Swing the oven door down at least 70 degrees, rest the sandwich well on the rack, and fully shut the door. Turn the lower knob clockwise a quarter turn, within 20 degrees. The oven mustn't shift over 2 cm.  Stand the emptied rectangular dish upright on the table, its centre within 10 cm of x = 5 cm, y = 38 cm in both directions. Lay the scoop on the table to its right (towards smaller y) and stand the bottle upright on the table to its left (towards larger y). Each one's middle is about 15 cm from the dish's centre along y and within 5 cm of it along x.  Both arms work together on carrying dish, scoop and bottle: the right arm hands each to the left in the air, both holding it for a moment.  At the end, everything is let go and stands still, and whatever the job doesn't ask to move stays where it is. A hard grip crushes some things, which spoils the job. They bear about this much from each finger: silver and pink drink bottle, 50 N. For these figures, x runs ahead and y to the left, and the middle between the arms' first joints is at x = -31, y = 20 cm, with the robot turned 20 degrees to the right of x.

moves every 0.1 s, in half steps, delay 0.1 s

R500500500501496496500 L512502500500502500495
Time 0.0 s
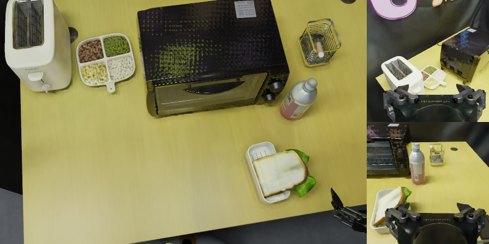C571 R596713288495560580600498507102e563670146 L400672326545558568583502444102e375641187

R500500502502490491500 L525506501500504502495
R500502500502488489500e533474490 L533506502500508502500e490458500
R500502500502488489500e533472490 L533506502500508502500e486446501
R498504498500488490500 L528510499498506502500
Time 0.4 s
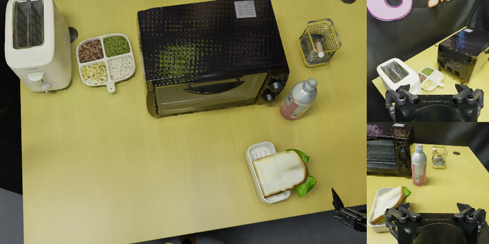C571 R596712289493558581598491515102e567667145 L405673327547558567581503441097e374637187

R498504498502488489495 L531506500500506500495
R498502500502488489495 L533506500500506500495e491466506
R500504498500488492500 L533506500500508502500e489460506
R500502500502488491500 L532508498500508502500
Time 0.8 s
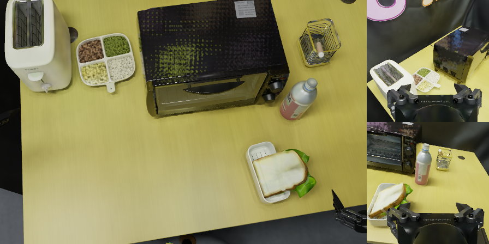C571 R596712289490557581596484524098e571664144 L411675327549559565578504437093e372631188

R504504499502490489500 L531506502500506502500
R502502500502490489500 L531506500500506502495
R500502500502488489500 L533506500500508502495e492484512
R500502500502488489500 L531506502500506502500e490484512
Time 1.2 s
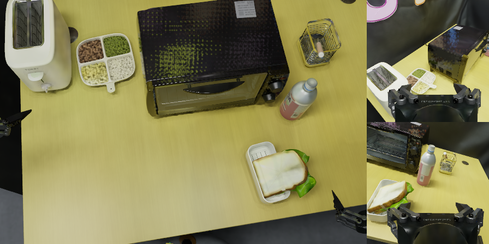C571 R596712290488556582592476531098e574663144 L417676327551559563575505434089e371629190

R502502500502488489500 L533506500500506500500
R502502500502488489500 L532506498500506500500
R502502500502490489495 L533506500500506502495
R502502500502490489495 L533506502500508502495
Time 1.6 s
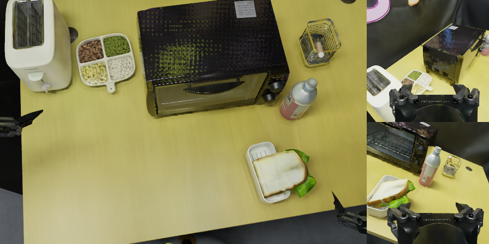C571 R596712290485556582587468538096e577661144 L423677328553559561573506432087e369628193

R500502500502488489500e520486500 L533508500500508502500
R502502500502488489500 L531506500500506502500
R504502499502490489500 L531506500500506500500
R502500500502490489500 L531506500500506500495
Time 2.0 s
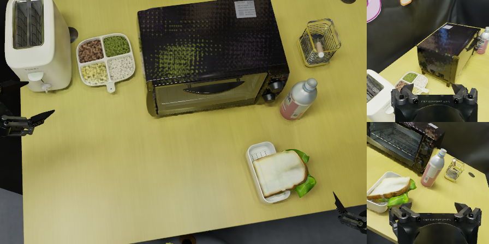C571 R595712290483555582581461544093e580659145 L429678328555560559569507428084e367628196

R500500500502488489500 L531506500500506502495
R502502500502488489500 L533506500500508502500
R504502499502488489500 L533506500500508502500
R502502500502488489500 L531506502502506502500
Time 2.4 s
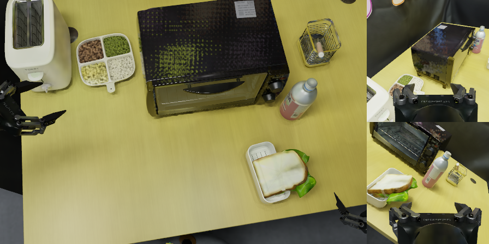C571 R595712291480555581574455549093e582658145 L434680328556560557566508426079e365627199

R502502500502490489495 L531506500500506502494
R502502500502490489495 L531506500500508500494
R502500502502488489500 L531506500500506500500
R502500502502488489500 L529506501500506502500
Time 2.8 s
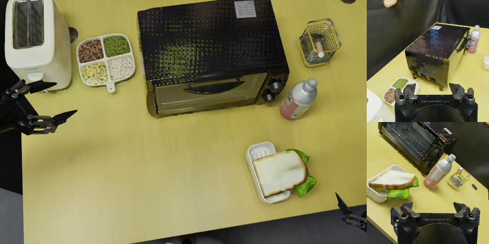C571 R595712291477555580565448555089e585657146 L440681329558560554563509423074e363627204

R502500500504488489500 L532506498500508502500
R500502500504488489500 L531506500500506502495
R502502502502490489500 L531506500500506502495
R500500502502488489500 L533506500500506502500
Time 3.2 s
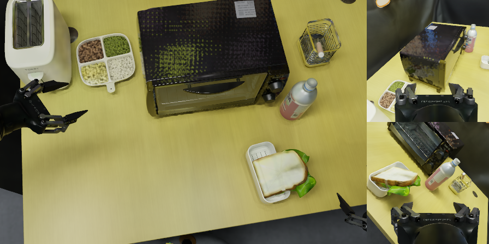C571 R595712291474555580556441559089e587657147 L446682329560561552559510420070e361627209

R500500502504488489500 L531506500500506500500
R502502502504490491500 L530506498500508500500
R502500502504490491495 L531504500500506502495
R500502502504488491495 L531504500502506502495
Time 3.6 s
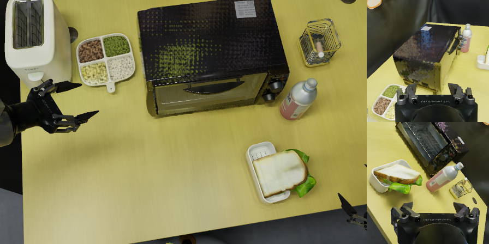C571 R594712291471554579547436561087e590656148 L452684329561562550556511418068e359627215

R500500502504488491500 L532506498500508500500
R500502502502488491500 L531508500500506500500
R500502502502488491500 L529506502500506502500
R501502504504488489500 L530506498500506502495
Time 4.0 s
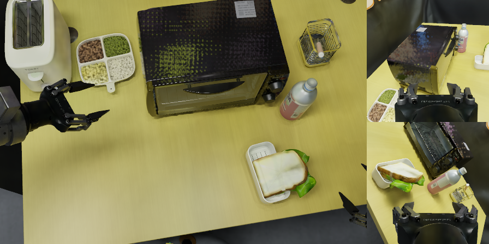C571 R594712292467554577537432563084e592656149 L458685329563562547552512415065e358626221

R501502504504488491500 L530504498500506500495
R498500502504488491500 L530506498500506500500
R500502502504488491500 L531506500500506502500
R498500502504488491500 L530506498500506502500
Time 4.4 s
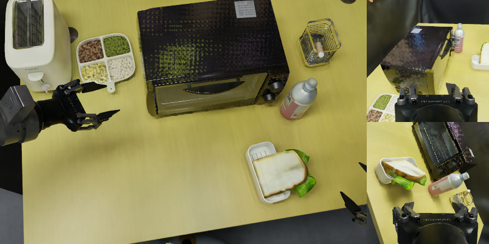C571 R594712292464554576526427564084e594656150 L463686330564562545548513413060e356626228

R500502502504488491500 L530506498500506500495
R498502502505488493500 L530506498500506500495
R498504502505488493500 L531504500500508502500
R498504502504488491500 L529506501500508502500
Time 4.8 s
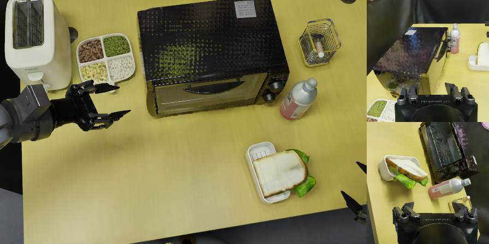C571 R593712293461554575515424563084e597656152 L470687329566563542544514411056e356625235

R498502502504488491500e522484508 L525506503
R498502502505486493495e526480509 L527506503500504500495
R498506498505486493495 L529506501500506502495
R498506500505488493500 L527508501500506502500
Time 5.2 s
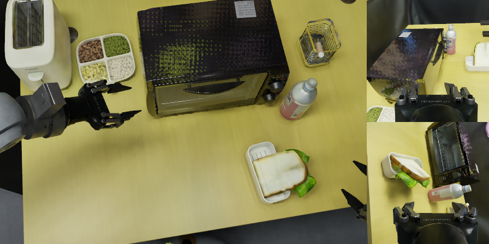C571 R593712293457553573505421561080e601654154 L476688330566563540540515410052e356624244

R496504503505488493500e524482510 L527508501498506502500
R498502502505488493500e531472510 L527506503498506500500
R497508496502486491500 L527506503500506502494
R498508498505486493500 L525508503500506502494
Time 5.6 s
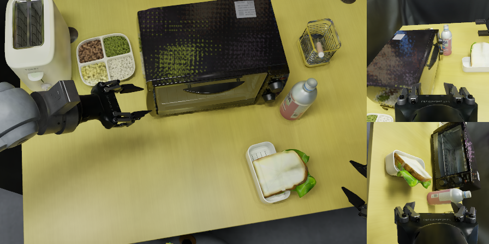C571 R592713293453553570494419558080e605651156 L481690330567564537536515408049e357622252

R496504503505488493500 L527508501
R498504502505488493500e533464514 L527508503500504500500
R496500503505486493500e542452516 L526508499500506502500
R497510494503486493500 L525508501500506502495
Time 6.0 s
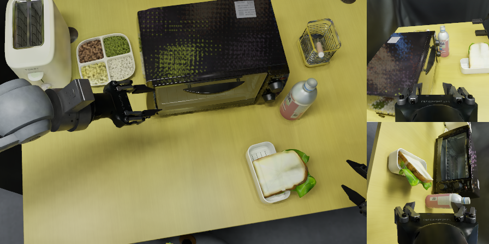C571 R591713294449553568485417553080e609648158 L487691330568565534532516407046e359621261

R498506498505488493500 L527508503500506502495
R496506503505488493500e530468519 L527510503500506502500
R496502503505486495500e540454525 L527508503498506502500
R497508496503486493500 L525508501498504500500
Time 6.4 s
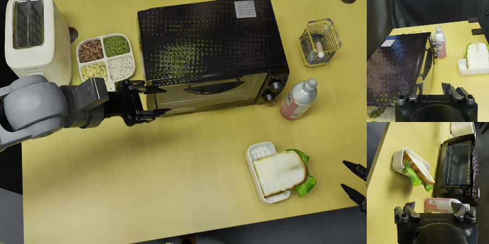C571 R590714294445552565476415548080e614643162 L493692330569566531527516405041e361620269

R500508498505488493500 L525508505500504502494
R496506501505486495500e532464526 L527508505500506502494
R496508499503486495500e532462530 L525508505500506502495
R498510498503486493500 L526506507500504500500
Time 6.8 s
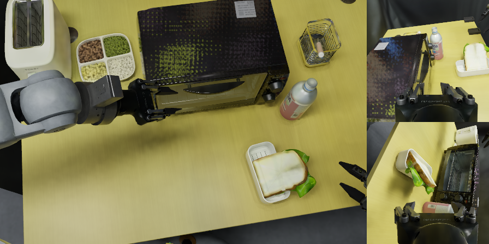C571 R589714294441552562468415542080e620638166 L498694331569566528523517404035e365619277

R498506500505488493500 L526506507500504500500
R496506501505486493500 L524508510500504502500e522482539
R496506501505484495500e529462535 L525508511500504502500e524480540
R496508499505484495500e530460539 L523508514500506502500
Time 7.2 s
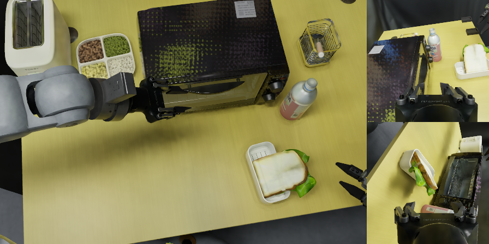C571 R588715295437552558460415534080e624634171 L504695332570567526520517403035e369617284

R498510498505486493500 L521508514
R498506498505490495500 L519506513500502500500
R498506500503490495495e518474527 L517506513500502500500
R498506502503490495495e521468535 L513506516500502502500
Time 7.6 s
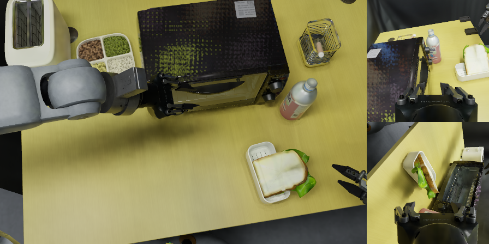C571 R587716295434552554455415527078e628629177 L508697335570567524517517403035e373616290

R498506500503488495500 L513504516
R500506498503490495500 L511504512500502500500
R500504500503492495500 L509506513e515486515
R498502500504492497500 L509506513e516484517
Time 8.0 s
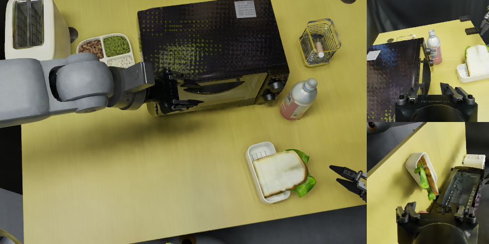C571 R586717295432553550450416521075e631625182 L511698337570567523516517403035e376615294

R498502502504494497500e510484520 L508504511
R500504502502494498500e510484520 L506504509500502500500
R496506499503486495500 L503502507
R496508501509482492500 L499502504
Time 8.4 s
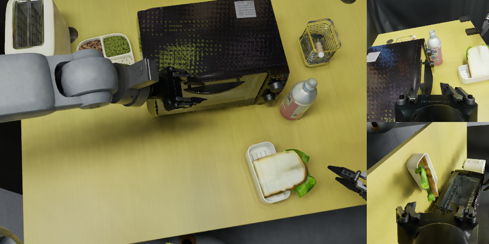C571 R586717295430554547447417515075e632624186 L512698339571567523515518403035e378613296

R494508503509480492500
R496506501505486495500
R497504505505486493500
R496506503507482493500
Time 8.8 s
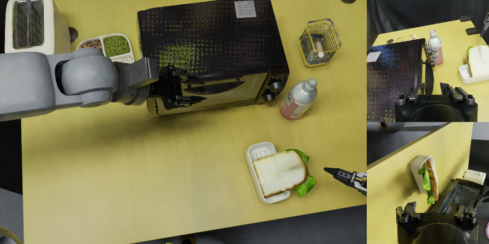C571 R584718295427555542442419505075e634623190 L512698339571567523515518403035e378613296

R493504505511480492500
R497506505507486495500 Le505488503
R496506503505486495500 Le505486503
R496508501507482493500
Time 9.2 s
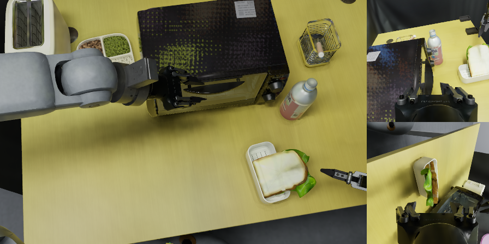C571 R583719296425556535438422492075e636622196 L512698339571567523514518403035e378612296

R494506501509480492500
R496506503505486493500
R498504502502494498500
hold
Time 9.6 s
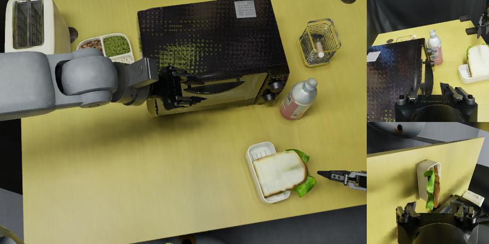C571 R582720296424558529436425482075e637622200 L512698339570567523515517403035e378612296

hold
hold
hold
R492508502500500500491 L500510502
R483514505500500500491 L499520506
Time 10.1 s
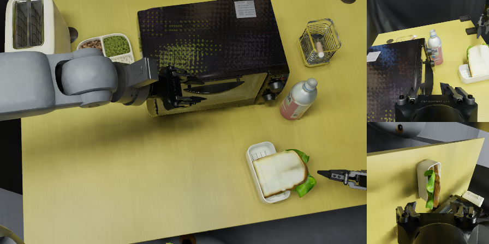C571 R582721296424558530436425482073e637622202 L512698339571567523515517403035e379612297

R475516507500500500494 L496526509
R474516505 L494524509
R474516505498500500494 L495520507
R474516505498500500494 L497516505
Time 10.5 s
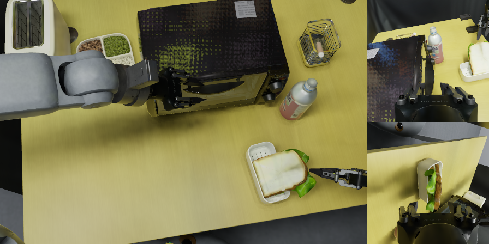C571 R578724298425558530436426483065e638621206 L512703340571567522515517403035e380613298

R473516505 L499512504
R474516505 L498512502
R474516505500500500494 L499510496
R474516505500500500495 L500506490502500502500
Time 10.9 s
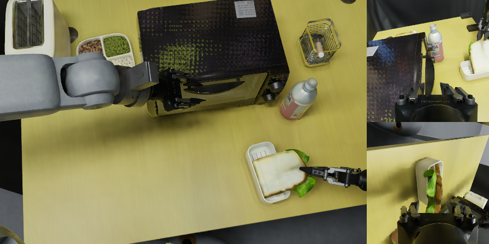C571 R573727299425558530435426483061e638621210 L512705340571567523515517403035e380613298

R474516503e501492536 L501502484
R474516505e502492540 L502502479502500502500
R486508503500498500491 L504504471504502501500
R494502501500498500491 L506508460504502501500
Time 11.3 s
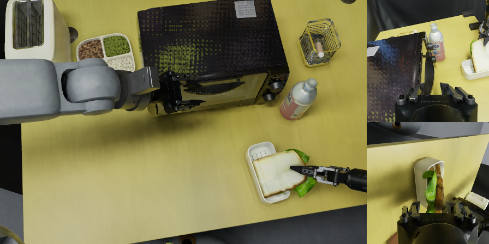C571 R569730301424558530436426482054e638620216 L512705339570567527516522404035e380614298

R500500500500500500482 L507510454504502501500
R500500500500500500482 L507512452504504501500
R500500500500500500482 L506512456
R500500500500500500482 L506514458502504502500
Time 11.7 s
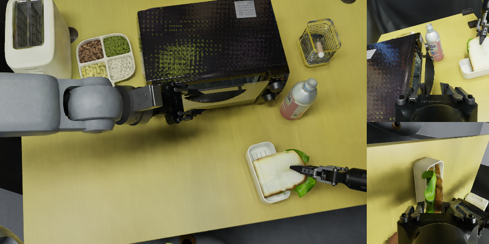C571 R568730301424558529436425482035e638620217 L513706334569566530516526405035e380615298

R500500500500500500482 L506516458509502502500
R500500500500500500482 L507518452507502503500
R500500500500500500491 L506520450505504503500
R500500500500500500491 L504516458506504501500
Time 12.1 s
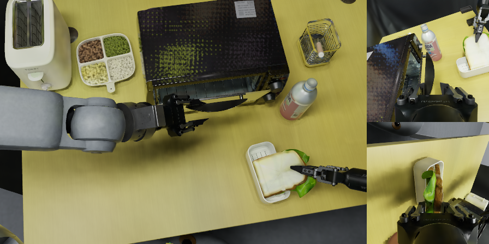C571 R568730301424558529436425482033e638620216 L514707329568564535516533407035e380616299

R515460505500500500491 L505488462494504499500e500482498
R528418509 L505460462482502500500e489466486
R524426518 L504462481489502498500
R511458516 L503486493
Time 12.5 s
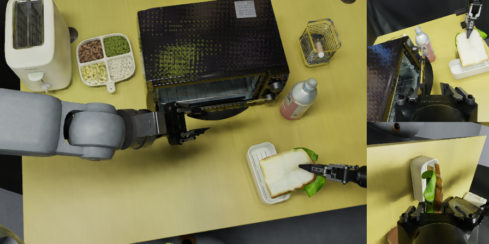C571 R573720301424559529436426483033e638620209 L514703323569566530515528405035e380614298

R505478503
R505480505
R505480505
R505482505
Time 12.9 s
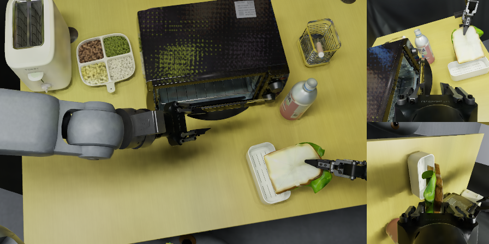C571 R574717302424559529436426483033e638620205 L514703323569566530515528405035e379614298

R503484506
R503486504
R503486504
R503486504 Le505490503
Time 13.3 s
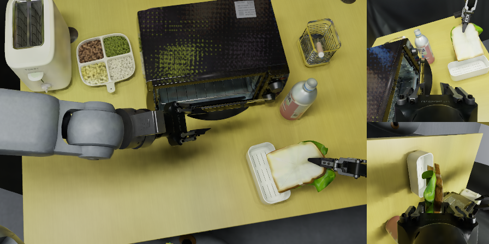C571 R575715302424559529436425483033e637621204 L514703323569566530514528405035e379613298

R503486504 Le505488503
R503486504
R503486504
R503486504
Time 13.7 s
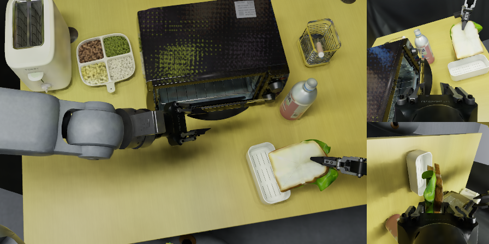C571 R576713302424559529436426483033e637621203 L514703323569566530514528405035e380612298

R503486504
R503486504
R503486504
R501488504
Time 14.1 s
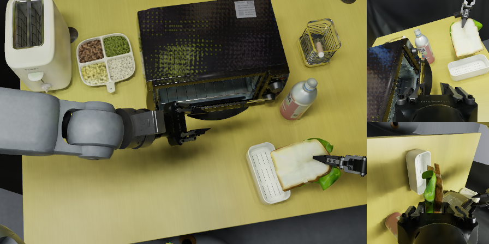C571 R577711302424559529436426483033e637621202 L514703323569566530514528405035e380612298

R498492502
R498496500
hold
R500496502
R498496502
hold
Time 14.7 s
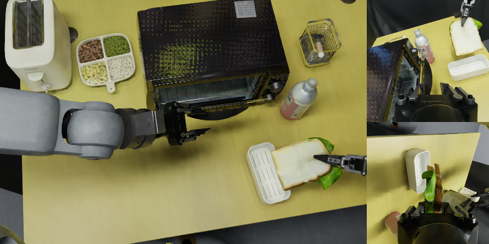C571 R577711303424558529436425482033e637621201 L514703323569566530514528405035e380612298

hold
hold
L498496511494500499512
L496492521485500499512
L496490529489498498509
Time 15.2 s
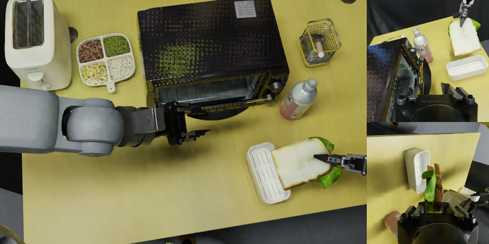C571 R577711303424558529436426482033e637621201 L514703323570567525514522403044e380612298

L496494523496498499505
L498500509496500499500
L499500506
L499502506
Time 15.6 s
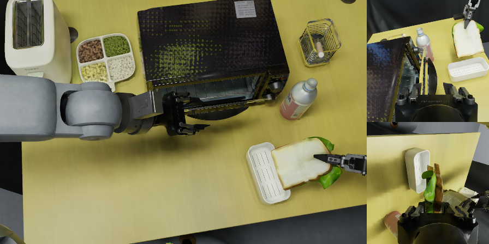C571 R577710303424558529436425482033e637621201 L514702326570567524515519403049e379611297

L500506502498500498500
L500510500
L499518496
L500526492
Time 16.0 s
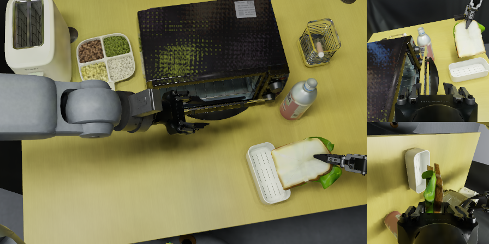C571 R577710303424558529436425482033e637621201 L514704327571567523515518403049e380612298

L500530490
L499526486
L498524478
L499524472
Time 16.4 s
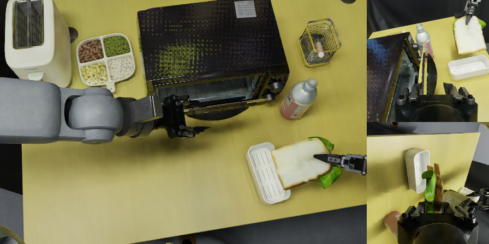C571 R577710303424558529436425482033e637621201 L514708326571566525516519403050e381613299

R495498495499506504490 L501524463
R488494492498512509490 L500524459
R483494487498512511490 L500524457
R480496483496512511490 L498524458
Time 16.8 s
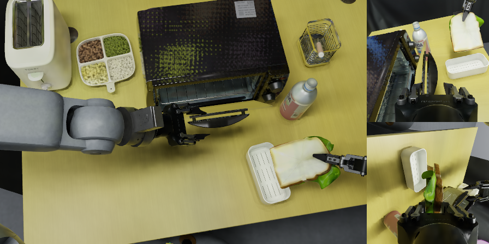C571 R575709302424556533438423486033e636622198 L514711322571566525516520403050e381615300

R487500488498508509490 L497520466
R487500488497508507490 L497520466
R486498489498512509490 L499522465
R483496485498512511490 L499526462e515498515
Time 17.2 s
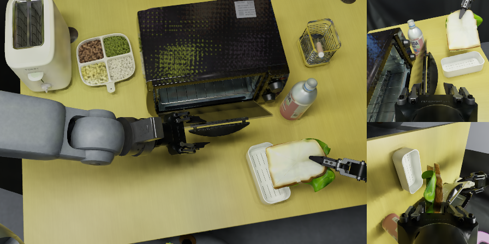C571 R572708301423551539442419492033e635624193 L514714318571566525516519403050e382616301

R483498485498512511490 L499528462e518496517
R486498489498510509490 L498522468
R486498489497510507490 L496524470
R486498491498510509490 L496526470
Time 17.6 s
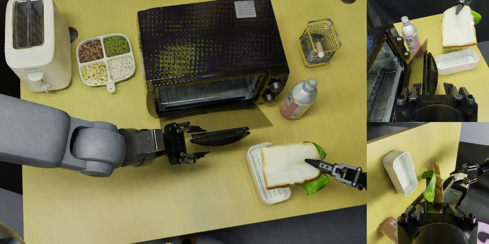C571 R569707299423547544447415498033e633626187 L514718313571566524516519403050e385617303

R482498489498512511490 L496530468
R483500487498512511490 L496530470e524498520
R485500487498510509490e495490487 L497524474e527492521
R486502492497510507490e497486493 L495524476
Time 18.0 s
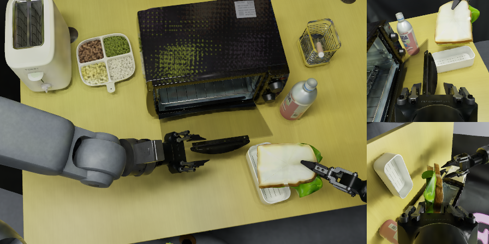C571 R566706297424542550453412503033e631626183 L514723309571566524515519403050e388618306

R482502493497510507490 L496528478
R480500494498512509490 L495532474
R482504491498514511490 L495532476e529502521
R484504491498510509490 L496528480e533494524
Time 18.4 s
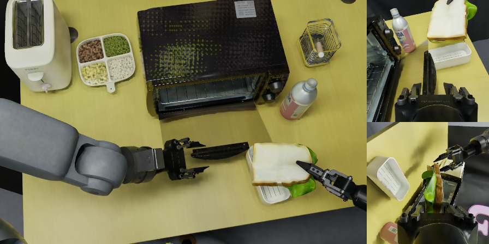C571 R563705297427538556459409507033e630625181 L514727306571566524516519403050e391620309

R484506493497510507490 L495528483
R483506497499512506490 L495530483
R480508494500512508490 L495534483
R481508496498514509490 L493534483e535504522
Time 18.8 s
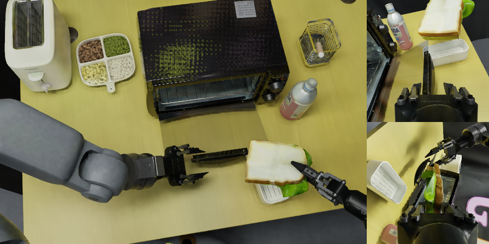C571 R560706297430535562464407511033e630625180 L514732304571566524515518403050e396620312

R483506495498510509490 L493528485e539496523
R483506495499508506490 L484508493
R487508498499508504490 L478492502
R485508497499508504490 L479482506498500502500
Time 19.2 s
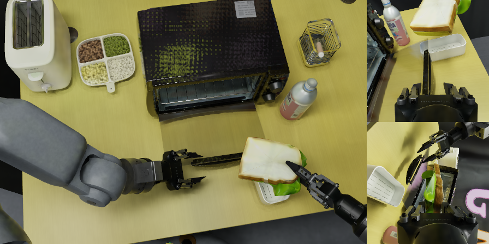C571 R557707297433532567469406514033e630625181 L511734303570567523515518403050e399618314

R485508499499508504490 L480480504e488464490
R484508499499508506490 L480478504e486466489
R485508499499508506490 L480480502
R485508499499508504490 L480480504
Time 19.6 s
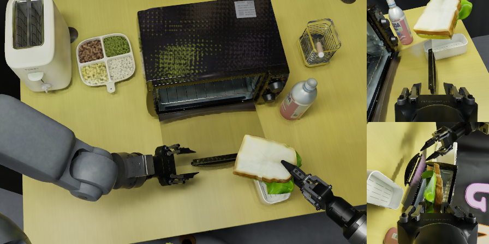C571 R555708298436530571473405516033e631624183 L507730305570568523515518403050e395613311

R489504498 L488486500
R487504498501504504490 L488488502496502501500
R490506502501508504490 L485484505
R485510499499508504490 L480482514498502502500
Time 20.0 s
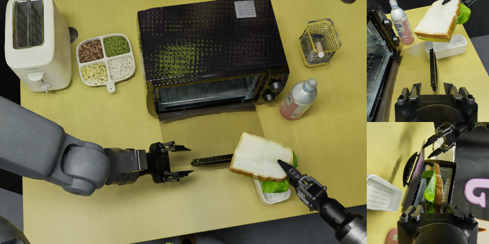C571 R553709299439528574476404516033e633624187 L505728305570568521514516402050e391609308

R484508501499508506490 L479484508496502503500
R484510501499506504490 L480482510
R484510499501506504490 L480484510496502503500
R485508499501508504490 L479484508
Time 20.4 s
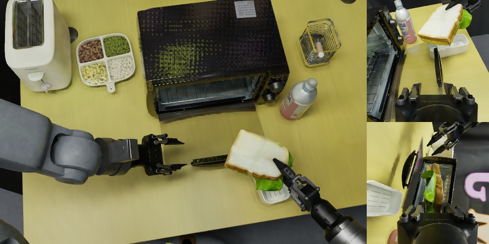C571 R551710301444525579481403517033e636622199 L500724308569570518512514402050e386603302

R486512492 L485488509e479490478
R487510494498504502490 L485490507496500503495
R488510500499508504490 L481486508494502503495
R481510496499506504490 L481482516
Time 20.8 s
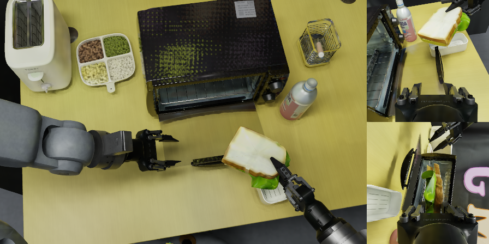C571 R549712301447524582484403518033e638622212 L497721310568572516511512401046e382600298

R483508497499506504490 L479486516498500502500
R484510499499506504490e498512572 L478484512496502503500
R484508501501506504490e496516574 L478484514496502503500
R481512496501506504490 L477484517496500503500
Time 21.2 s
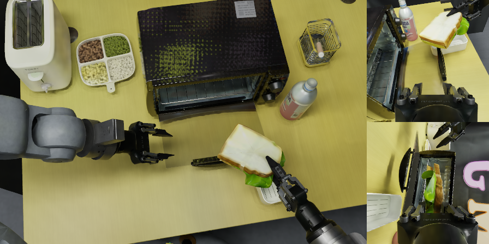C571 R546713302451522584488403519033e638624224 L492718313567573514509510401045e379597292

R489510496498506502490 L484490511e483498477
R493506495 L484490511498500502500
Re496496529 L482486510496502503500
Re494494534 L481482516498502502500
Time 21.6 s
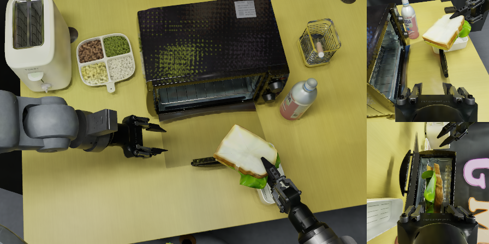C571 R545714301454522586490403520033e637626230 L489715315566574511508508401045e376595288

L479484516496502503500
L478486514
L477486517498500502500
L478486512497502505500
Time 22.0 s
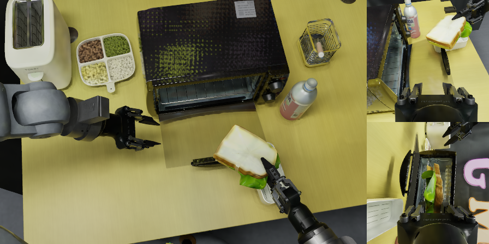C571 R545714301453522586489403519033e637626233 L484712317565576509507506400045e374592284

Re495496525 L484488511
Re495496525 L486490511498500502495e489502486
L485492507496500503495e489504484
L488490511
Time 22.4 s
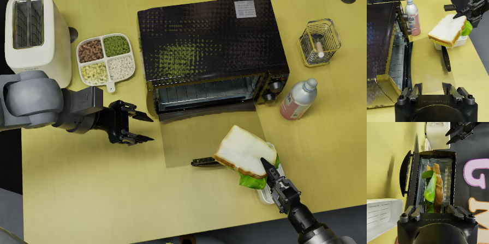C571 R545714301453522585489403519033e637625235 L481710319563577507506503400041e373591281

L488490511
L487492507498502500500
L489494506
Re497498517 L491494508
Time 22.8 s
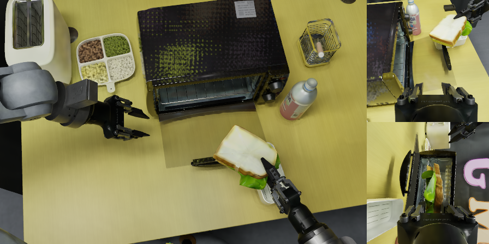C571 R545714301453522586489403520033e636625236 L479708321563577506506503400041e372591279

Re497498517 L491494504498500502500
L493494503
L493494503
L493496503498502500500
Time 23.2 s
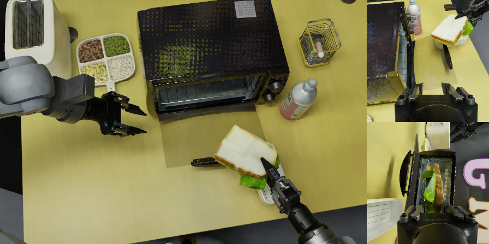C571 R545714301453522586489403519033e636625237 L477707322562578505505502400041e372590278

L493496503
L491496506
L493494503498500502500
L493496503
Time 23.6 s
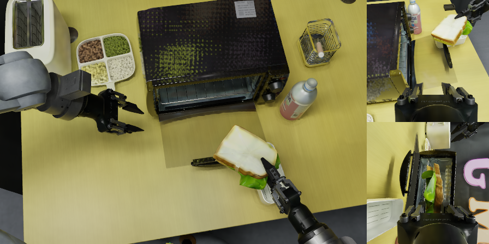C571 R545714301453522586489403520033e636625238 L476706322562578504505501400041e371590278

L493494505
Re496498513 L493496503
Re496498513 L494496503498502500500
hold
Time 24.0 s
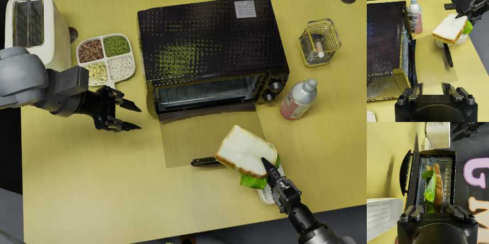C571 R545714301453522586489403520033e636625239 L474705323561579503504500400041e371589277

hold
hold
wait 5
R489504529500502500490
R478508553502506502490
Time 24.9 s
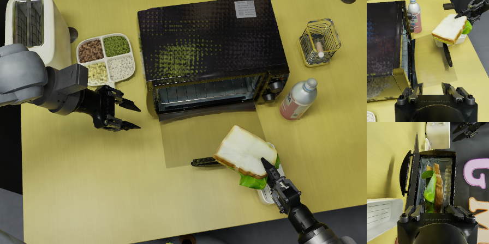C571 R545715303454523586489403520033e635626241 L474705323561579503504500400041e372589277

R468504565504506501490
R468508563500506502490
R468508563500506502490e469524571
R468508563502506500490e464522576
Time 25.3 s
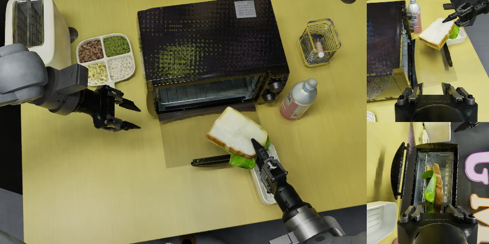C571 R540716317460522589491402520033e631632251 L474705323561579503504500400041e372589277

R464506564502504500490
R468506565502506502490
R470508565502506502490e431498605
R468508565502506500490e422490611
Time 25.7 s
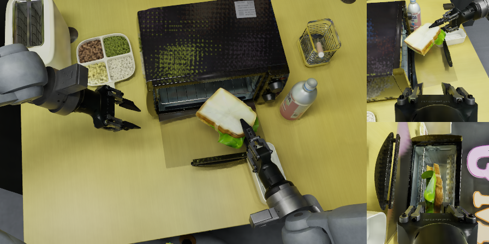C571 R535719330465522591494402521033e623635265 L474705323561579503504500400041e372589277

R460504565504502497490
R470506565
R474506566502504500490e454500548
R477506568e447494551
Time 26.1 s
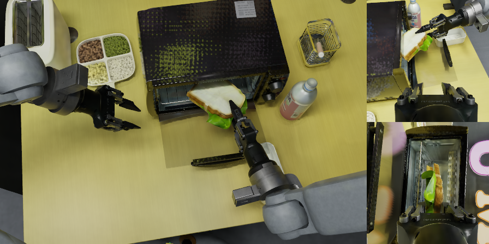C571 R528721343468522592493402520033e611635279 L474705323561579503504500400041e372589277

R471502569
R477504572502502500490
R480502573
R479502571e443480544
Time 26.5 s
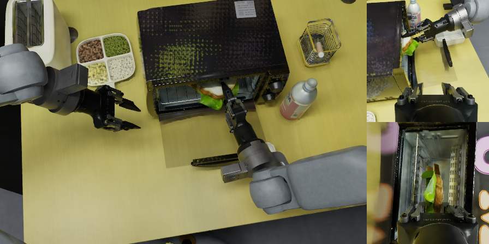C571 R523722356468521593493402520033e602633288 L474705323561579503504500400041e372589277

R481504571e436474547
R478498574
R490506545
R499508516
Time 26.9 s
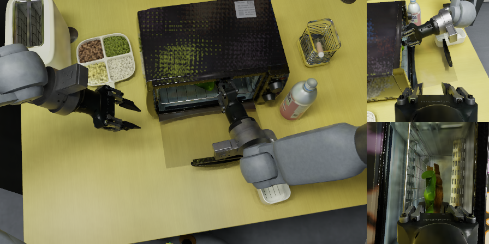C571 R520722369469520593493402519033e593630294 L474705323561579503504500400041e372589277

R500522498487500496514e469466520
R501528496474500493512e462436524
R502512471482498493507
R513496451
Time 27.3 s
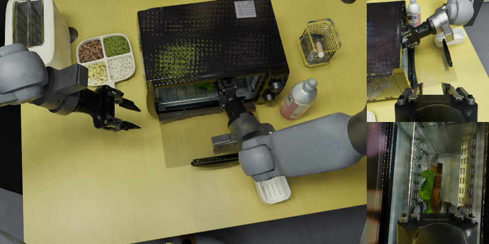C571 R520725368470531590490405529043e590625296 L474705323561579503504500400041e372589277

R517504440
R516498446
R514484446498498500491e506476497
R516472446498500500491e504462497
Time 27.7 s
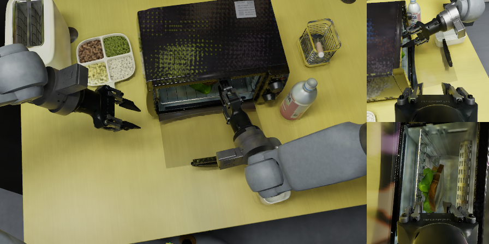C571 R524724356470532590490405530041e593622294 L474705323561579503504500400041e372589277

R516452438500500500482
R522444424498498500482
R515468452498500500482
R505492485498500500484
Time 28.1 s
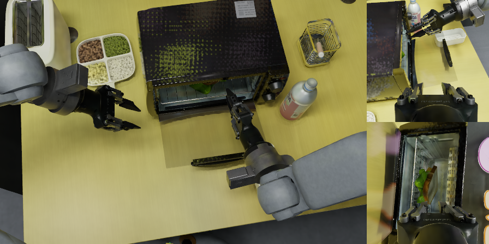C571 R527715345470532590489405530018e596615292 L474705323561579503504500400041e372589277

R500502498498500500488
R500500498500500500494
hold
hold
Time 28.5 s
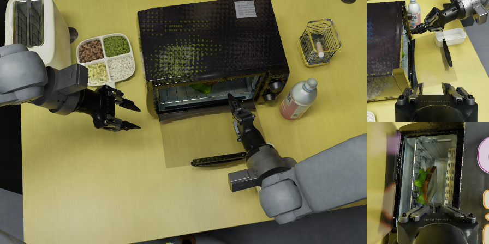C571 R527715344470532590489405530003e598614291 L474705323561579503504500400041e372589277

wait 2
R513504473494502511500
R526506448490504520500
R538514435486506521500
R536512434486506521500
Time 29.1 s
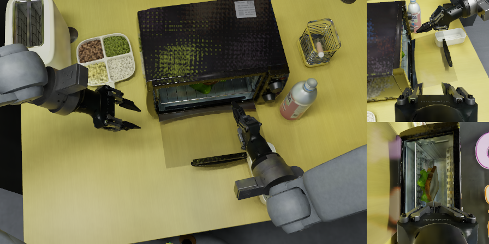C571 R531716336468534588501407536003e603615288 L474705323561579503504500400041e372589277

R536510434486506523500
R536512434486506523500
R538512435486508521496e565514438
R536512436486506521500e571514427
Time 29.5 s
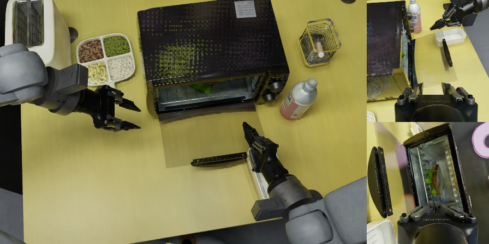C571 R538718323465536586518412544000e612616279 L474705323561579503504500400041e372589277

R539520437485508525500
R537528440483508528500
R532542447481508528500
R530552455481506530500e536528446
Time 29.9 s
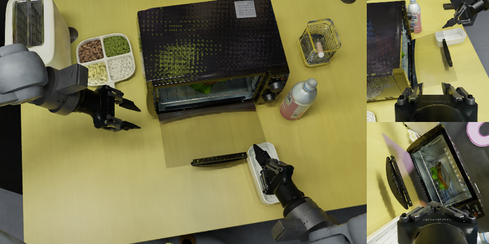C571 R544723311461539584538424553000e622620268 L474705323561579503504500400041e372589277

R525560462481506530500e533536451
R529564470481508530500
R517548482486504523500
R516538489491502516500
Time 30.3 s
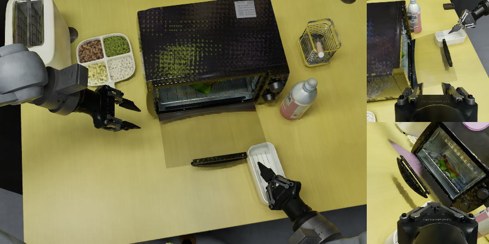C571 R548734304455540580555442560000e626626262 L474705323561579503504500400041e372589277

R508520498494502509500
R507514503497502505500
R502506510e488502521
R502508510e485502525
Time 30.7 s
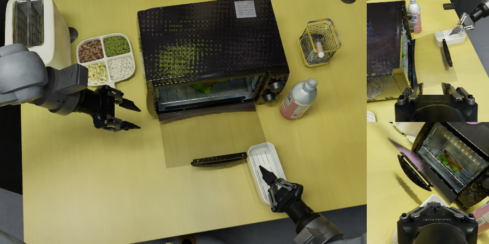C571 R549737305454540580559446560000e626628262 L474705323561579503504500400041e372589277

R494508524498498500500
R496508540
R494498542
R496496531
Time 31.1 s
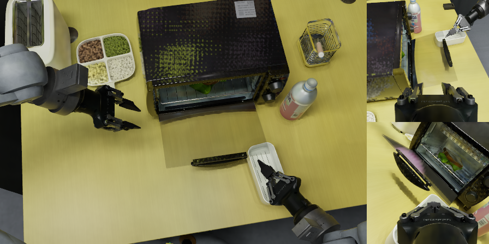C571 R548739309454541579559448562000e624627266 L474705323561579503504500400041e372589277

R498494521
R499490516e487490519
R498464519501502504500e496466509
R496438523499502506500
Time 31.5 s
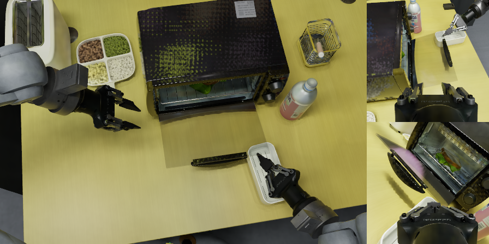C571 R548737313454541579559448562000e622623268 L474705323561579503504500400041e372589277

R494412542502504510500
R492402554502504510500
R489406569500504512500
R487410580502504512500e509436472
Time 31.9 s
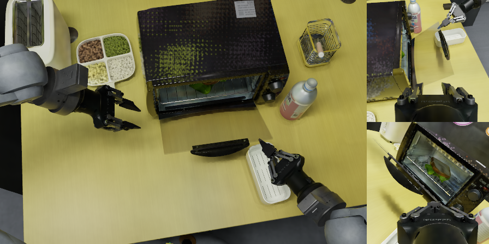C571 R546720322453540579565454561000e623611266 L474705323561579503504500400041e372589277

R487426580504504509500e509458474
R489438580504504509500
R490456571502502508500
R492466563
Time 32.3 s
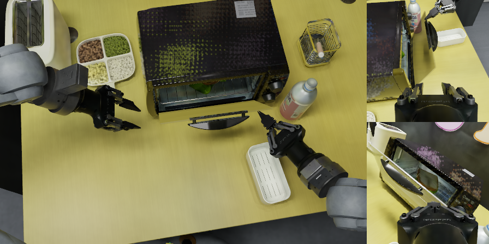C571 R544710336453537580569459560000e624603263 L474705323561579503504500400041e372589277

R494474550503502504500e505502493
R496484529e511510486
R501490524
R499494525
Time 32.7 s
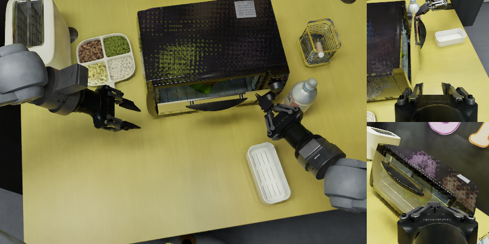C571 R543707342453536580570460559000e623602263 L474705323561579503504500400041e372589277

R499492529
R499494525
R500494520e504506497
R499494516e505508495
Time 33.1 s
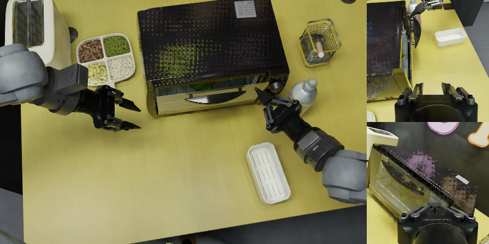C571 R542706346453536580570460559000e623602264 L474705323561579503504500400041e372589277

R501496514
R501496516
R501496516
R500496512
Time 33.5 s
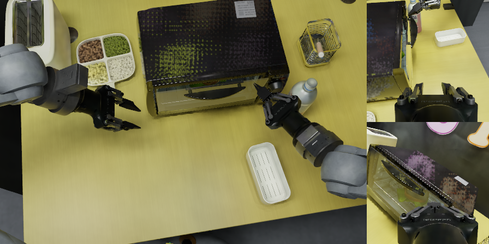C571 R542706348453536580570460559000e623603264 L474705323561579503504500400041e372589277

R501498506
R501498504
R501498504
R501498504
R501498504
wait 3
R501500504
R500500508
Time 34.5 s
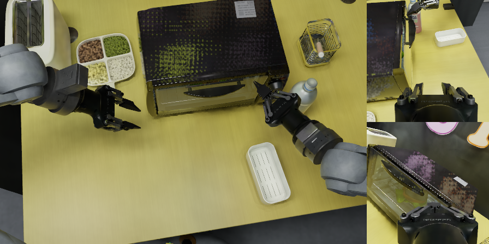C571 R542705349453536581570460559000e623603264 L474705323561579503504500400041e372589277

R498500511
R498502509
R497502507
R498502509
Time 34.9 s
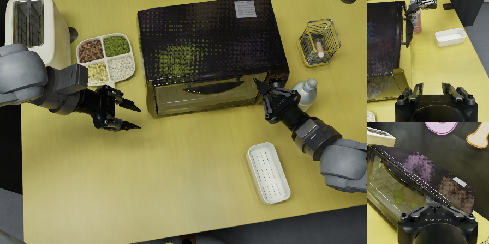C571 R542706351453536581570460559000e622603265 L474705323561579503504500400041e372589277

R498500511
R500500500
R500500500500500500500
hold
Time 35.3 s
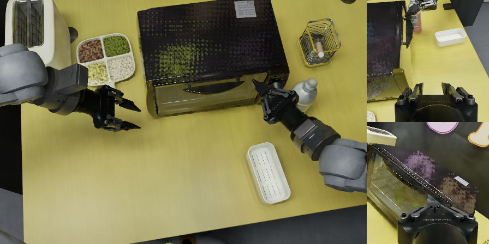C571 R541706351453536580570460559000e622603266 L474705323561579503504500400041e372589277

hold
R511500473495488497514
R522502445489476496509
R530504445489480496507
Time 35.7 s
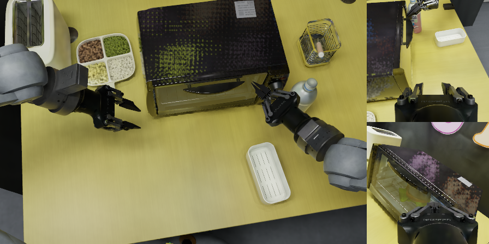C571 R543707345446540574563462567008e624601262 L474705323561579503504500400041e372589277

R530512445489480496506e526486446
R531520439487476494506e526492444
R535520450489480496500
R532520453491478496507
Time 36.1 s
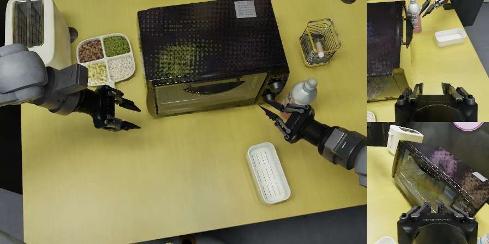C571 R548710334436547561550466580014e628597252 L474705323561579503504500400041e372589277

R534530444489476494506
R534528453489480494500e518512466
R533528451489478494506e521518463
R533528449489476496505
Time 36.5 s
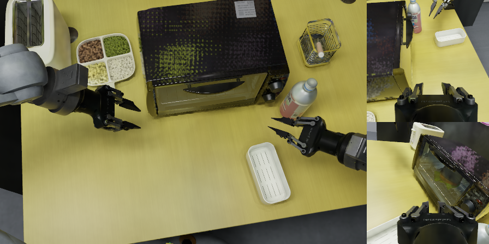C571 R553715323429555544534472590021e630597248 L474705323561579503504500400041e372589277

R530526453491480496500
R531530449489480494507e511518484
R531532441487474494506e515524481
R530528453489480496500
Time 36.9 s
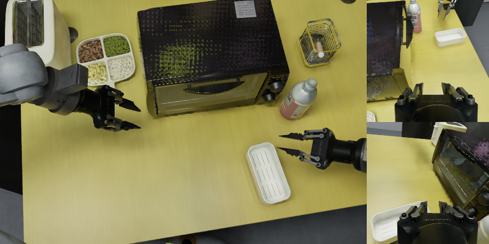C571 R559721311424560526516478596029e631600245 L474705323561579503504500400041e372589277

R530528453489478496507
R529532441487474494506e506524497
R530532447489478494500e511530486
R525528452489480496507
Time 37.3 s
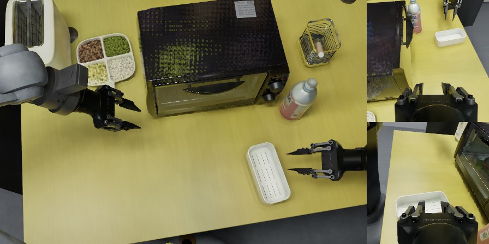C571 R565726301424564509500486599035e632603245 L474705323561579503504500400041e372589277

R524528446489476496507
R521528451489478496505e504526499
R514520469493488497500e513530481
R502514477496492499500
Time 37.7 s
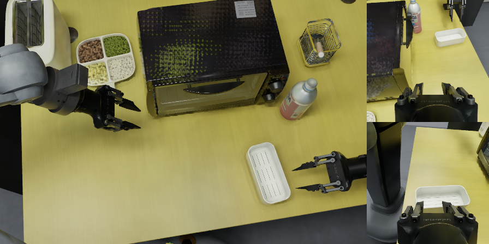C571 R568731292425566494485493599041e633608246 L474705323561579503504500400041e372589277

R497516472493488497500
R494516471493488497500e502520500
R495512476496490499500e508524488
R496510480496494501500
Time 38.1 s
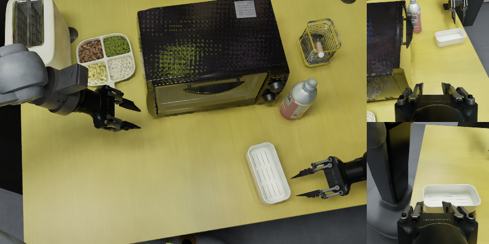C571 R568734288427567486478496597041e633611246 L474705323561579503504500400041e372589277

R497510484496494499500
R497508484498494498500
R497506486498494498500e506518487
R497506484496496499500e507524484
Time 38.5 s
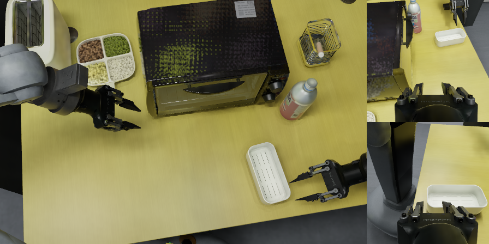C571 R568735285429568482474498597041e633613246 L474705323561579503504500400041e372589277

R495506487496496501500
R498506488
R498504492
R501502494e504508491
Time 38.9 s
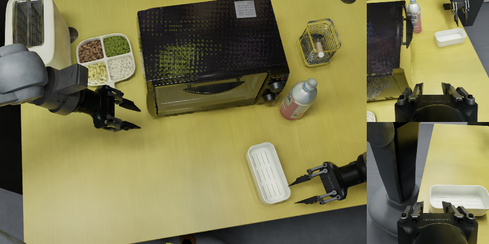C571 R567736284429567480473500596041e634615245 L474705323561579503504500400041e372589277

R499502494e504508491
R499502496
R501502496
R501500496
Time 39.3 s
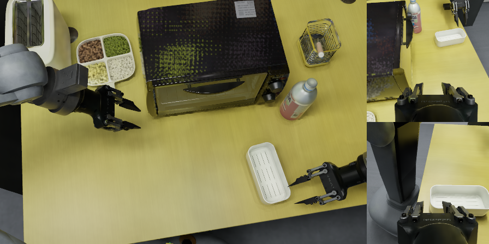C571 R567736284429567480472500596041e634616244 L474705323561579503504500400041e372589277

hold
hold
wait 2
R482516493500500500493
R465530487500502500493
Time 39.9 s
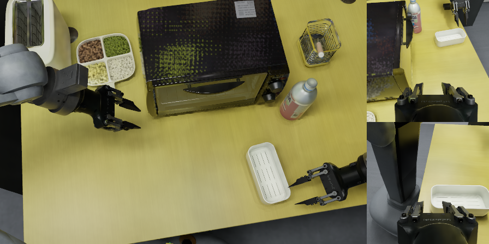C571 R566737284429567480473499596039e634617244 L474705323561579503504500400041e372589277

R457534480500502502489
R460532481500500502492
R465530487500500500495
R467526490
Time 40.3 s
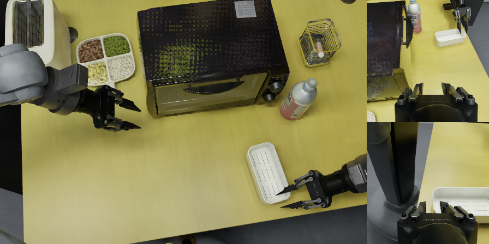C571 R558744280428567482474499597029e633620247 L474705323561579503504500400041e372589277

R482514493498500502471
R493504497498498502471
R500500502500500500482
hold
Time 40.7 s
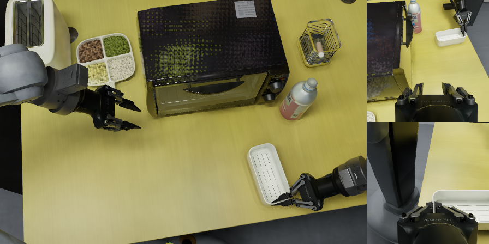C571 R556746279428566481474499596004e633621249 L474705323561579503504500400041e372589277

hold
hold
R498484502
R498466502
R490468502
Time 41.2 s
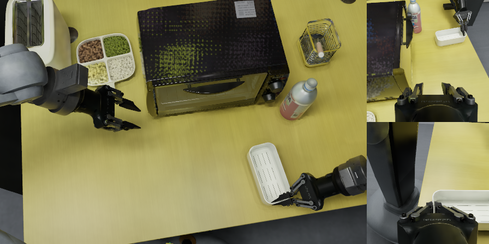C571 R556744280428567481474499596004e633620248 L474705323561579503504500400041e372589277

R484478501
R463480499500502500497
R447478500500504500497
R433474501500504502497
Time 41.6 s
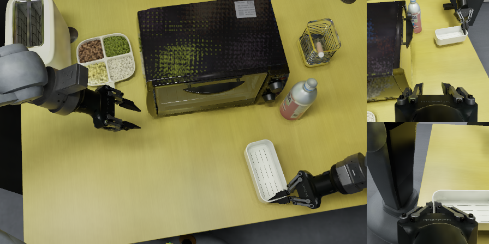C571 R550739280428567482476499597004e633618247 L474705323561579503504500400041e372589277

R431474503500504502497
R429474502500504502497
R429476502
R429476500500502502497
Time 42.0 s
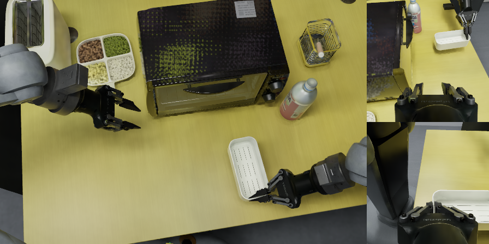C571 R537735281427567485479499598004e632617249 L474705323561579503504500400041e372589277

R431476501500504502497
R431476499500504500497
R431476499500504500497
R428474498
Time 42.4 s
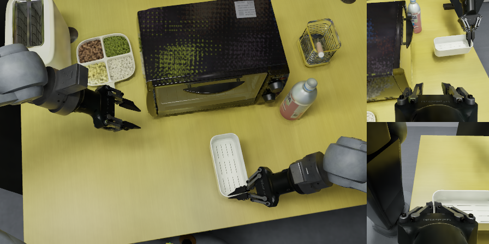C571 R525731282427567488483499599004e631617253 L474705323561579503504500400041e372589277

R430476497498504502497
R431476499
R432478497500502502497
R431478499500504502497
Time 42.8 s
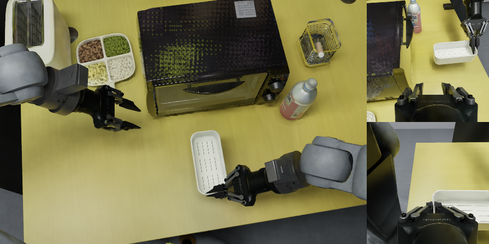C571 R510726283426567491487499599004e627617261 L474705323561579503504500400041e372589277

R430478495e472496546
R430476497500502500497e467494549
R433476499502504500497
R433476499
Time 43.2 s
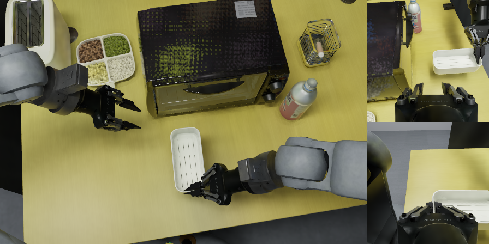C571 R498723284426567494491499600004e622617269 L474705323561579503504500400041e372589277

R432478495498502500497
R431478499500504500497
R430476497500504502497e455496550
R434476497e452490548
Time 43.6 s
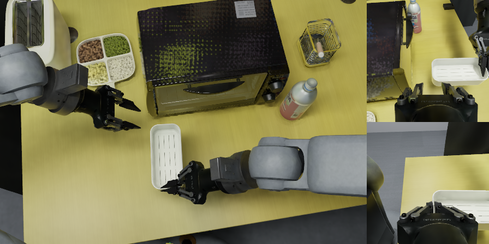C571 R482718285426567497495499600004e614618278 L474705323561579503504500400041e372589277

R440478497500500500497
R465484501
R473476497
R471468499500502500497
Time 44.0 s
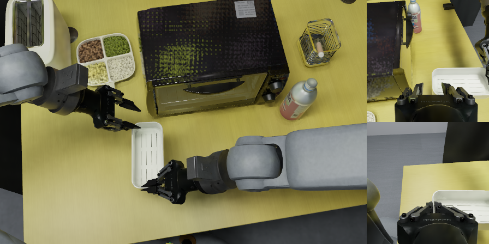C571 R474714285426567497496500600004e607616285 L474705323561579503504500400041e372589277

R465448499e477466517
R469440496e480460512
R481462498
R492486500
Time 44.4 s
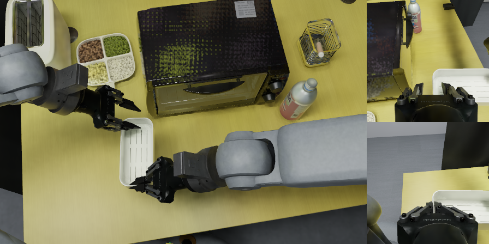C571 R468705285426567498496499600004e605612286 L474705323561579503504500400041e372589277

R500500498
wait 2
L502504500
L504506497
L506506497
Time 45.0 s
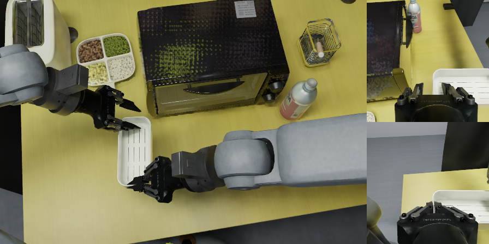C571 R468705284426567498496499600004e604612286 L475705323561579503504500400041e372589278

L506504497500500500460
L504500497500500500460
L502500500500500500472
L500500500500500500493
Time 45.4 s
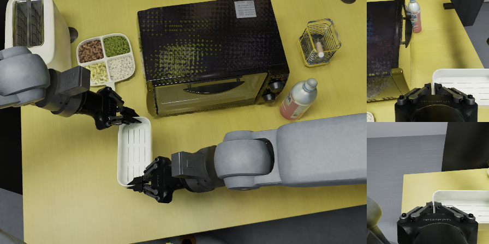C571 R468705284426567498496499600004e604612287 L475706323561579503504500400004e372589278

hold
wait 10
R500500500500500500533
R500500500500500500533
R500500500500500500526
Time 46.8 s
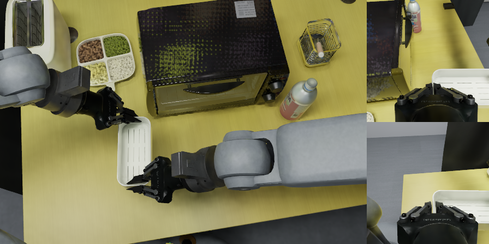C571 R468705284426567498496499600028e604612287 L475706323561579503504500400003e372589278

R500500500500500500508
hold
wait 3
R535470501
R568442503500502502500
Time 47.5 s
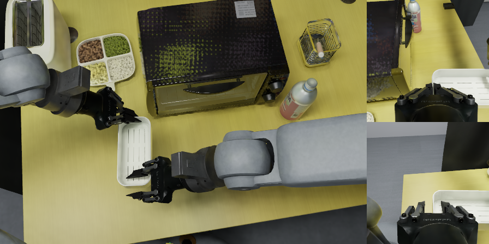C571 R471703283426567496495500600035e608610282 L475706323561579503504500400003e372589278

R576440514503514506522
R571452509502522508522
R560466503500524508537
R548474505502522508526
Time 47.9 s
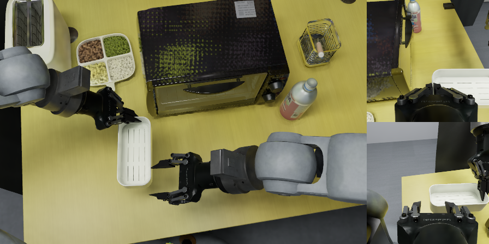C571 R485692286423563507508499600063e622605266 L475706323561579503504500400003e372589278

R537480501502516508516
R522488500501510504500
R518492500499508504523
R519490502499508504523
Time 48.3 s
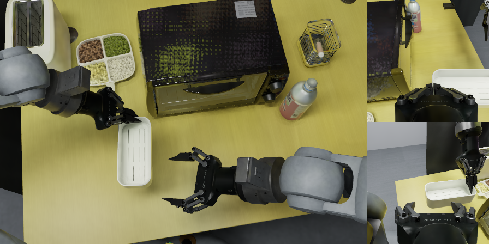C571 R490689286421560514517499599085e629606254 L475706323561579503504500400003e372589278

R519492504500510502516
R516492501500508502500
R514494499
R513496502500504502500
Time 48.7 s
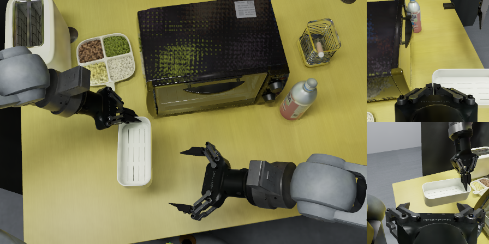C571 R494687287421558518522499598101e632607247 L475706323561579503504500400003e372589278

R511496504500506502500e511512473
R511496502500506502500
R511494502500506502500
R506498501
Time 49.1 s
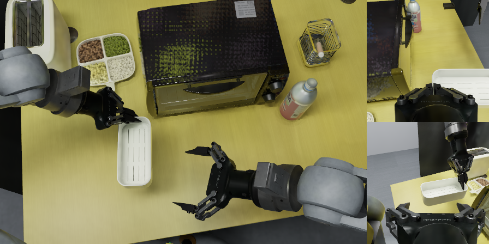C571 R496686287421557521525499597101e634609243 L475706323561579503504500400003e372589278

hold
hold
hold
R513504512500502500500e502498491
R539508545504510497500e507494472
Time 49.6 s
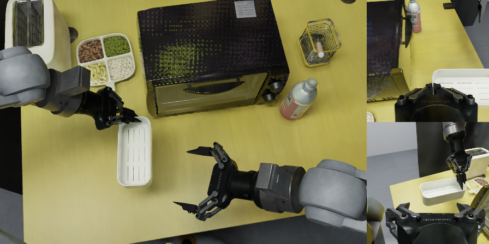C571 R496686287421557522526499597101e634609240 L475706323561579503504500400003e372589278

R581510592507520497500e510492449
R625510626511530496500e514492424
R672510648513538495500e514498404
R710504648516542497500e511512388
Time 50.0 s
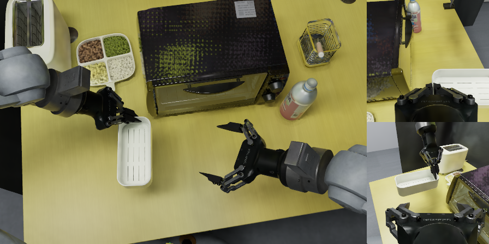C571 R519688309427557539542492590101e637609226 L475706323561579503504500400003e372589278

R743502638516546499500e507532378
R756506609515546503500e499556380
R753520577514542508500e493578389
R731540545513538512500e484600405
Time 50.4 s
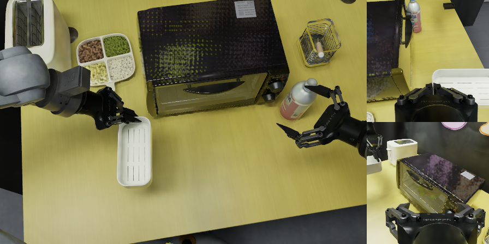C571 R567689331441549564566484573101e637619204 L475706323561579503504500400003e372589278

R699566518509532515500e477612425
R647586504508522519500e470636451
R595602504504516522500e468638480
R538606505502506520500e467626507
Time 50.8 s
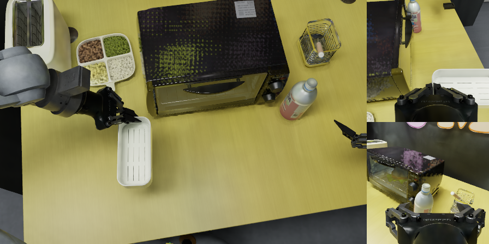C571 R597705332447539575578490561101e632642194 L475706323561579503504500400003e372589278

R498604509501498518500e466614525
R470590512501492516500e468596537
R460574514503490514500e471576540
R462554514502492510500e478554535
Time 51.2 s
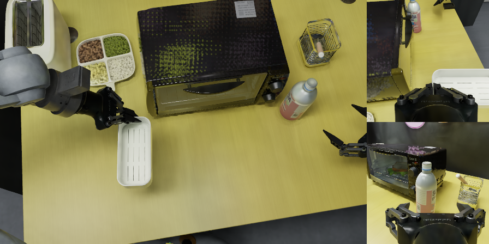C571 R592724333438532572576498565101e626661197 L475706323561579503504500400003e372589278

R475534509499496504500e488530521
R491510506e496512509
hold
hold
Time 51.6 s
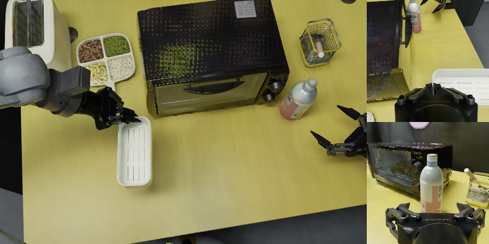C571 R589728335436531571574500567101e624667201 L475706323561579503504500400003e372590278

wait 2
L471532516502494500498e489520496
L395610537504484497498e466564482
L326682516498478500498e451598467
L336668483493480505498e461582467
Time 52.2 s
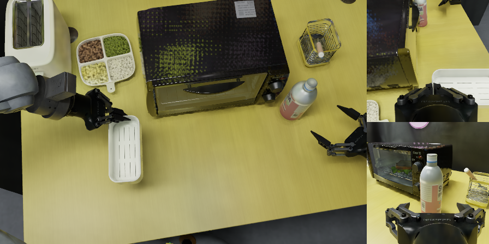C571 R589728335436531571574500567101e624667201 L457725327562578509512502401003e368597276

L420580485496490503498e484536483
L482514503
L501498504
hold
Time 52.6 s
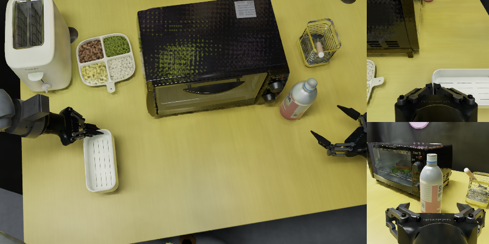C571 R589728335436531571574500567101e624667201 L447735325561579510516500401003e364605273

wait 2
L496510501
L490520500
L484528501
L484528503
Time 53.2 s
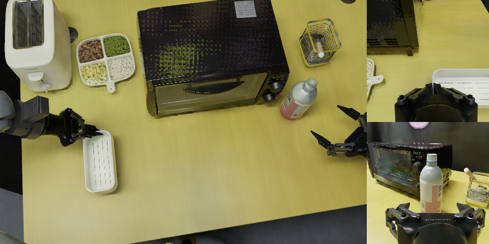C571 R589728335436531571574500567101e624667201 L445739325561579510516500401003e364607273

L489520504
L491520504
L493524503
L492520502
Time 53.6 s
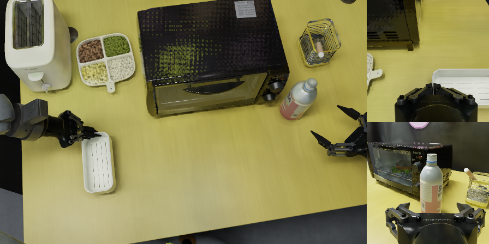C571 R589728335436531571574500567101e624667201 L444743325561579510516501401003e365609276

L496516501
L500518502
L500512500500500500526
L498504500500500500526
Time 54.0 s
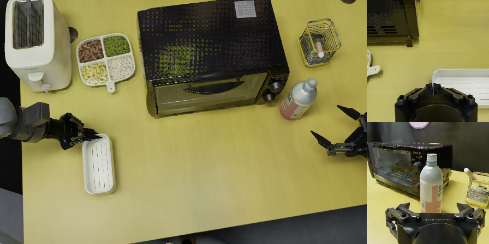C571 R589728335436531571574500567101e624667201 L443746325561579510516500401008e366609279

L498500502500498500519
L498500502500498502505
hold
hold
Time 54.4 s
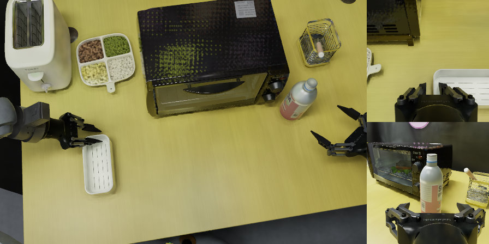C571 R589728335436531571574500567101e624667201 L443746325560579511516501401028e366609277

hold
L498470498
L497438496500500498500
L516438497501502494500
L525454491501502494500
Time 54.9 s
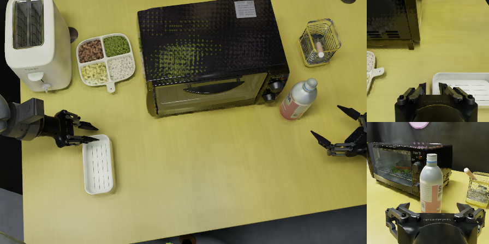C571 R589728335436531571574500567101e624667201 L443737325562578510516501401028e363608271

L550446476500504488516
L573432469502508479516
L584426463502508477522
L582426462500508480514
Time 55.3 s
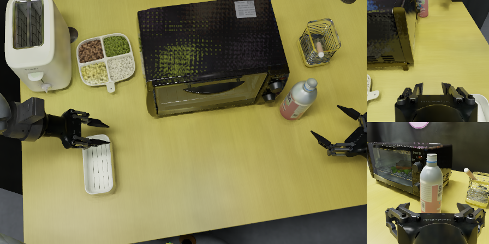C571 R589728335436531571574500567101e624667201 L454727320570571509513500401044e363603269

L586424463502508477520
L584426463502508477514
L584426461502508477520
L584424461502508477514
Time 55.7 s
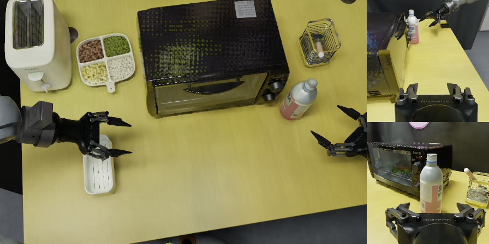C571 R589728335436531571574500567101e624667201 L473709312582557505506499400070e363601268

L584424463502508477520
L587422465502508477514
L586422463502508477520
L584424459502508477514
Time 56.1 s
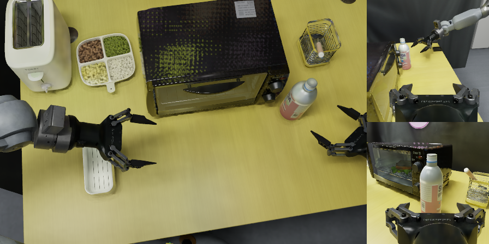C571 R589728335436531571574500567101e624667201 L491694305590543501501500400093e362605266

L550454476502504487508
L517486491
hold
hold
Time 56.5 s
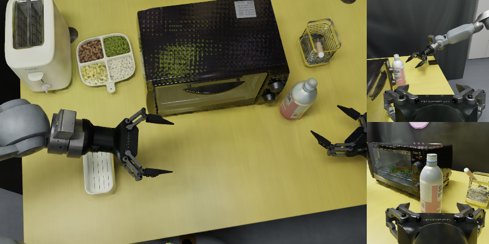C571 R589728335436531571574500567101e623667201 L497688302593538500499501400101e360610264

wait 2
R483508520
R467516537
R454516546500500502493
R454516546500500502492
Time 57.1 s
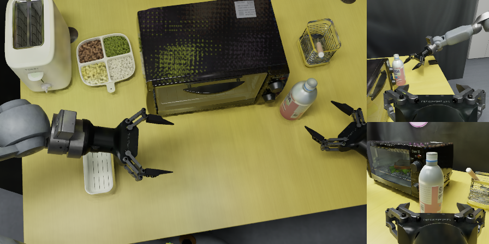C571 R584731341437531571574500567100e621672205 L497688302593538500499501400101e360610264

R456516545500500500490
R456518545500500500494
R463514540
R468514533
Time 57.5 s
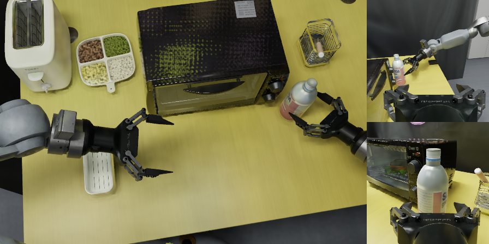C571 R575734350436531571574500567090e617678212 L497688302593538500499501400101e360610264

R483510520500500500460
R493504505500500500460
R502502500500500500460
R502502498500500500460
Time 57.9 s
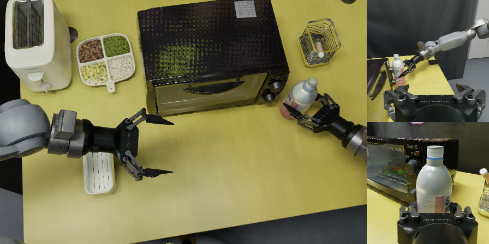C571 R573735352436530571574500567065e615680215 L497688302593538500499501400101e360610264

R500502498500500500460
R500502498500500500460
R500490498
R499478496
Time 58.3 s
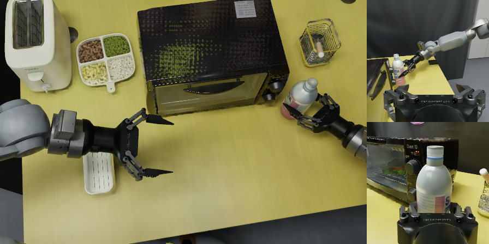C571 R573735352436531571574500567065e616680215 L497688302593538500499501400101e360610264

R498470488500496500490
R497472482500494500490
R495470464500490500490
R490464447502486500490
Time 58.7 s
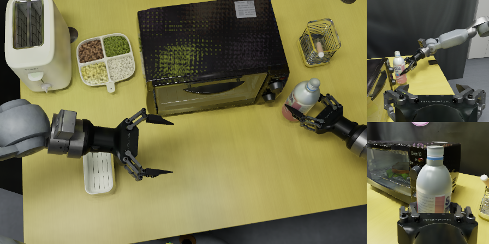C571 R572729347433531568571500570065e619676212 L497688302593538500499501400101e360610264

R483464446502484500490
R474466448500484500490
R460468453500486500490
R453472456502488500490
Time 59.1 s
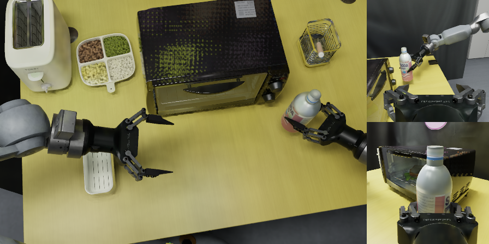C571 R567723337427531561564500577065e622671207 L497688302593538500499501400101e360610264

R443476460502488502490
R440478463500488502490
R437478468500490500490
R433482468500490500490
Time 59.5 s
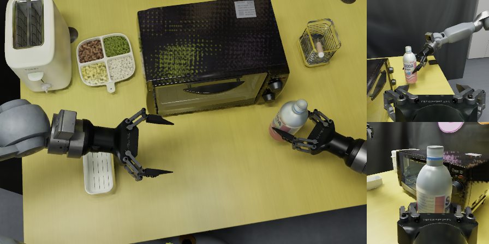C571 R558719330423531556558499581065e623668204 L497688302593538500499501400101e360610264

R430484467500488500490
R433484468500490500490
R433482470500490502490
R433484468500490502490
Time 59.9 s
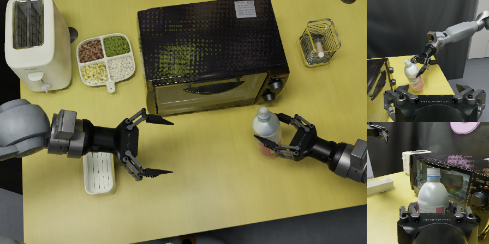C571 R543716323419531549552500585065e623668202 L497688302593538500499501400101e360610264

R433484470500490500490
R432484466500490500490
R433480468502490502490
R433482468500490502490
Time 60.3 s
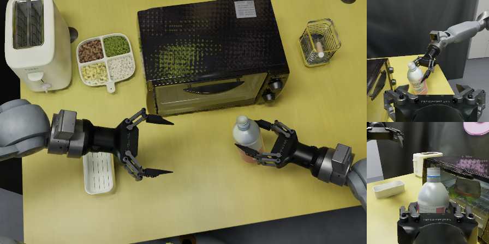C571 R530713317416531544546499589065e623669202 L497688302593538500499501400101e360610264

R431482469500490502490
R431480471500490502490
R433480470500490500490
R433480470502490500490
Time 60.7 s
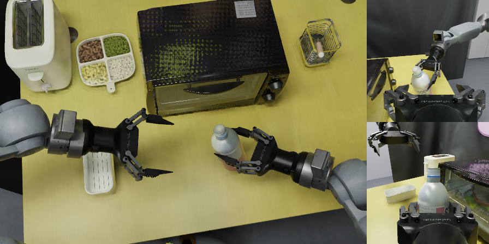C571 R517711311413532539541500591065e621671203 L497688302593538500499501400101e360610264

R433478470502488502490
R433480470500490502490
R434476476500492502490
R433470479500492502490
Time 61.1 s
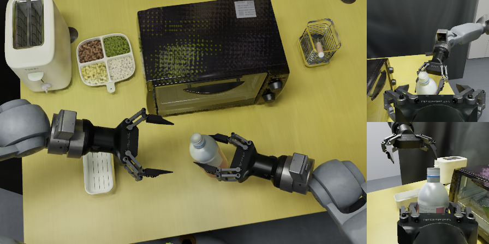C571 R504708306411531533535500594065e618675206 L497688302593538500499501400101e360610264

R435462488
R434458495
R434456497
R436456498
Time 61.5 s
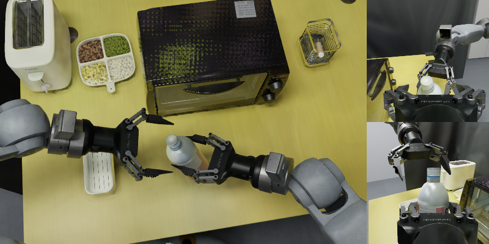C571 R492701304410532531533501594065e615681209 L497688302593538500499501400101e360610264

R461470499
R485484499
hold
hold
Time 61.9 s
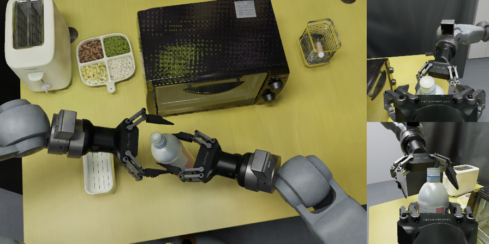C571 R487698304410531531533500595065e612684212 L497688302593538500499501400101e360610264

L500500500500500500460
L500500500500500500460
L500500500500500500460
L500500500500500500460
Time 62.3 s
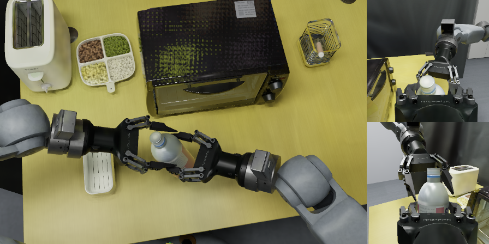C571 R487698304410531531533500595065e612684212 L497688302593538500499501400066e360610264

L500500498500502500460
L499500494498502500460
L499500494498502500460
L499502494498502500460
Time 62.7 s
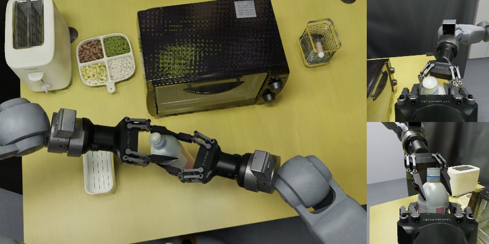C571 R487698304410531531532500595065e612684212 L497688303593538500500501400049e360610264

L499502496
L499502496
L499502494
L499502494
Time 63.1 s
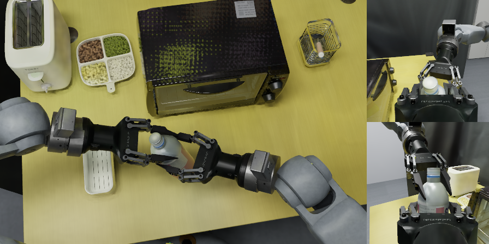C571 R487698304410531531532500595065e612684212 L497688303593538500499501400049e360611264

L499502496
L501502496
L501502496
L499502494
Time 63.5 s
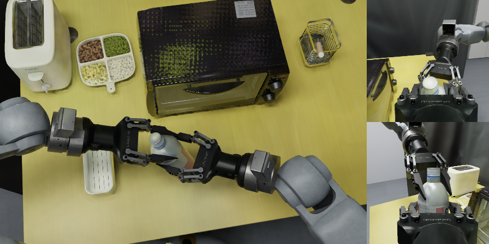C571 R487698304410531531532500595065e612684212 L497688303593538500499501400048e360611264

L499502494
L499502494
L499502494
L499502494
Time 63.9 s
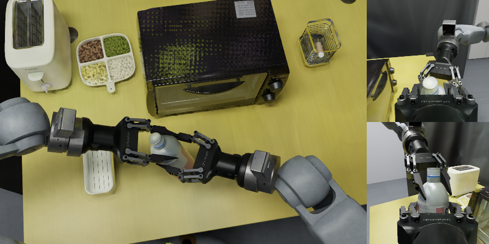C571 R487698304410531531532500595065e612684212 L497688303593538500499501400048e360611264

L501504496
L501504496
L499502494e500496502
L499502494
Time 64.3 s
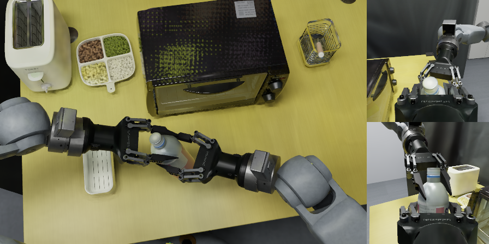C571 R487698304410531531532500595065e612684212 L497688303593538500499501400048e360611264

L499502494
L499502494
L499502494
L499504494
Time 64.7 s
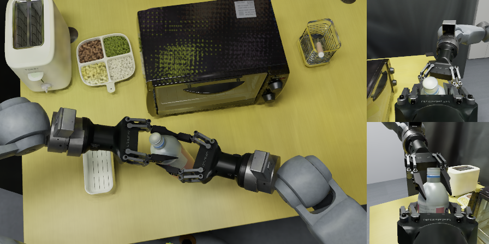C571 R487698304410531531532500595065e612684212 L497688303593538500499501400048e360611264

L499504494
L499504494
L499504494500500500540
L499504494500500500540
L499504496498500502540
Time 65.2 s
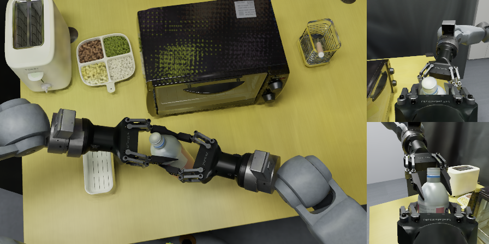C571 R487697305410531531533500594065e612684212 L497688301593538499499500400072e360610264

L501498504500500500530
R497502496 L501496504500500498516
R497500496 L499500506500498500508
L499500504
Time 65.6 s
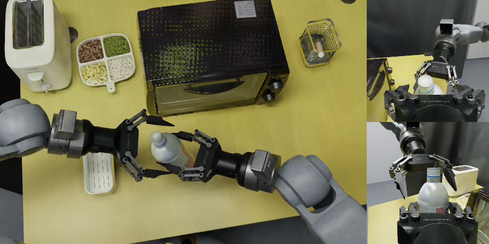C571 R487697305410531531533500594065e612684212 L497688302593538499499500400101e360610264

hold
hold
hold
R510492498501498504490
R518484499503498507490
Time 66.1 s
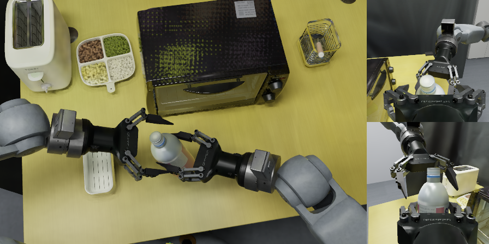C571 R487697304410530531532500595065e612683212 L497688302592538499499500400101e360610264

R527488505503500506490
R527488501501498506490
R527484503503498507490
R523490504
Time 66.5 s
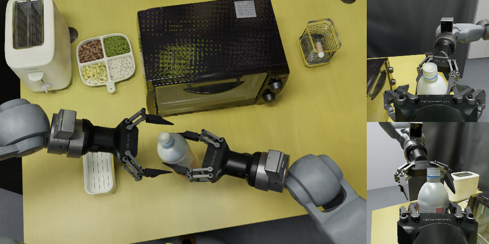C571 R491692304407523529530500595065e614681210 L497688302593538499499500400101e360610264

R517488503501498506490
R515478501502496510490
R515476505504498509490
R515476505504498509490
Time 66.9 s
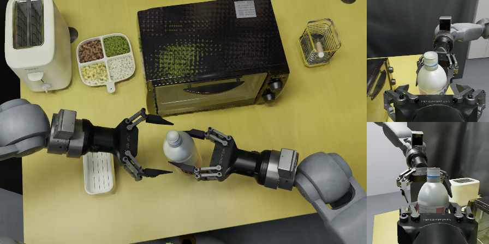C571 R494688303405517527527500596065e615680209 L497688302593538499499500400101e360610264

R505478503502498510490
R499480504502498508490
R492478502502498508490
R493480503503498507490
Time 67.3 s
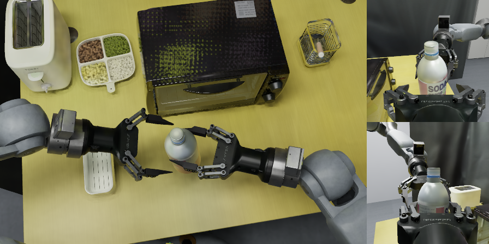C571 R494683303404510525525501597065e615680209 L497688302593538499499500400101e360610264

R494482503503498507490
R495484505503500506490
R496488503501500504490
R494488503501500504490
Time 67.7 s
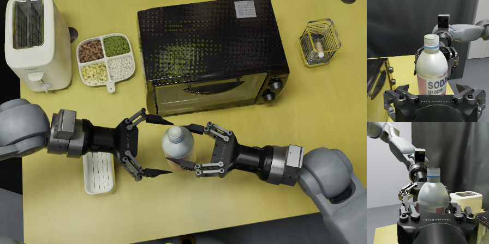C571 R492680303403506524524500597065e613682210 L497688302593538499499500400101e360610264

R492490502
R490492502502500502490
R490492500502498502490
R492494502
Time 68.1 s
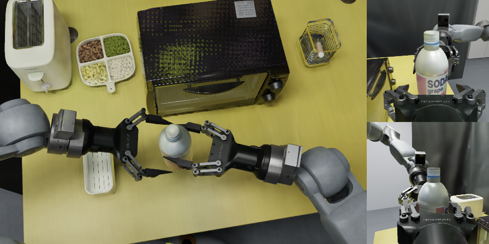C571 R490678303403504523523500597065e613683211 L497688302593538499499500400101e360610264

R494494503500500502490
R494496501
R492496502
R492494502500500502490
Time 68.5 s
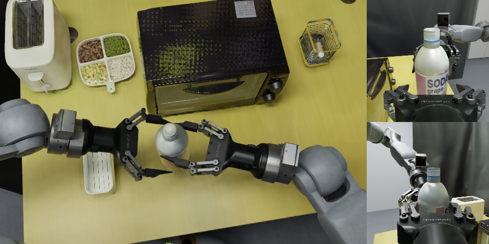C571 R489677304403503523523500597065e612684212 L497688302593538499499500400101e360610264

R492494502
R492494502500500502490
R492494502
R492494502502500502490
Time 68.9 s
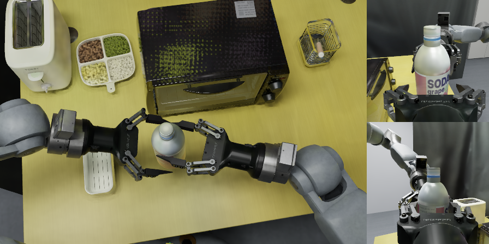C571 R487676304403501523523500597065e611685212 L497688302593538499499500400101e360610264

R496496501
hold
hold
hold
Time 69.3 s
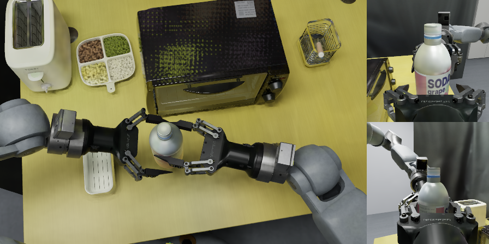C571 R487675303403501523523500597065e610685213 L497688302593538499499500400101e360610264

hold
L500500500500500500460
L500500500500500500460
L500500500500500500460
L500500500500500500460
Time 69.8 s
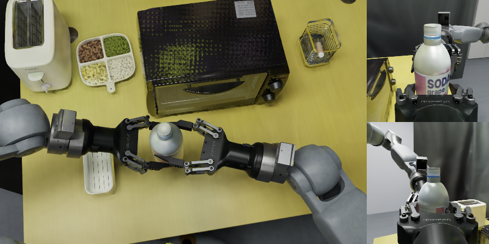C571 R487675303403501523523499597065e610685213 L497688302593538500499500400069e360610264

L502500498500502500460
L502500498500502500460
L500500498500500500460
hold
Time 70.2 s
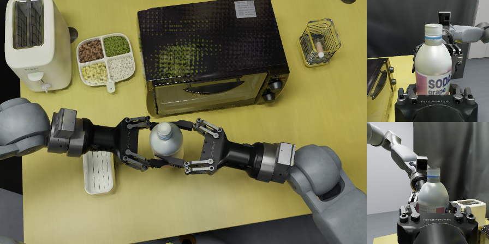C571 R487675303403501523523499597065e610685213 L497688302593538500499500400065e360611264

hold
hold
hold
hold
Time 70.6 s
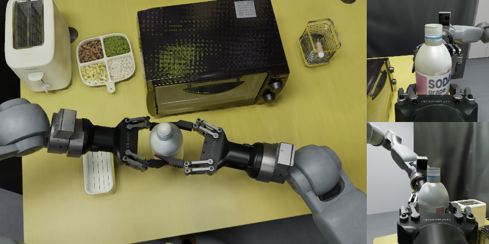C571 R487675303403501523523499597065e610685213 L497688302592538500499500400065e360610264

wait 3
R500500500500500500531
R500500500500500500531
R500500500500500500527
R498500498498498500509 L499500506
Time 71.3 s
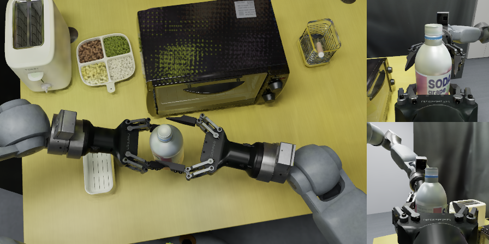C571 R487675304403501523523499597094e610685213 L497688301592538499499500400065e360610264

L499500506
L499500504
hold
hold
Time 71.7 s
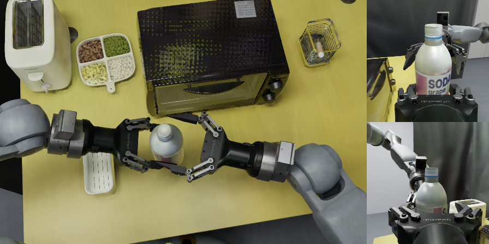C571 R487675304403501523523500597095e611684212 L497688302592538499499500400065e360610264

R527500493505504493500
R557500489509510486500
R569504489513512481500
R565508489515512481500
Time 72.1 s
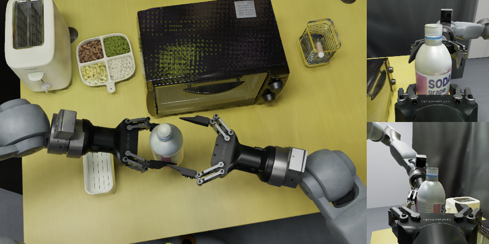C571 R496676302404507528528493596095e616678207 L497688302592538499499500400065e360610264

R557516499514514479500
R552526506514514477500
R547536513518516476494
R547544519519518474494
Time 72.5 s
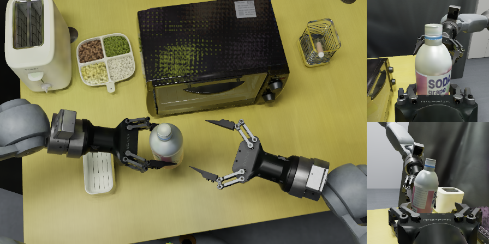C571 R507681304410518540536476590093e623666199 L497688302592538499499500400065e360610264

R545546520517518474492
R545546522517518472495
R545546522517518472493
R543546522519518472495
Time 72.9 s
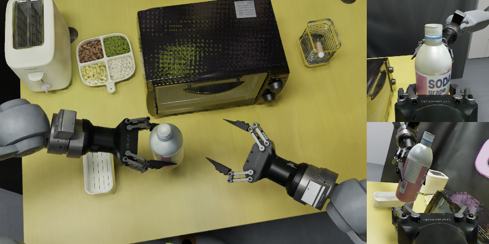C571 R517691310422529555541456580085e626659194 L497688302592538499499500400065e360610264

R543548522517518474493
R543548520517518474495
R545550520517518472493
R542548518515518475495
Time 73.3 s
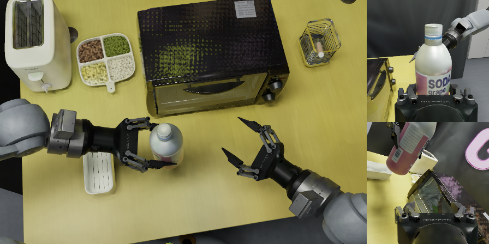C571 R527701315437534570540437566077e626658191 L497688302592538499499500400065e360610264

R541548521517518474493
R543552522517518474495
R543552522515518475493
R545552522515520475500
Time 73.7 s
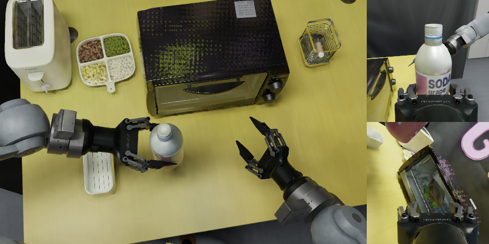C571 R537710321455535582533421551069e622662188 L497688302592538499499500400065e360610264

R545550522517520474494
R543554522517518474500
R545554524517518474493
R546554526517520474495
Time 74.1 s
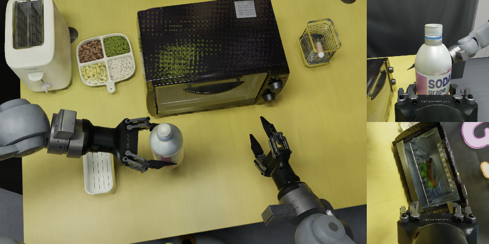C571 R546719326473529592522409535062e616670187 L497688302592538499499500400065e360610264

R544552528515520475492
R540550527516518477494
R526532517509510486500
R520528519506508489500
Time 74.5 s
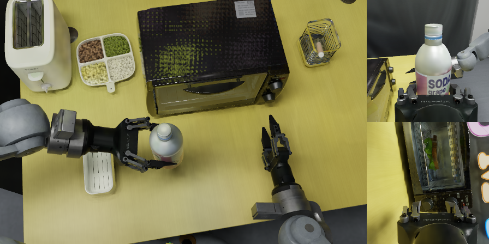C571 R554728330488522597511403524055e609679187 L497688302592538499499500400065e360610264

R521518526509510486500e460538502
R517522525508510488500e453542499
R513516514505506493500
R511510514503504495500
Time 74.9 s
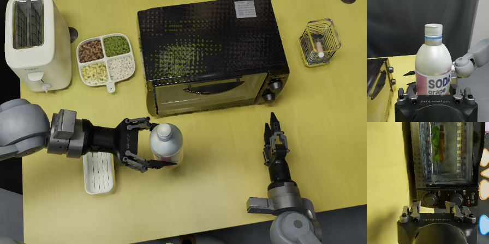C571 R556732335495518598504402518054e603685188 L497688302592538499499500400065e360610264

R510506518503504495500
R506504519503504495500e469522500
R503504514e468522494
R506506511502504498500
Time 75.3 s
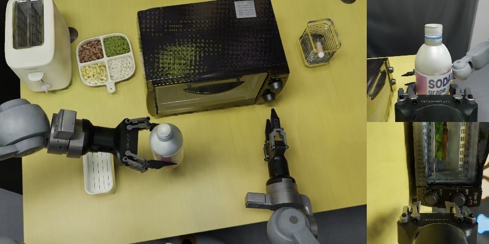C571 R557732338497516599502401516054e599688188 L497688302592538499499500400065e360610264

R506506511
R504504511504502497500
R504502511503502495500
R502504508e476512494
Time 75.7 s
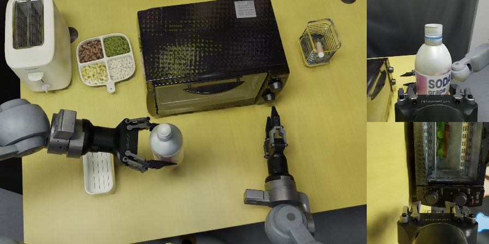C571 R558734340499514599500401514054e596690188 L497688302592538499499500400065e360610264

R501500504e478510490
R504500499
R504500499
hold
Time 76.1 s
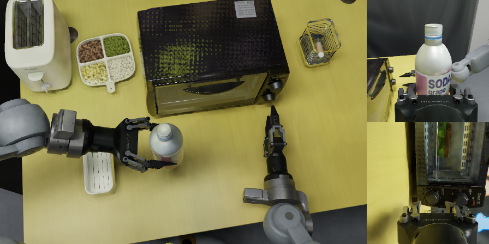C571 R558734340500514599500401514054e593692188 L497688302592538499499500400065e360611264

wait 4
L499500506501500496490e497516494
L492500522500500492490e491542483
L476504541501496485490e486568468
L448516565504490481490e485588446
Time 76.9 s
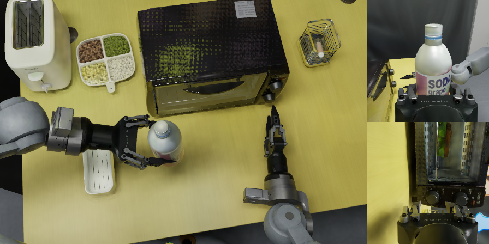C571 R558734340500514599499401514054e593692188 L495688306595532500500501400065e359615262

L411538577505484483490e486604417
L366564577504478487490e491624380
L307592566502470491490e496650322
L237632543502460500490e505674256
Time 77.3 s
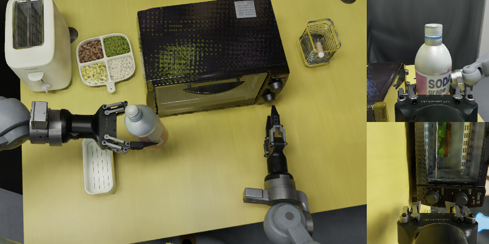C571 R558734340500514599499401514054e593692188 L481693316597522509508503400065e358619258

L281612527501466504490e506684260
L241630488498462513490e521704202
L298596480498470509490e523712212
L258616441492464514490e540720172
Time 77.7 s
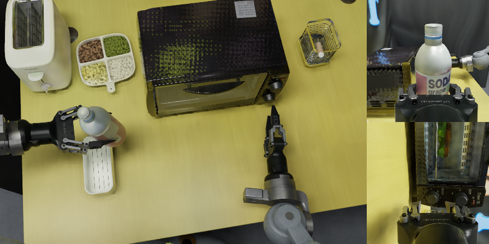C571 R558734340500514599499401514054e593692188 L453707319594526522522503402065e357617248

L309596442494472509490e544724192
L296612407489466508490e563724186
L326616381486466503490e578714222
L384608388485470495490e579680297
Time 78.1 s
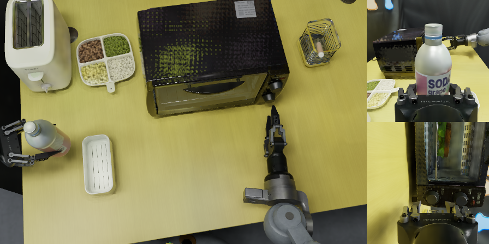C571 R558734340500514599499401514054e593692188 L416717309585540534535507406065e359625222

L463572434488484490490e555610406
L497514494499496496490
L498492513
hold
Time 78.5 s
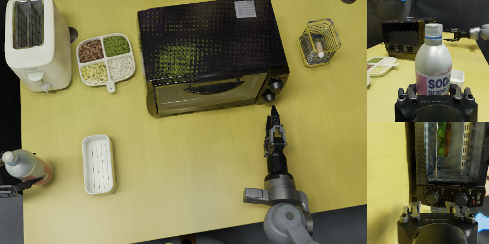C571 R558734340500514599499401514054e593692188 L411726301584538539542500409065e366643203

hold
R500502512500500500494 L502512500
R502504522500500500494 L502524500
R503504528 L500532498
R501506526 L498528500
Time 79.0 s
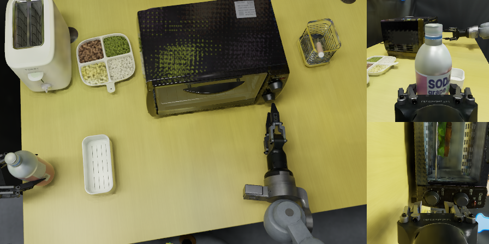C571 R559734344500514599499401514049e592693190 L412730301584538538541501409065e366645204

R499506527e481516516 L498528500
R499506529e479518516 L498530500e511532502
R505506524 L498526498e512532498
R506504519500500500495 L498520500
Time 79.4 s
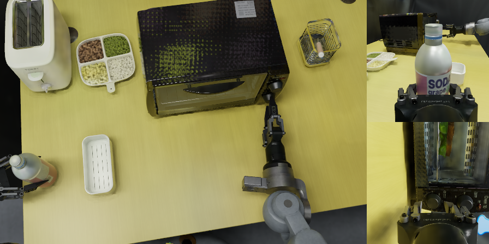C571 R558735349499514599500401514049e590696193 L412735301584538538541501409065e367649205

R503504518500500500495 L498518500
R504502511500502500460 L498512498500500500534
R501502504500500500460 L497510496498500500534
R500504500500500500465 L497508494498500500529
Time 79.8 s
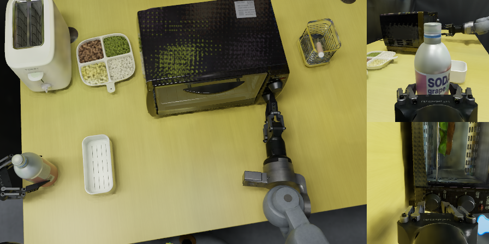C571 R558735351500514599500401514035e589697195 L411737301584538539541501409088e368651205

R502504500500500500465 L500502498498500500511
R502504500500500500465
hold
hold
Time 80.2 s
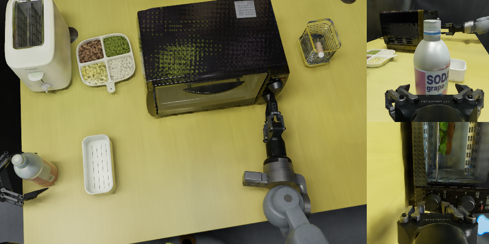C571 R558735351499513599500401513035e589697195 L411737301584538538542500409098e368651205

hold
R500504500497500505490 L491492498
R500504500498500509490 L482486493
R500504500498500511490 L478482490e504496489
R500504500498500511490 L478484490e504494489
R500504500496500511490 L476484490
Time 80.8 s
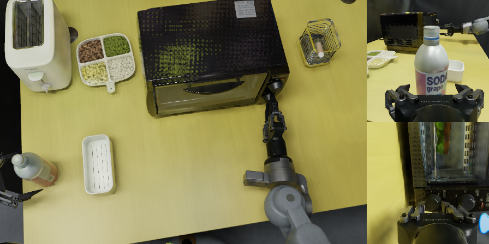C571 R558735351498514599506401514036e589697195 L408734299584538538541500409098e368649204

R500504500496500511490 L476484490
R500504500498500511490 L476482490
R500504500497500507490 L482486493
R500504500498500511490 L482486493
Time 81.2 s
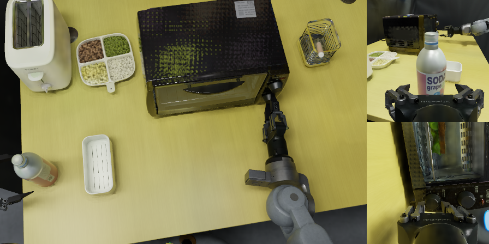C571 R558735351497515599513402515036e588697194 L404731297584538538541500409098e368647203

R500504500497500515490 L482482491
R500504500495500517490 L478480492502500502500
R500504500495500517490 L478480492e492474502
R500504500496500513490 L482484493e491474504
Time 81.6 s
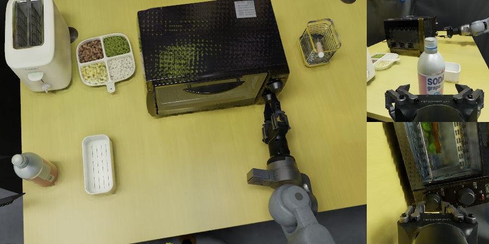C571 R558735351495517598524405517036e588697193 L400726296584538538541501409098e367644202

R500504500497500515490 L489482494498502502500
R500504500496500519490 L491476496500504502500
R500504500496500521490 L493470497503506504500
R500504500495500517490 L495476497
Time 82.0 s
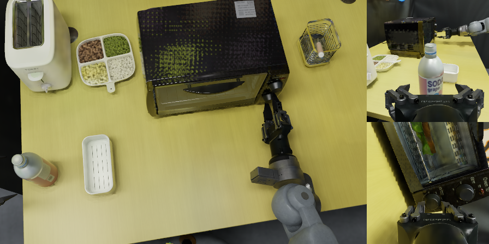C571 R559735351493518598537409519036e587697193 L398722295584539537539502408098e366640202

R500504500496502513490 L500476498501504504495
R500504500496500513490 L502474498501506504495e491468504
R500504500496500513490 L504470499503506504500e491464506
R500504500498500511490 L504470501503506504500
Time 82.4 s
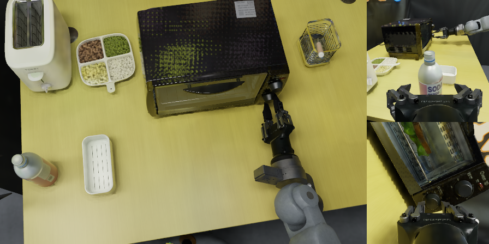C571 R559735351491519598545413521036e586697192 L398717295584542534536504407094e365635201

R500504500498500513490 L504470499501506504500
R500504500496500513490 L504470499501506504500
R500504500498500509490 L504478499503506504500
R500504500498500509490 L504480499503506504491e495474505
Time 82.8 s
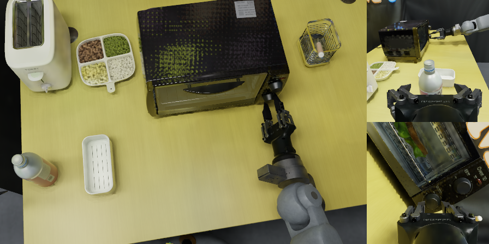C571 R559735351490519598552417522036e586697192 L398711295584543531532506405094e364630201

R498504500496500511490 L506476501501506504491e493468507
R498504500496500511490 L509472504501508506494
R498504500496500513490 L511470504503508506500
R498504500498500513490 L510472500503508506500
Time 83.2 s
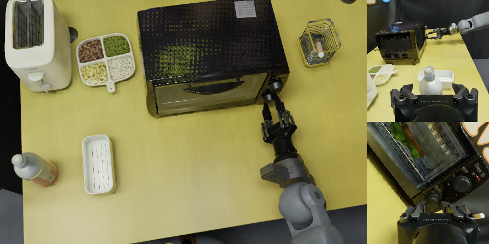C571 R559735351488520597559423523035e585697191 L399706296584546528527509404085e364626202

R500504500498500513490 L508472500503506504500e496470503
R500504500498500509490 L506482499e495470507
R498504500497500507490 L511484502501506504479
R498504500496500511490 L513478504501508506479
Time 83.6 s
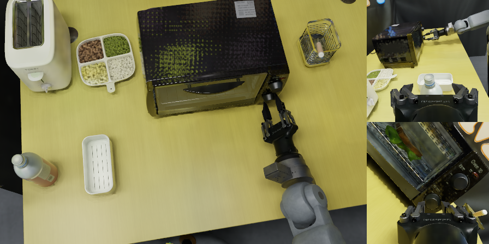C571 R559735351487519597564426523036e585697191 L401702296584548526524510403082e363622202

R498504500496500513490 L517472505503510506485
R498504500498500513490 L517476503503510506500
R498504500498500511490 L515478503503508506500e498468509
R498504500496500511490 L515478503503508506500e496464511
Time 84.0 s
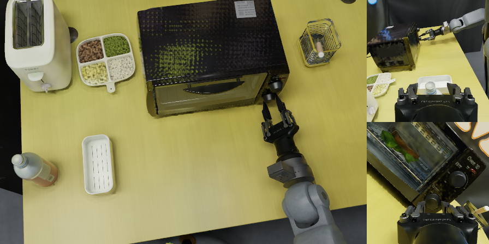C571 R559735351485519597570433524036e584698191 L404697297583551521516514402064e363620203

R498504500498500509490 L513482502501506506500
R498504500497500507490 L513484504501506504478
R498504500498500509490 L513484502501506504478
R498504500497500507490 L511486502503506504485e499478506
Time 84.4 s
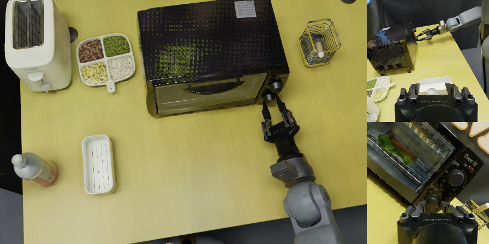C571 R559735351484520597575438525035e584698191 L406693298582554518512515402046e363615204

R498504500499500506490 L511488502503504504500e500474508
R498504500499500506490 L511490502500504502500
R498504500497500505490 L508490500500504502500
R498504500497500505490 L508490500500504502500
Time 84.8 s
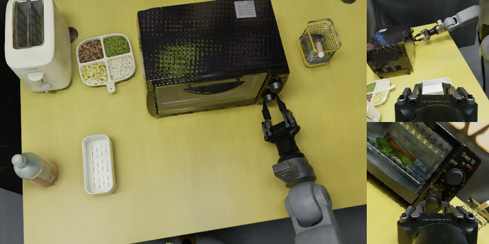C571 R559735351483519597577441525036e583698191 L408691298582555517509517402043e362612205

L506492501501504504500
R498504500499500504490 L506492501e499480506
L506492501500502502500e500476508
R498504500499500504490 L506492501500504502500
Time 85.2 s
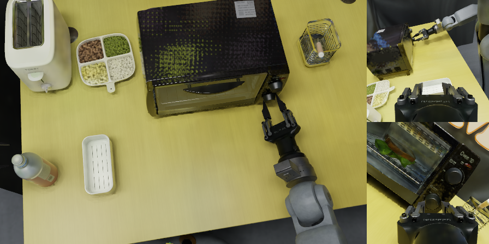C571 R559735351483519597578443525035e583698191 L409690298581557515506517402043e362610206

L508492500
R498504500499500504490 L508492500500504502500
L506492501
R498504500497500505490 L506492501502504502500e499482506
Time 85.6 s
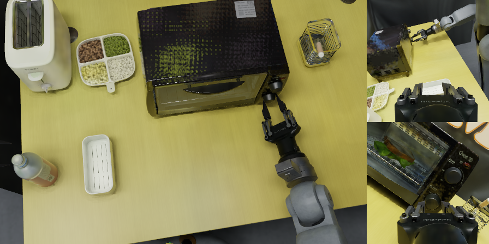C571 R559735351482519597580445525035e583698191 L410688299580558514504518402043e362609207

L506492501e500480508
R498502500499500504490 L506492501500502502500
R498502500496500519490 L504496501
R498504500494498534490
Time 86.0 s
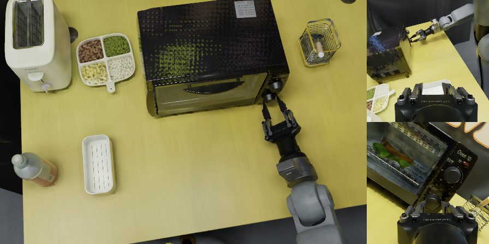C571 R559735351481519596584452526036e582698191 L411687299580559513502519402043e362607208

R498502500495498536490
R498502500495500536490
R498502500493500538490 Le501486506
R496502501493500538490 Le501484506
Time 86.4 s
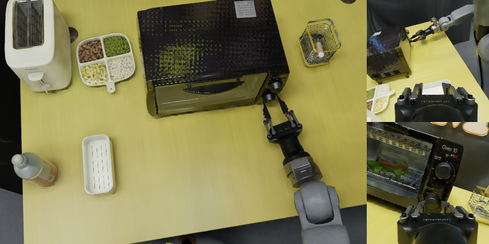C571 R559735351475517595594479528035e580699191 L411687299580559513502519402043e362606208

R496502501495500536490
R496502501495500536490
R496502501496500521490
hold
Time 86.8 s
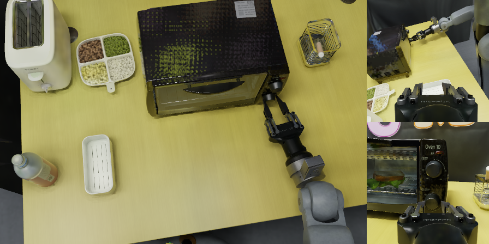C571 R559736351472514595596501528035e578700192 L411687299580559513502519402043e362605208

hold
hold
hold
hold
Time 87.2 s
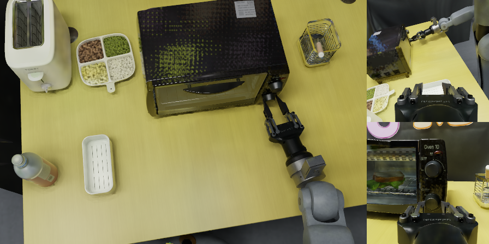C571 R559736351472514595596501528035e578700192 L411687299580559513502519402043e362605208

hold
hold
R496502501500498500514
R496502501500498500513
R496502501500500500511
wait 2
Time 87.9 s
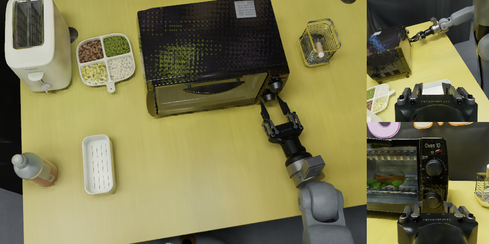C571 R558736351472514595596502528047e578700191 L411687299580559513502519402043e362605208

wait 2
R506488478498500500500
R514478457496502501500
R519480460494504501500
R515482475494504501500
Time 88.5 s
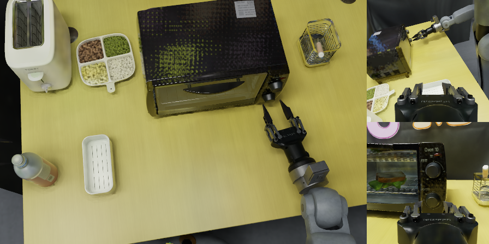C571 R560734345473517595596503527047e579698187 L411687299580559513502519402043e362605208

R524474487490508500500
R535470489484512501500
R541456492482512503500
R547454491478514504500
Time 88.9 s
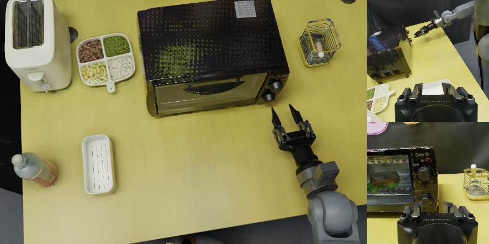C571 R565731342479526594598507520047e580696183 L411687299580559513502519402043e362605208

R550452496478516502495
R545450501478518504495
R542452516476518505494
R538452527476518505500e548504560
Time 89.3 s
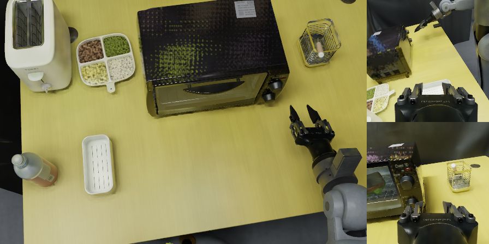C571 R577724341491547588599514503042e585694186 L411687299580559513502519402043e362605208

R534454538480516504500e643454574
R526466540480512500500
R525478542477512496500
R519478547477512498500e605432612
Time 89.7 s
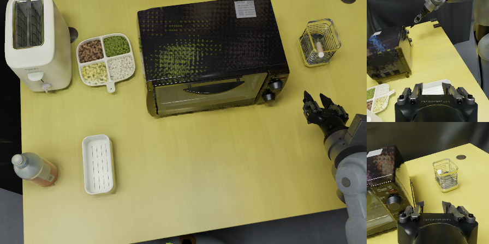C571 R583718349499561579598518487040e604688202 L411687299580559513502519402043e362605208

R520480551480512500500e577440611
R521480553482512500500
R519484553482512501500
R515484554482512501500e524458603
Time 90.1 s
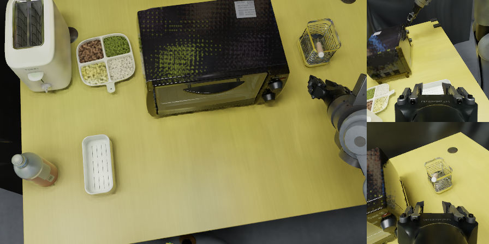C571 R586715358505573569595517475040e617678223 L411687299580559513502519402043e362605208

R513488534490506500500e524458562
R514488530492506500500
R514498528486510501500
R507490535490508502500e504472560
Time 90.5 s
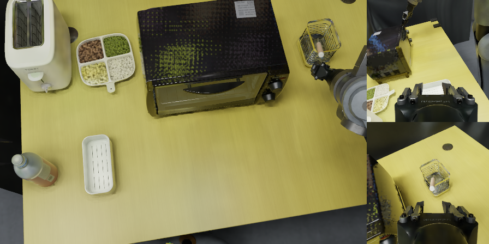C571 R588713364508579561594515468040e619673236 L411687299580559513502519402043e362605208

R506492521494504501500e519460535
R513496514494504499495
R509498515494504499500
R505496515494504501500e510470529
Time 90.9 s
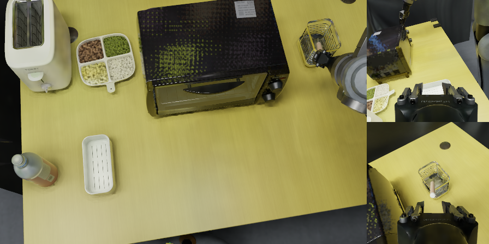C571 R589712368510582557592514464037e620668244 L411687299580559513502519402043e362605208

R503496514494504501500e517458525
R513494514
R508498511496504499500
R504500509494504501500e508468521
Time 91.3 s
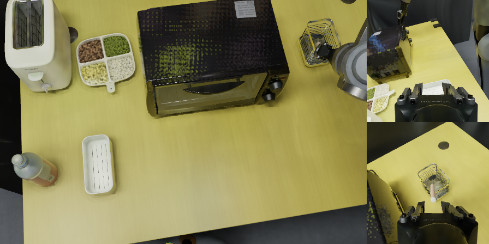C571 R590712370511584553591513461036e621662249 L411687299580559513502519402043e362605208

R500496512e514458520
R512496508
R506500501
hold
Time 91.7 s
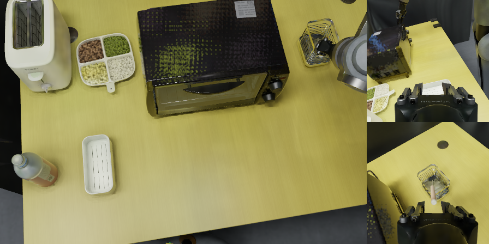C571 R590711372511585552591513461036e622659252 L411687299580559513502519402043e362605208

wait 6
R502518510
R506538519500496500500
R508550521498494500494e502484512
R512550518498494500494e507474515
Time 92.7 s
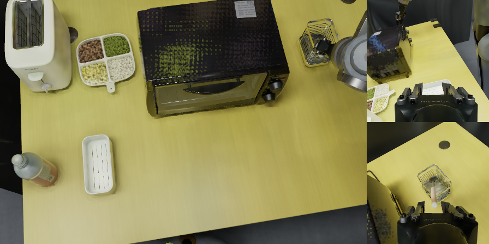C571 R590717375508585553592514464034e622659253 L411687299580559513502519402043e362605208

R516536519
R514534518
R502520510498502498469
R500508502498502498469e502488510
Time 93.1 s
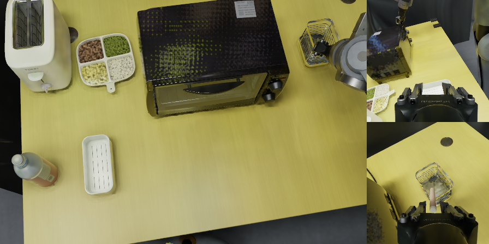C571 R592723378509585552592513464019e622656255 L411687299580559513502519402043e362605208

R498502502500500500481e505484505
R504500501500500500487
R504500499500500500486
R502500500500500500486
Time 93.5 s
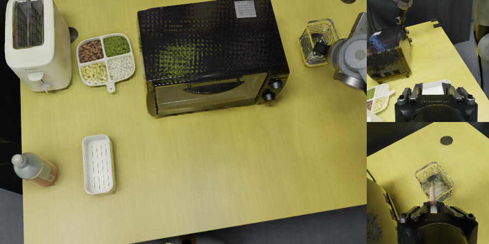C571 R592723378508585552592513464014e623655255 L411687299580559513502519402043e362605208

R497478482502500500490
R491454463
R486430460517498495490
R485420464533498492490e540468433
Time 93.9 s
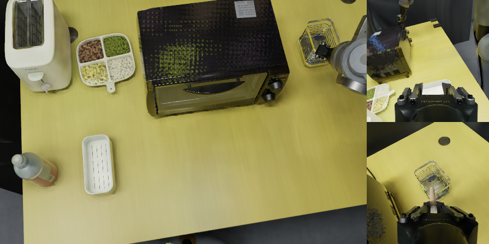C571 R592715374511582557592513464014e626652249 L411687299580559513502519402043e362605208

R480430461537498491490e537470428
R481438463537496489490
R477448466535496491490
R483454467535498491490
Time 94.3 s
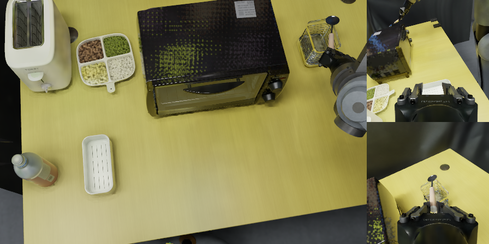C571 R590702369516564575593515467014e631649238 L411687299580559513502519402043e362605208

R484456469535498491490
R484458471533496492490
R486480480518496497490
R492502489
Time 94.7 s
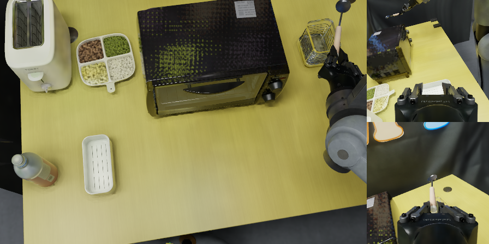C571 R588692363519542589595516473014e634647229 L411687299580559513502519402043e362605208

hold
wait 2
L511500506e497506507
L541504521497504496500e489520525
L583508539497510493500e478538553
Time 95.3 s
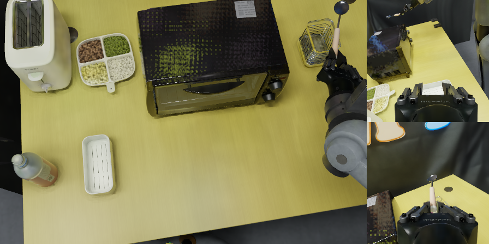C571 R588692363518542589595517473014e634647228 L414687301580558512502518402043e361607212

L624510551496514491500e473552579
L653506552495518493500e473558599
L672498546496522499500e479556620
L680492536499524506500e490546634
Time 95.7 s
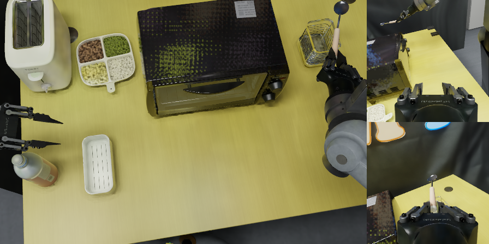C571 R588692363518542589595517473014e634647228 L444689313583556500491514401043e357616232

L679490520504526511500e504532644
L666490504507526517500e516514646
L646492494512524522500e528496641
L620492489519522525500e537482627
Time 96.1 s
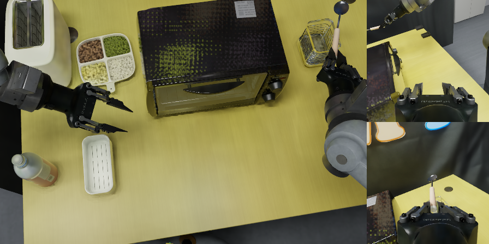C571 R588692363518542589595517473014e634647228 L478687316575566490473516405043e359620260

L591494486521518524500e542468608
L565500487519514523500e539464586
L543502490516510519500e533470563
L524500495513506512500e521480535
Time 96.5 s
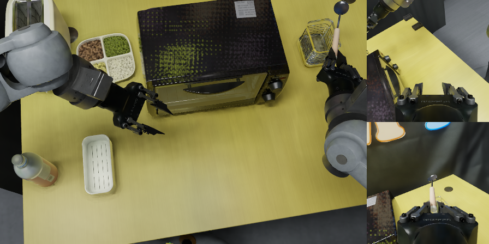C571 R588692363518542589595517473014e634647228 L493687314562578493461523411043e366616279

L508500498505502503500e506492511
hold
hold
hold
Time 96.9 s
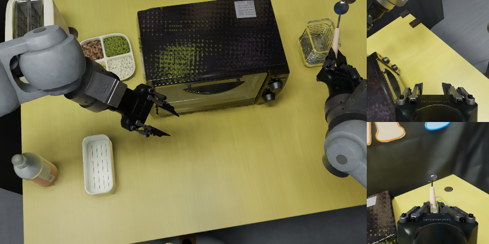C571 R588692363518542589595517473014e634646227 L495687314561579494459525412043e368614282

hold
R479498478502484498490
R459496457503468495490
R458502443503466493490
R456502441503464493490
R454502442501464494490
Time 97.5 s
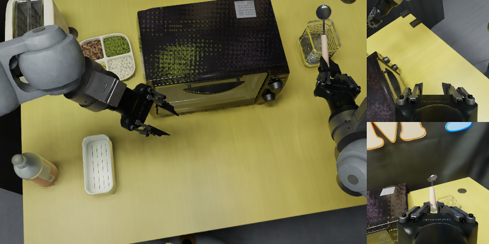C571 R579690355499538592599514495014e636639218 L494687314561579494459525412043e368614282

R458502443501466494490
R455502446503464493490
R457502445503466493490
R455504450501468494490
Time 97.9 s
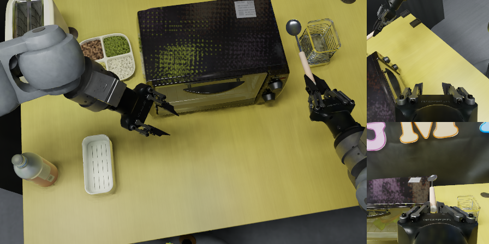C571 R567689343473536589596508526014e637630207 L494687314561579494459525412043e368614282

R450502451501468494490
R448504453503468493490
R446504455503470495490
R445506460501472496490
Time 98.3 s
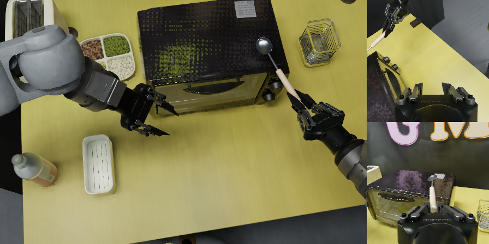C571 R556689333454536581587503549014e637626203 L494687314561579494459525412043e368614282

R444506462501472496490
R440506465501474496490
R439504467501476496490
R435504468502476498490
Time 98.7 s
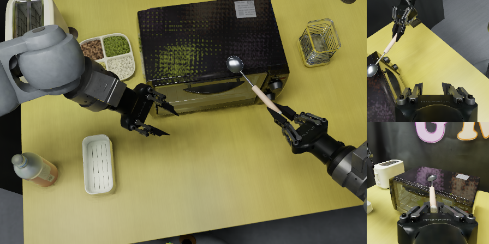C571 R543690325440537571576499565014e637627204 L494687314561579494459525412043e368614282

R433504472502478498490
R432506475502478498490
R430504475502478498490
R432508475502480498490
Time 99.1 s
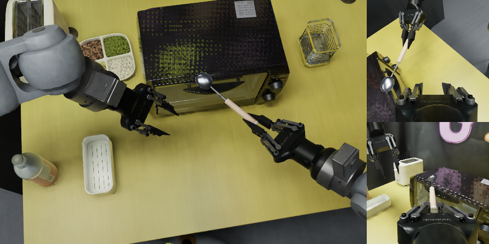C571 R530691320430537561565496576014e637632209 L494687314561579494459525412043e368614282

R431506473502480498490
R431506473502478498490
R430504475502478498490e492548532
R435502478502482498490e490548531
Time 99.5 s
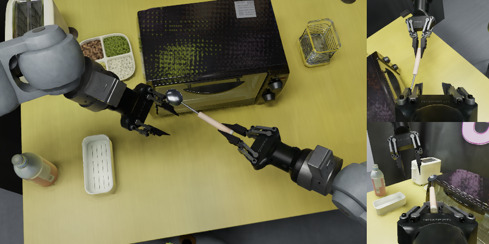C571 R516693314422539550552494585014e637638215 L494687314561579494459525412043e368614282

R442496483502484500490
R465496488502490500490
R471486498502496500490
R465480497500496500490
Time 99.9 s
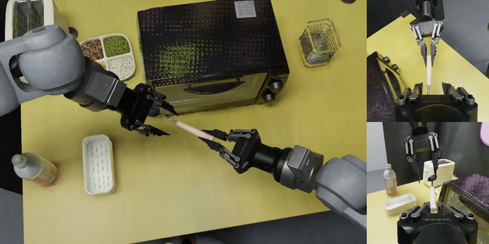C571 R508692311419539544545492589014e635645221 L494687314561579494459525412043e368614282

R455458499
R458448504
R474462503
R490484500
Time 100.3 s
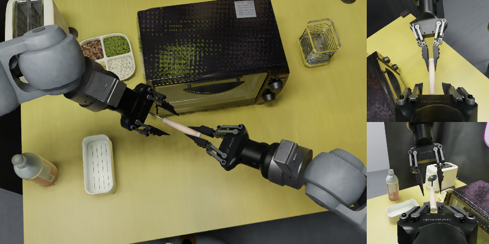C571 R500686311418539543544493590014e634647225 L494687314561579494459525412043e368614282

hold
hold
L500500500500500500460
L500500500500500500460
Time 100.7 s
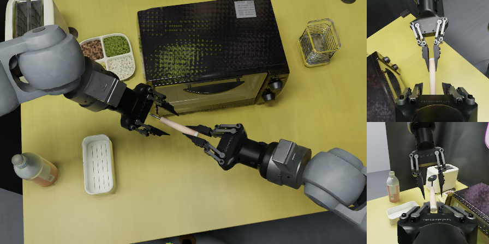C571 R500685311418539543544492590014e634647226 L494687314561579494459525412030e368614282

L500500500500500500470
L500500500500500500488
L500500500500500500488
L500500498500500500488
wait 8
R500500500500500500526
R500500500500500500526
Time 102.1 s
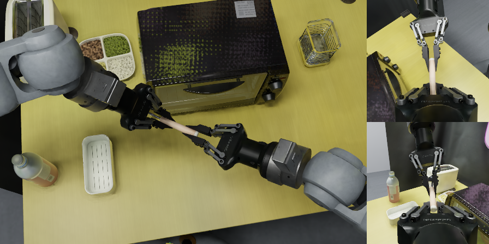C571 R500684311418538543544492590017e634648226 L494687314561579494460525412013e367614282

R500500500500500500522
R500500500500500500507
hold
hold
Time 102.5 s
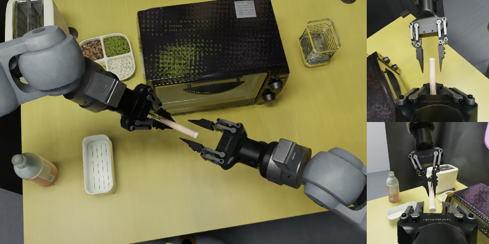C571 R500684311418538543544492590039e635646224 L494687314561579494460525412013e367614282

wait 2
R531472484
R561444468
R577430465
R576430463
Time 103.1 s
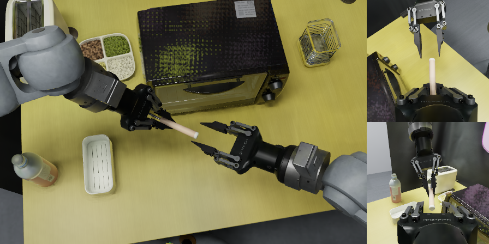C571 R509675306418538542543494590039e637637215 L494687314561579494460525412013e367614282

R547460479
R516490497
hold
hold
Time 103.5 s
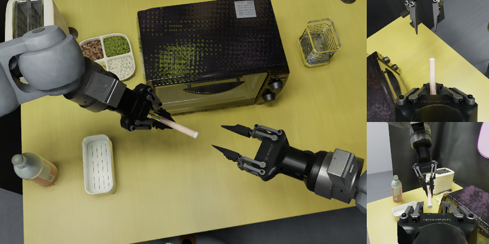C571 R515670304418538543544492590039e637628205 L494687314561579494460525412013e368614283

hold
L499512504498502502490e503502507
L496542509497502505490e512508520
L491580516493502507490e518518531
L484618513488502511490e526532542
L481644506484504513490e532548547
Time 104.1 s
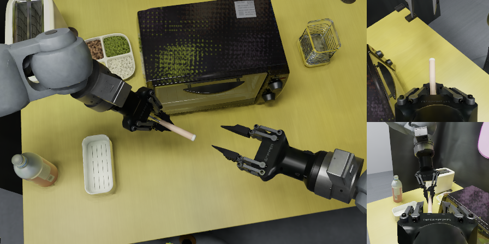C571 R515670303418538543544492590039e637628206 L493702316556582489456518412013e371619288

L478660490484506513490e533560544
L477660474484506511490e532564537
L475644464484506511490e529564525
L479614465487506509490e523554516
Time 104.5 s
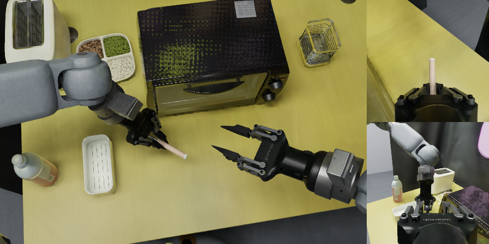C571 R515670303418538543544492590039e637628206 L488734311547585476450504413013e377629295

L489570476493502503490e514534508
L497528493e505514503
L500504500
hold
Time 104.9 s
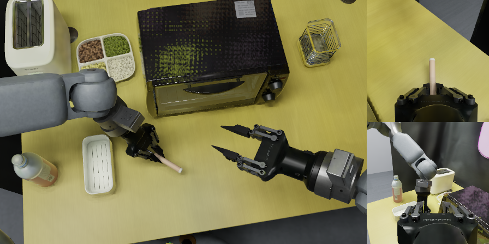C571 R515670303418538543544492590039e637628206 L486743307546585473449500414013e380635297

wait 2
L502512502
L502524502
L500530498
L498528498
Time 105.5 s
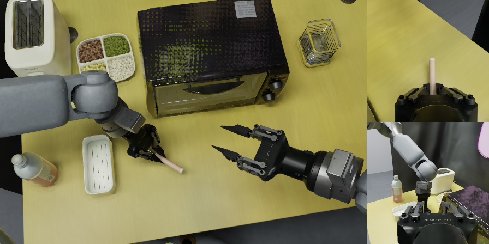C571 R515670303418538543544492590039e637628206 L486747308546585473449500414013e380636297

L498522500
L498520500
L498518500
L500518498
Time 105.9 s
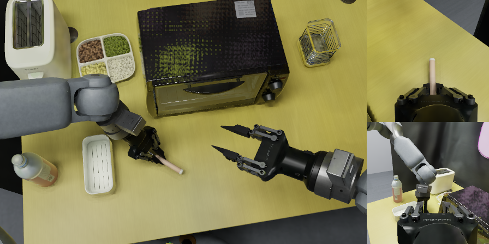C571 R515670303418538543544492590039e637628206 L486750308546585473449500414013e381638298

L500512500500500502520
L500506500500500502520
L498502500500500500517
L498502500500500500505
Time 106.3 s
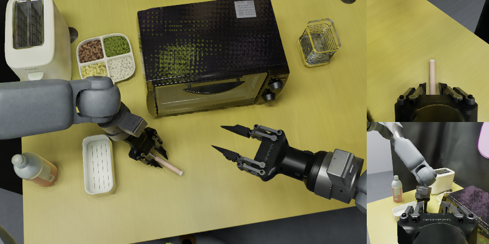C571 R515670303418538543544492590039e637628206 L487752308546585473449500414031e382638298

hold
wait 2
L498456500500500500508
L496412501500500500508
L496384509502502498506
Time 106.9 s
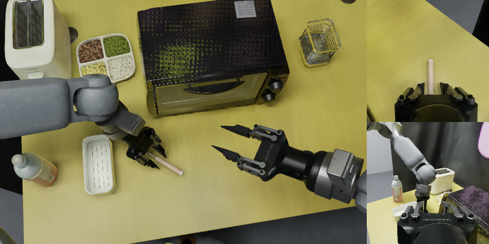C571 R515670303418538543544492590039e637628206 L485744308545585474450500413038e380635296

L489384506
L493432505
L504476499
L503498493
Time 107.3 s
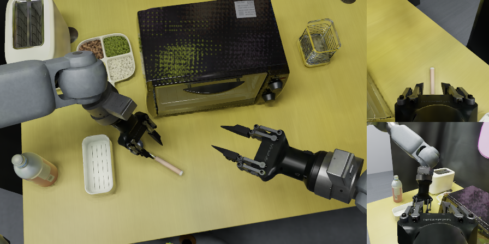C571 R515670303418538543544492590039e637628206 L483730310545585474449501414040e375629293

L503498495
L501498496
L501498496
L501498496
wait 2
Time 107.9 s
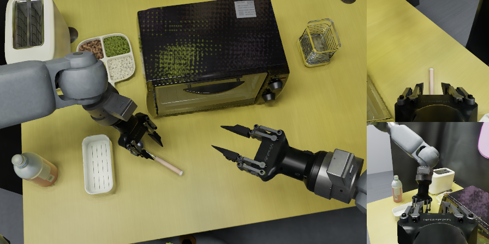C571 R515670303418538543544492590039e637628206 L483729309545585473449500414040e375629293

hold
hold
hold
hold
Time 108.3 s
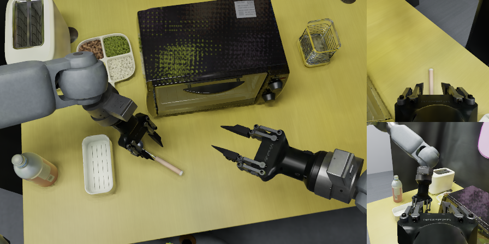C571 R515670303418538543544492590039e637628206 L483729309545585473449500414040e375629293

hold
hold
hold
hold
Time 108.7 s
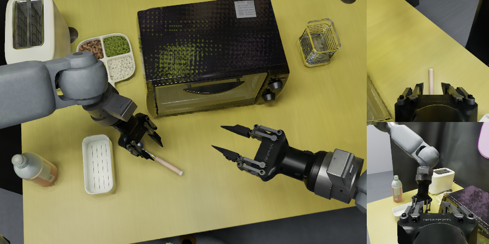C571 R515670303418538543544492590039e637628206 L483729309545585473449500414040e375629293

hold
hold
hold
hold
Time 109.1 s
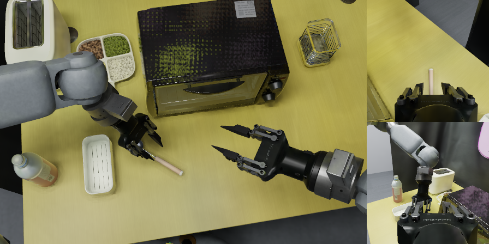C571 R515670303418538543544492590039e637628206 L483729309545585473449500414040e375629293

done
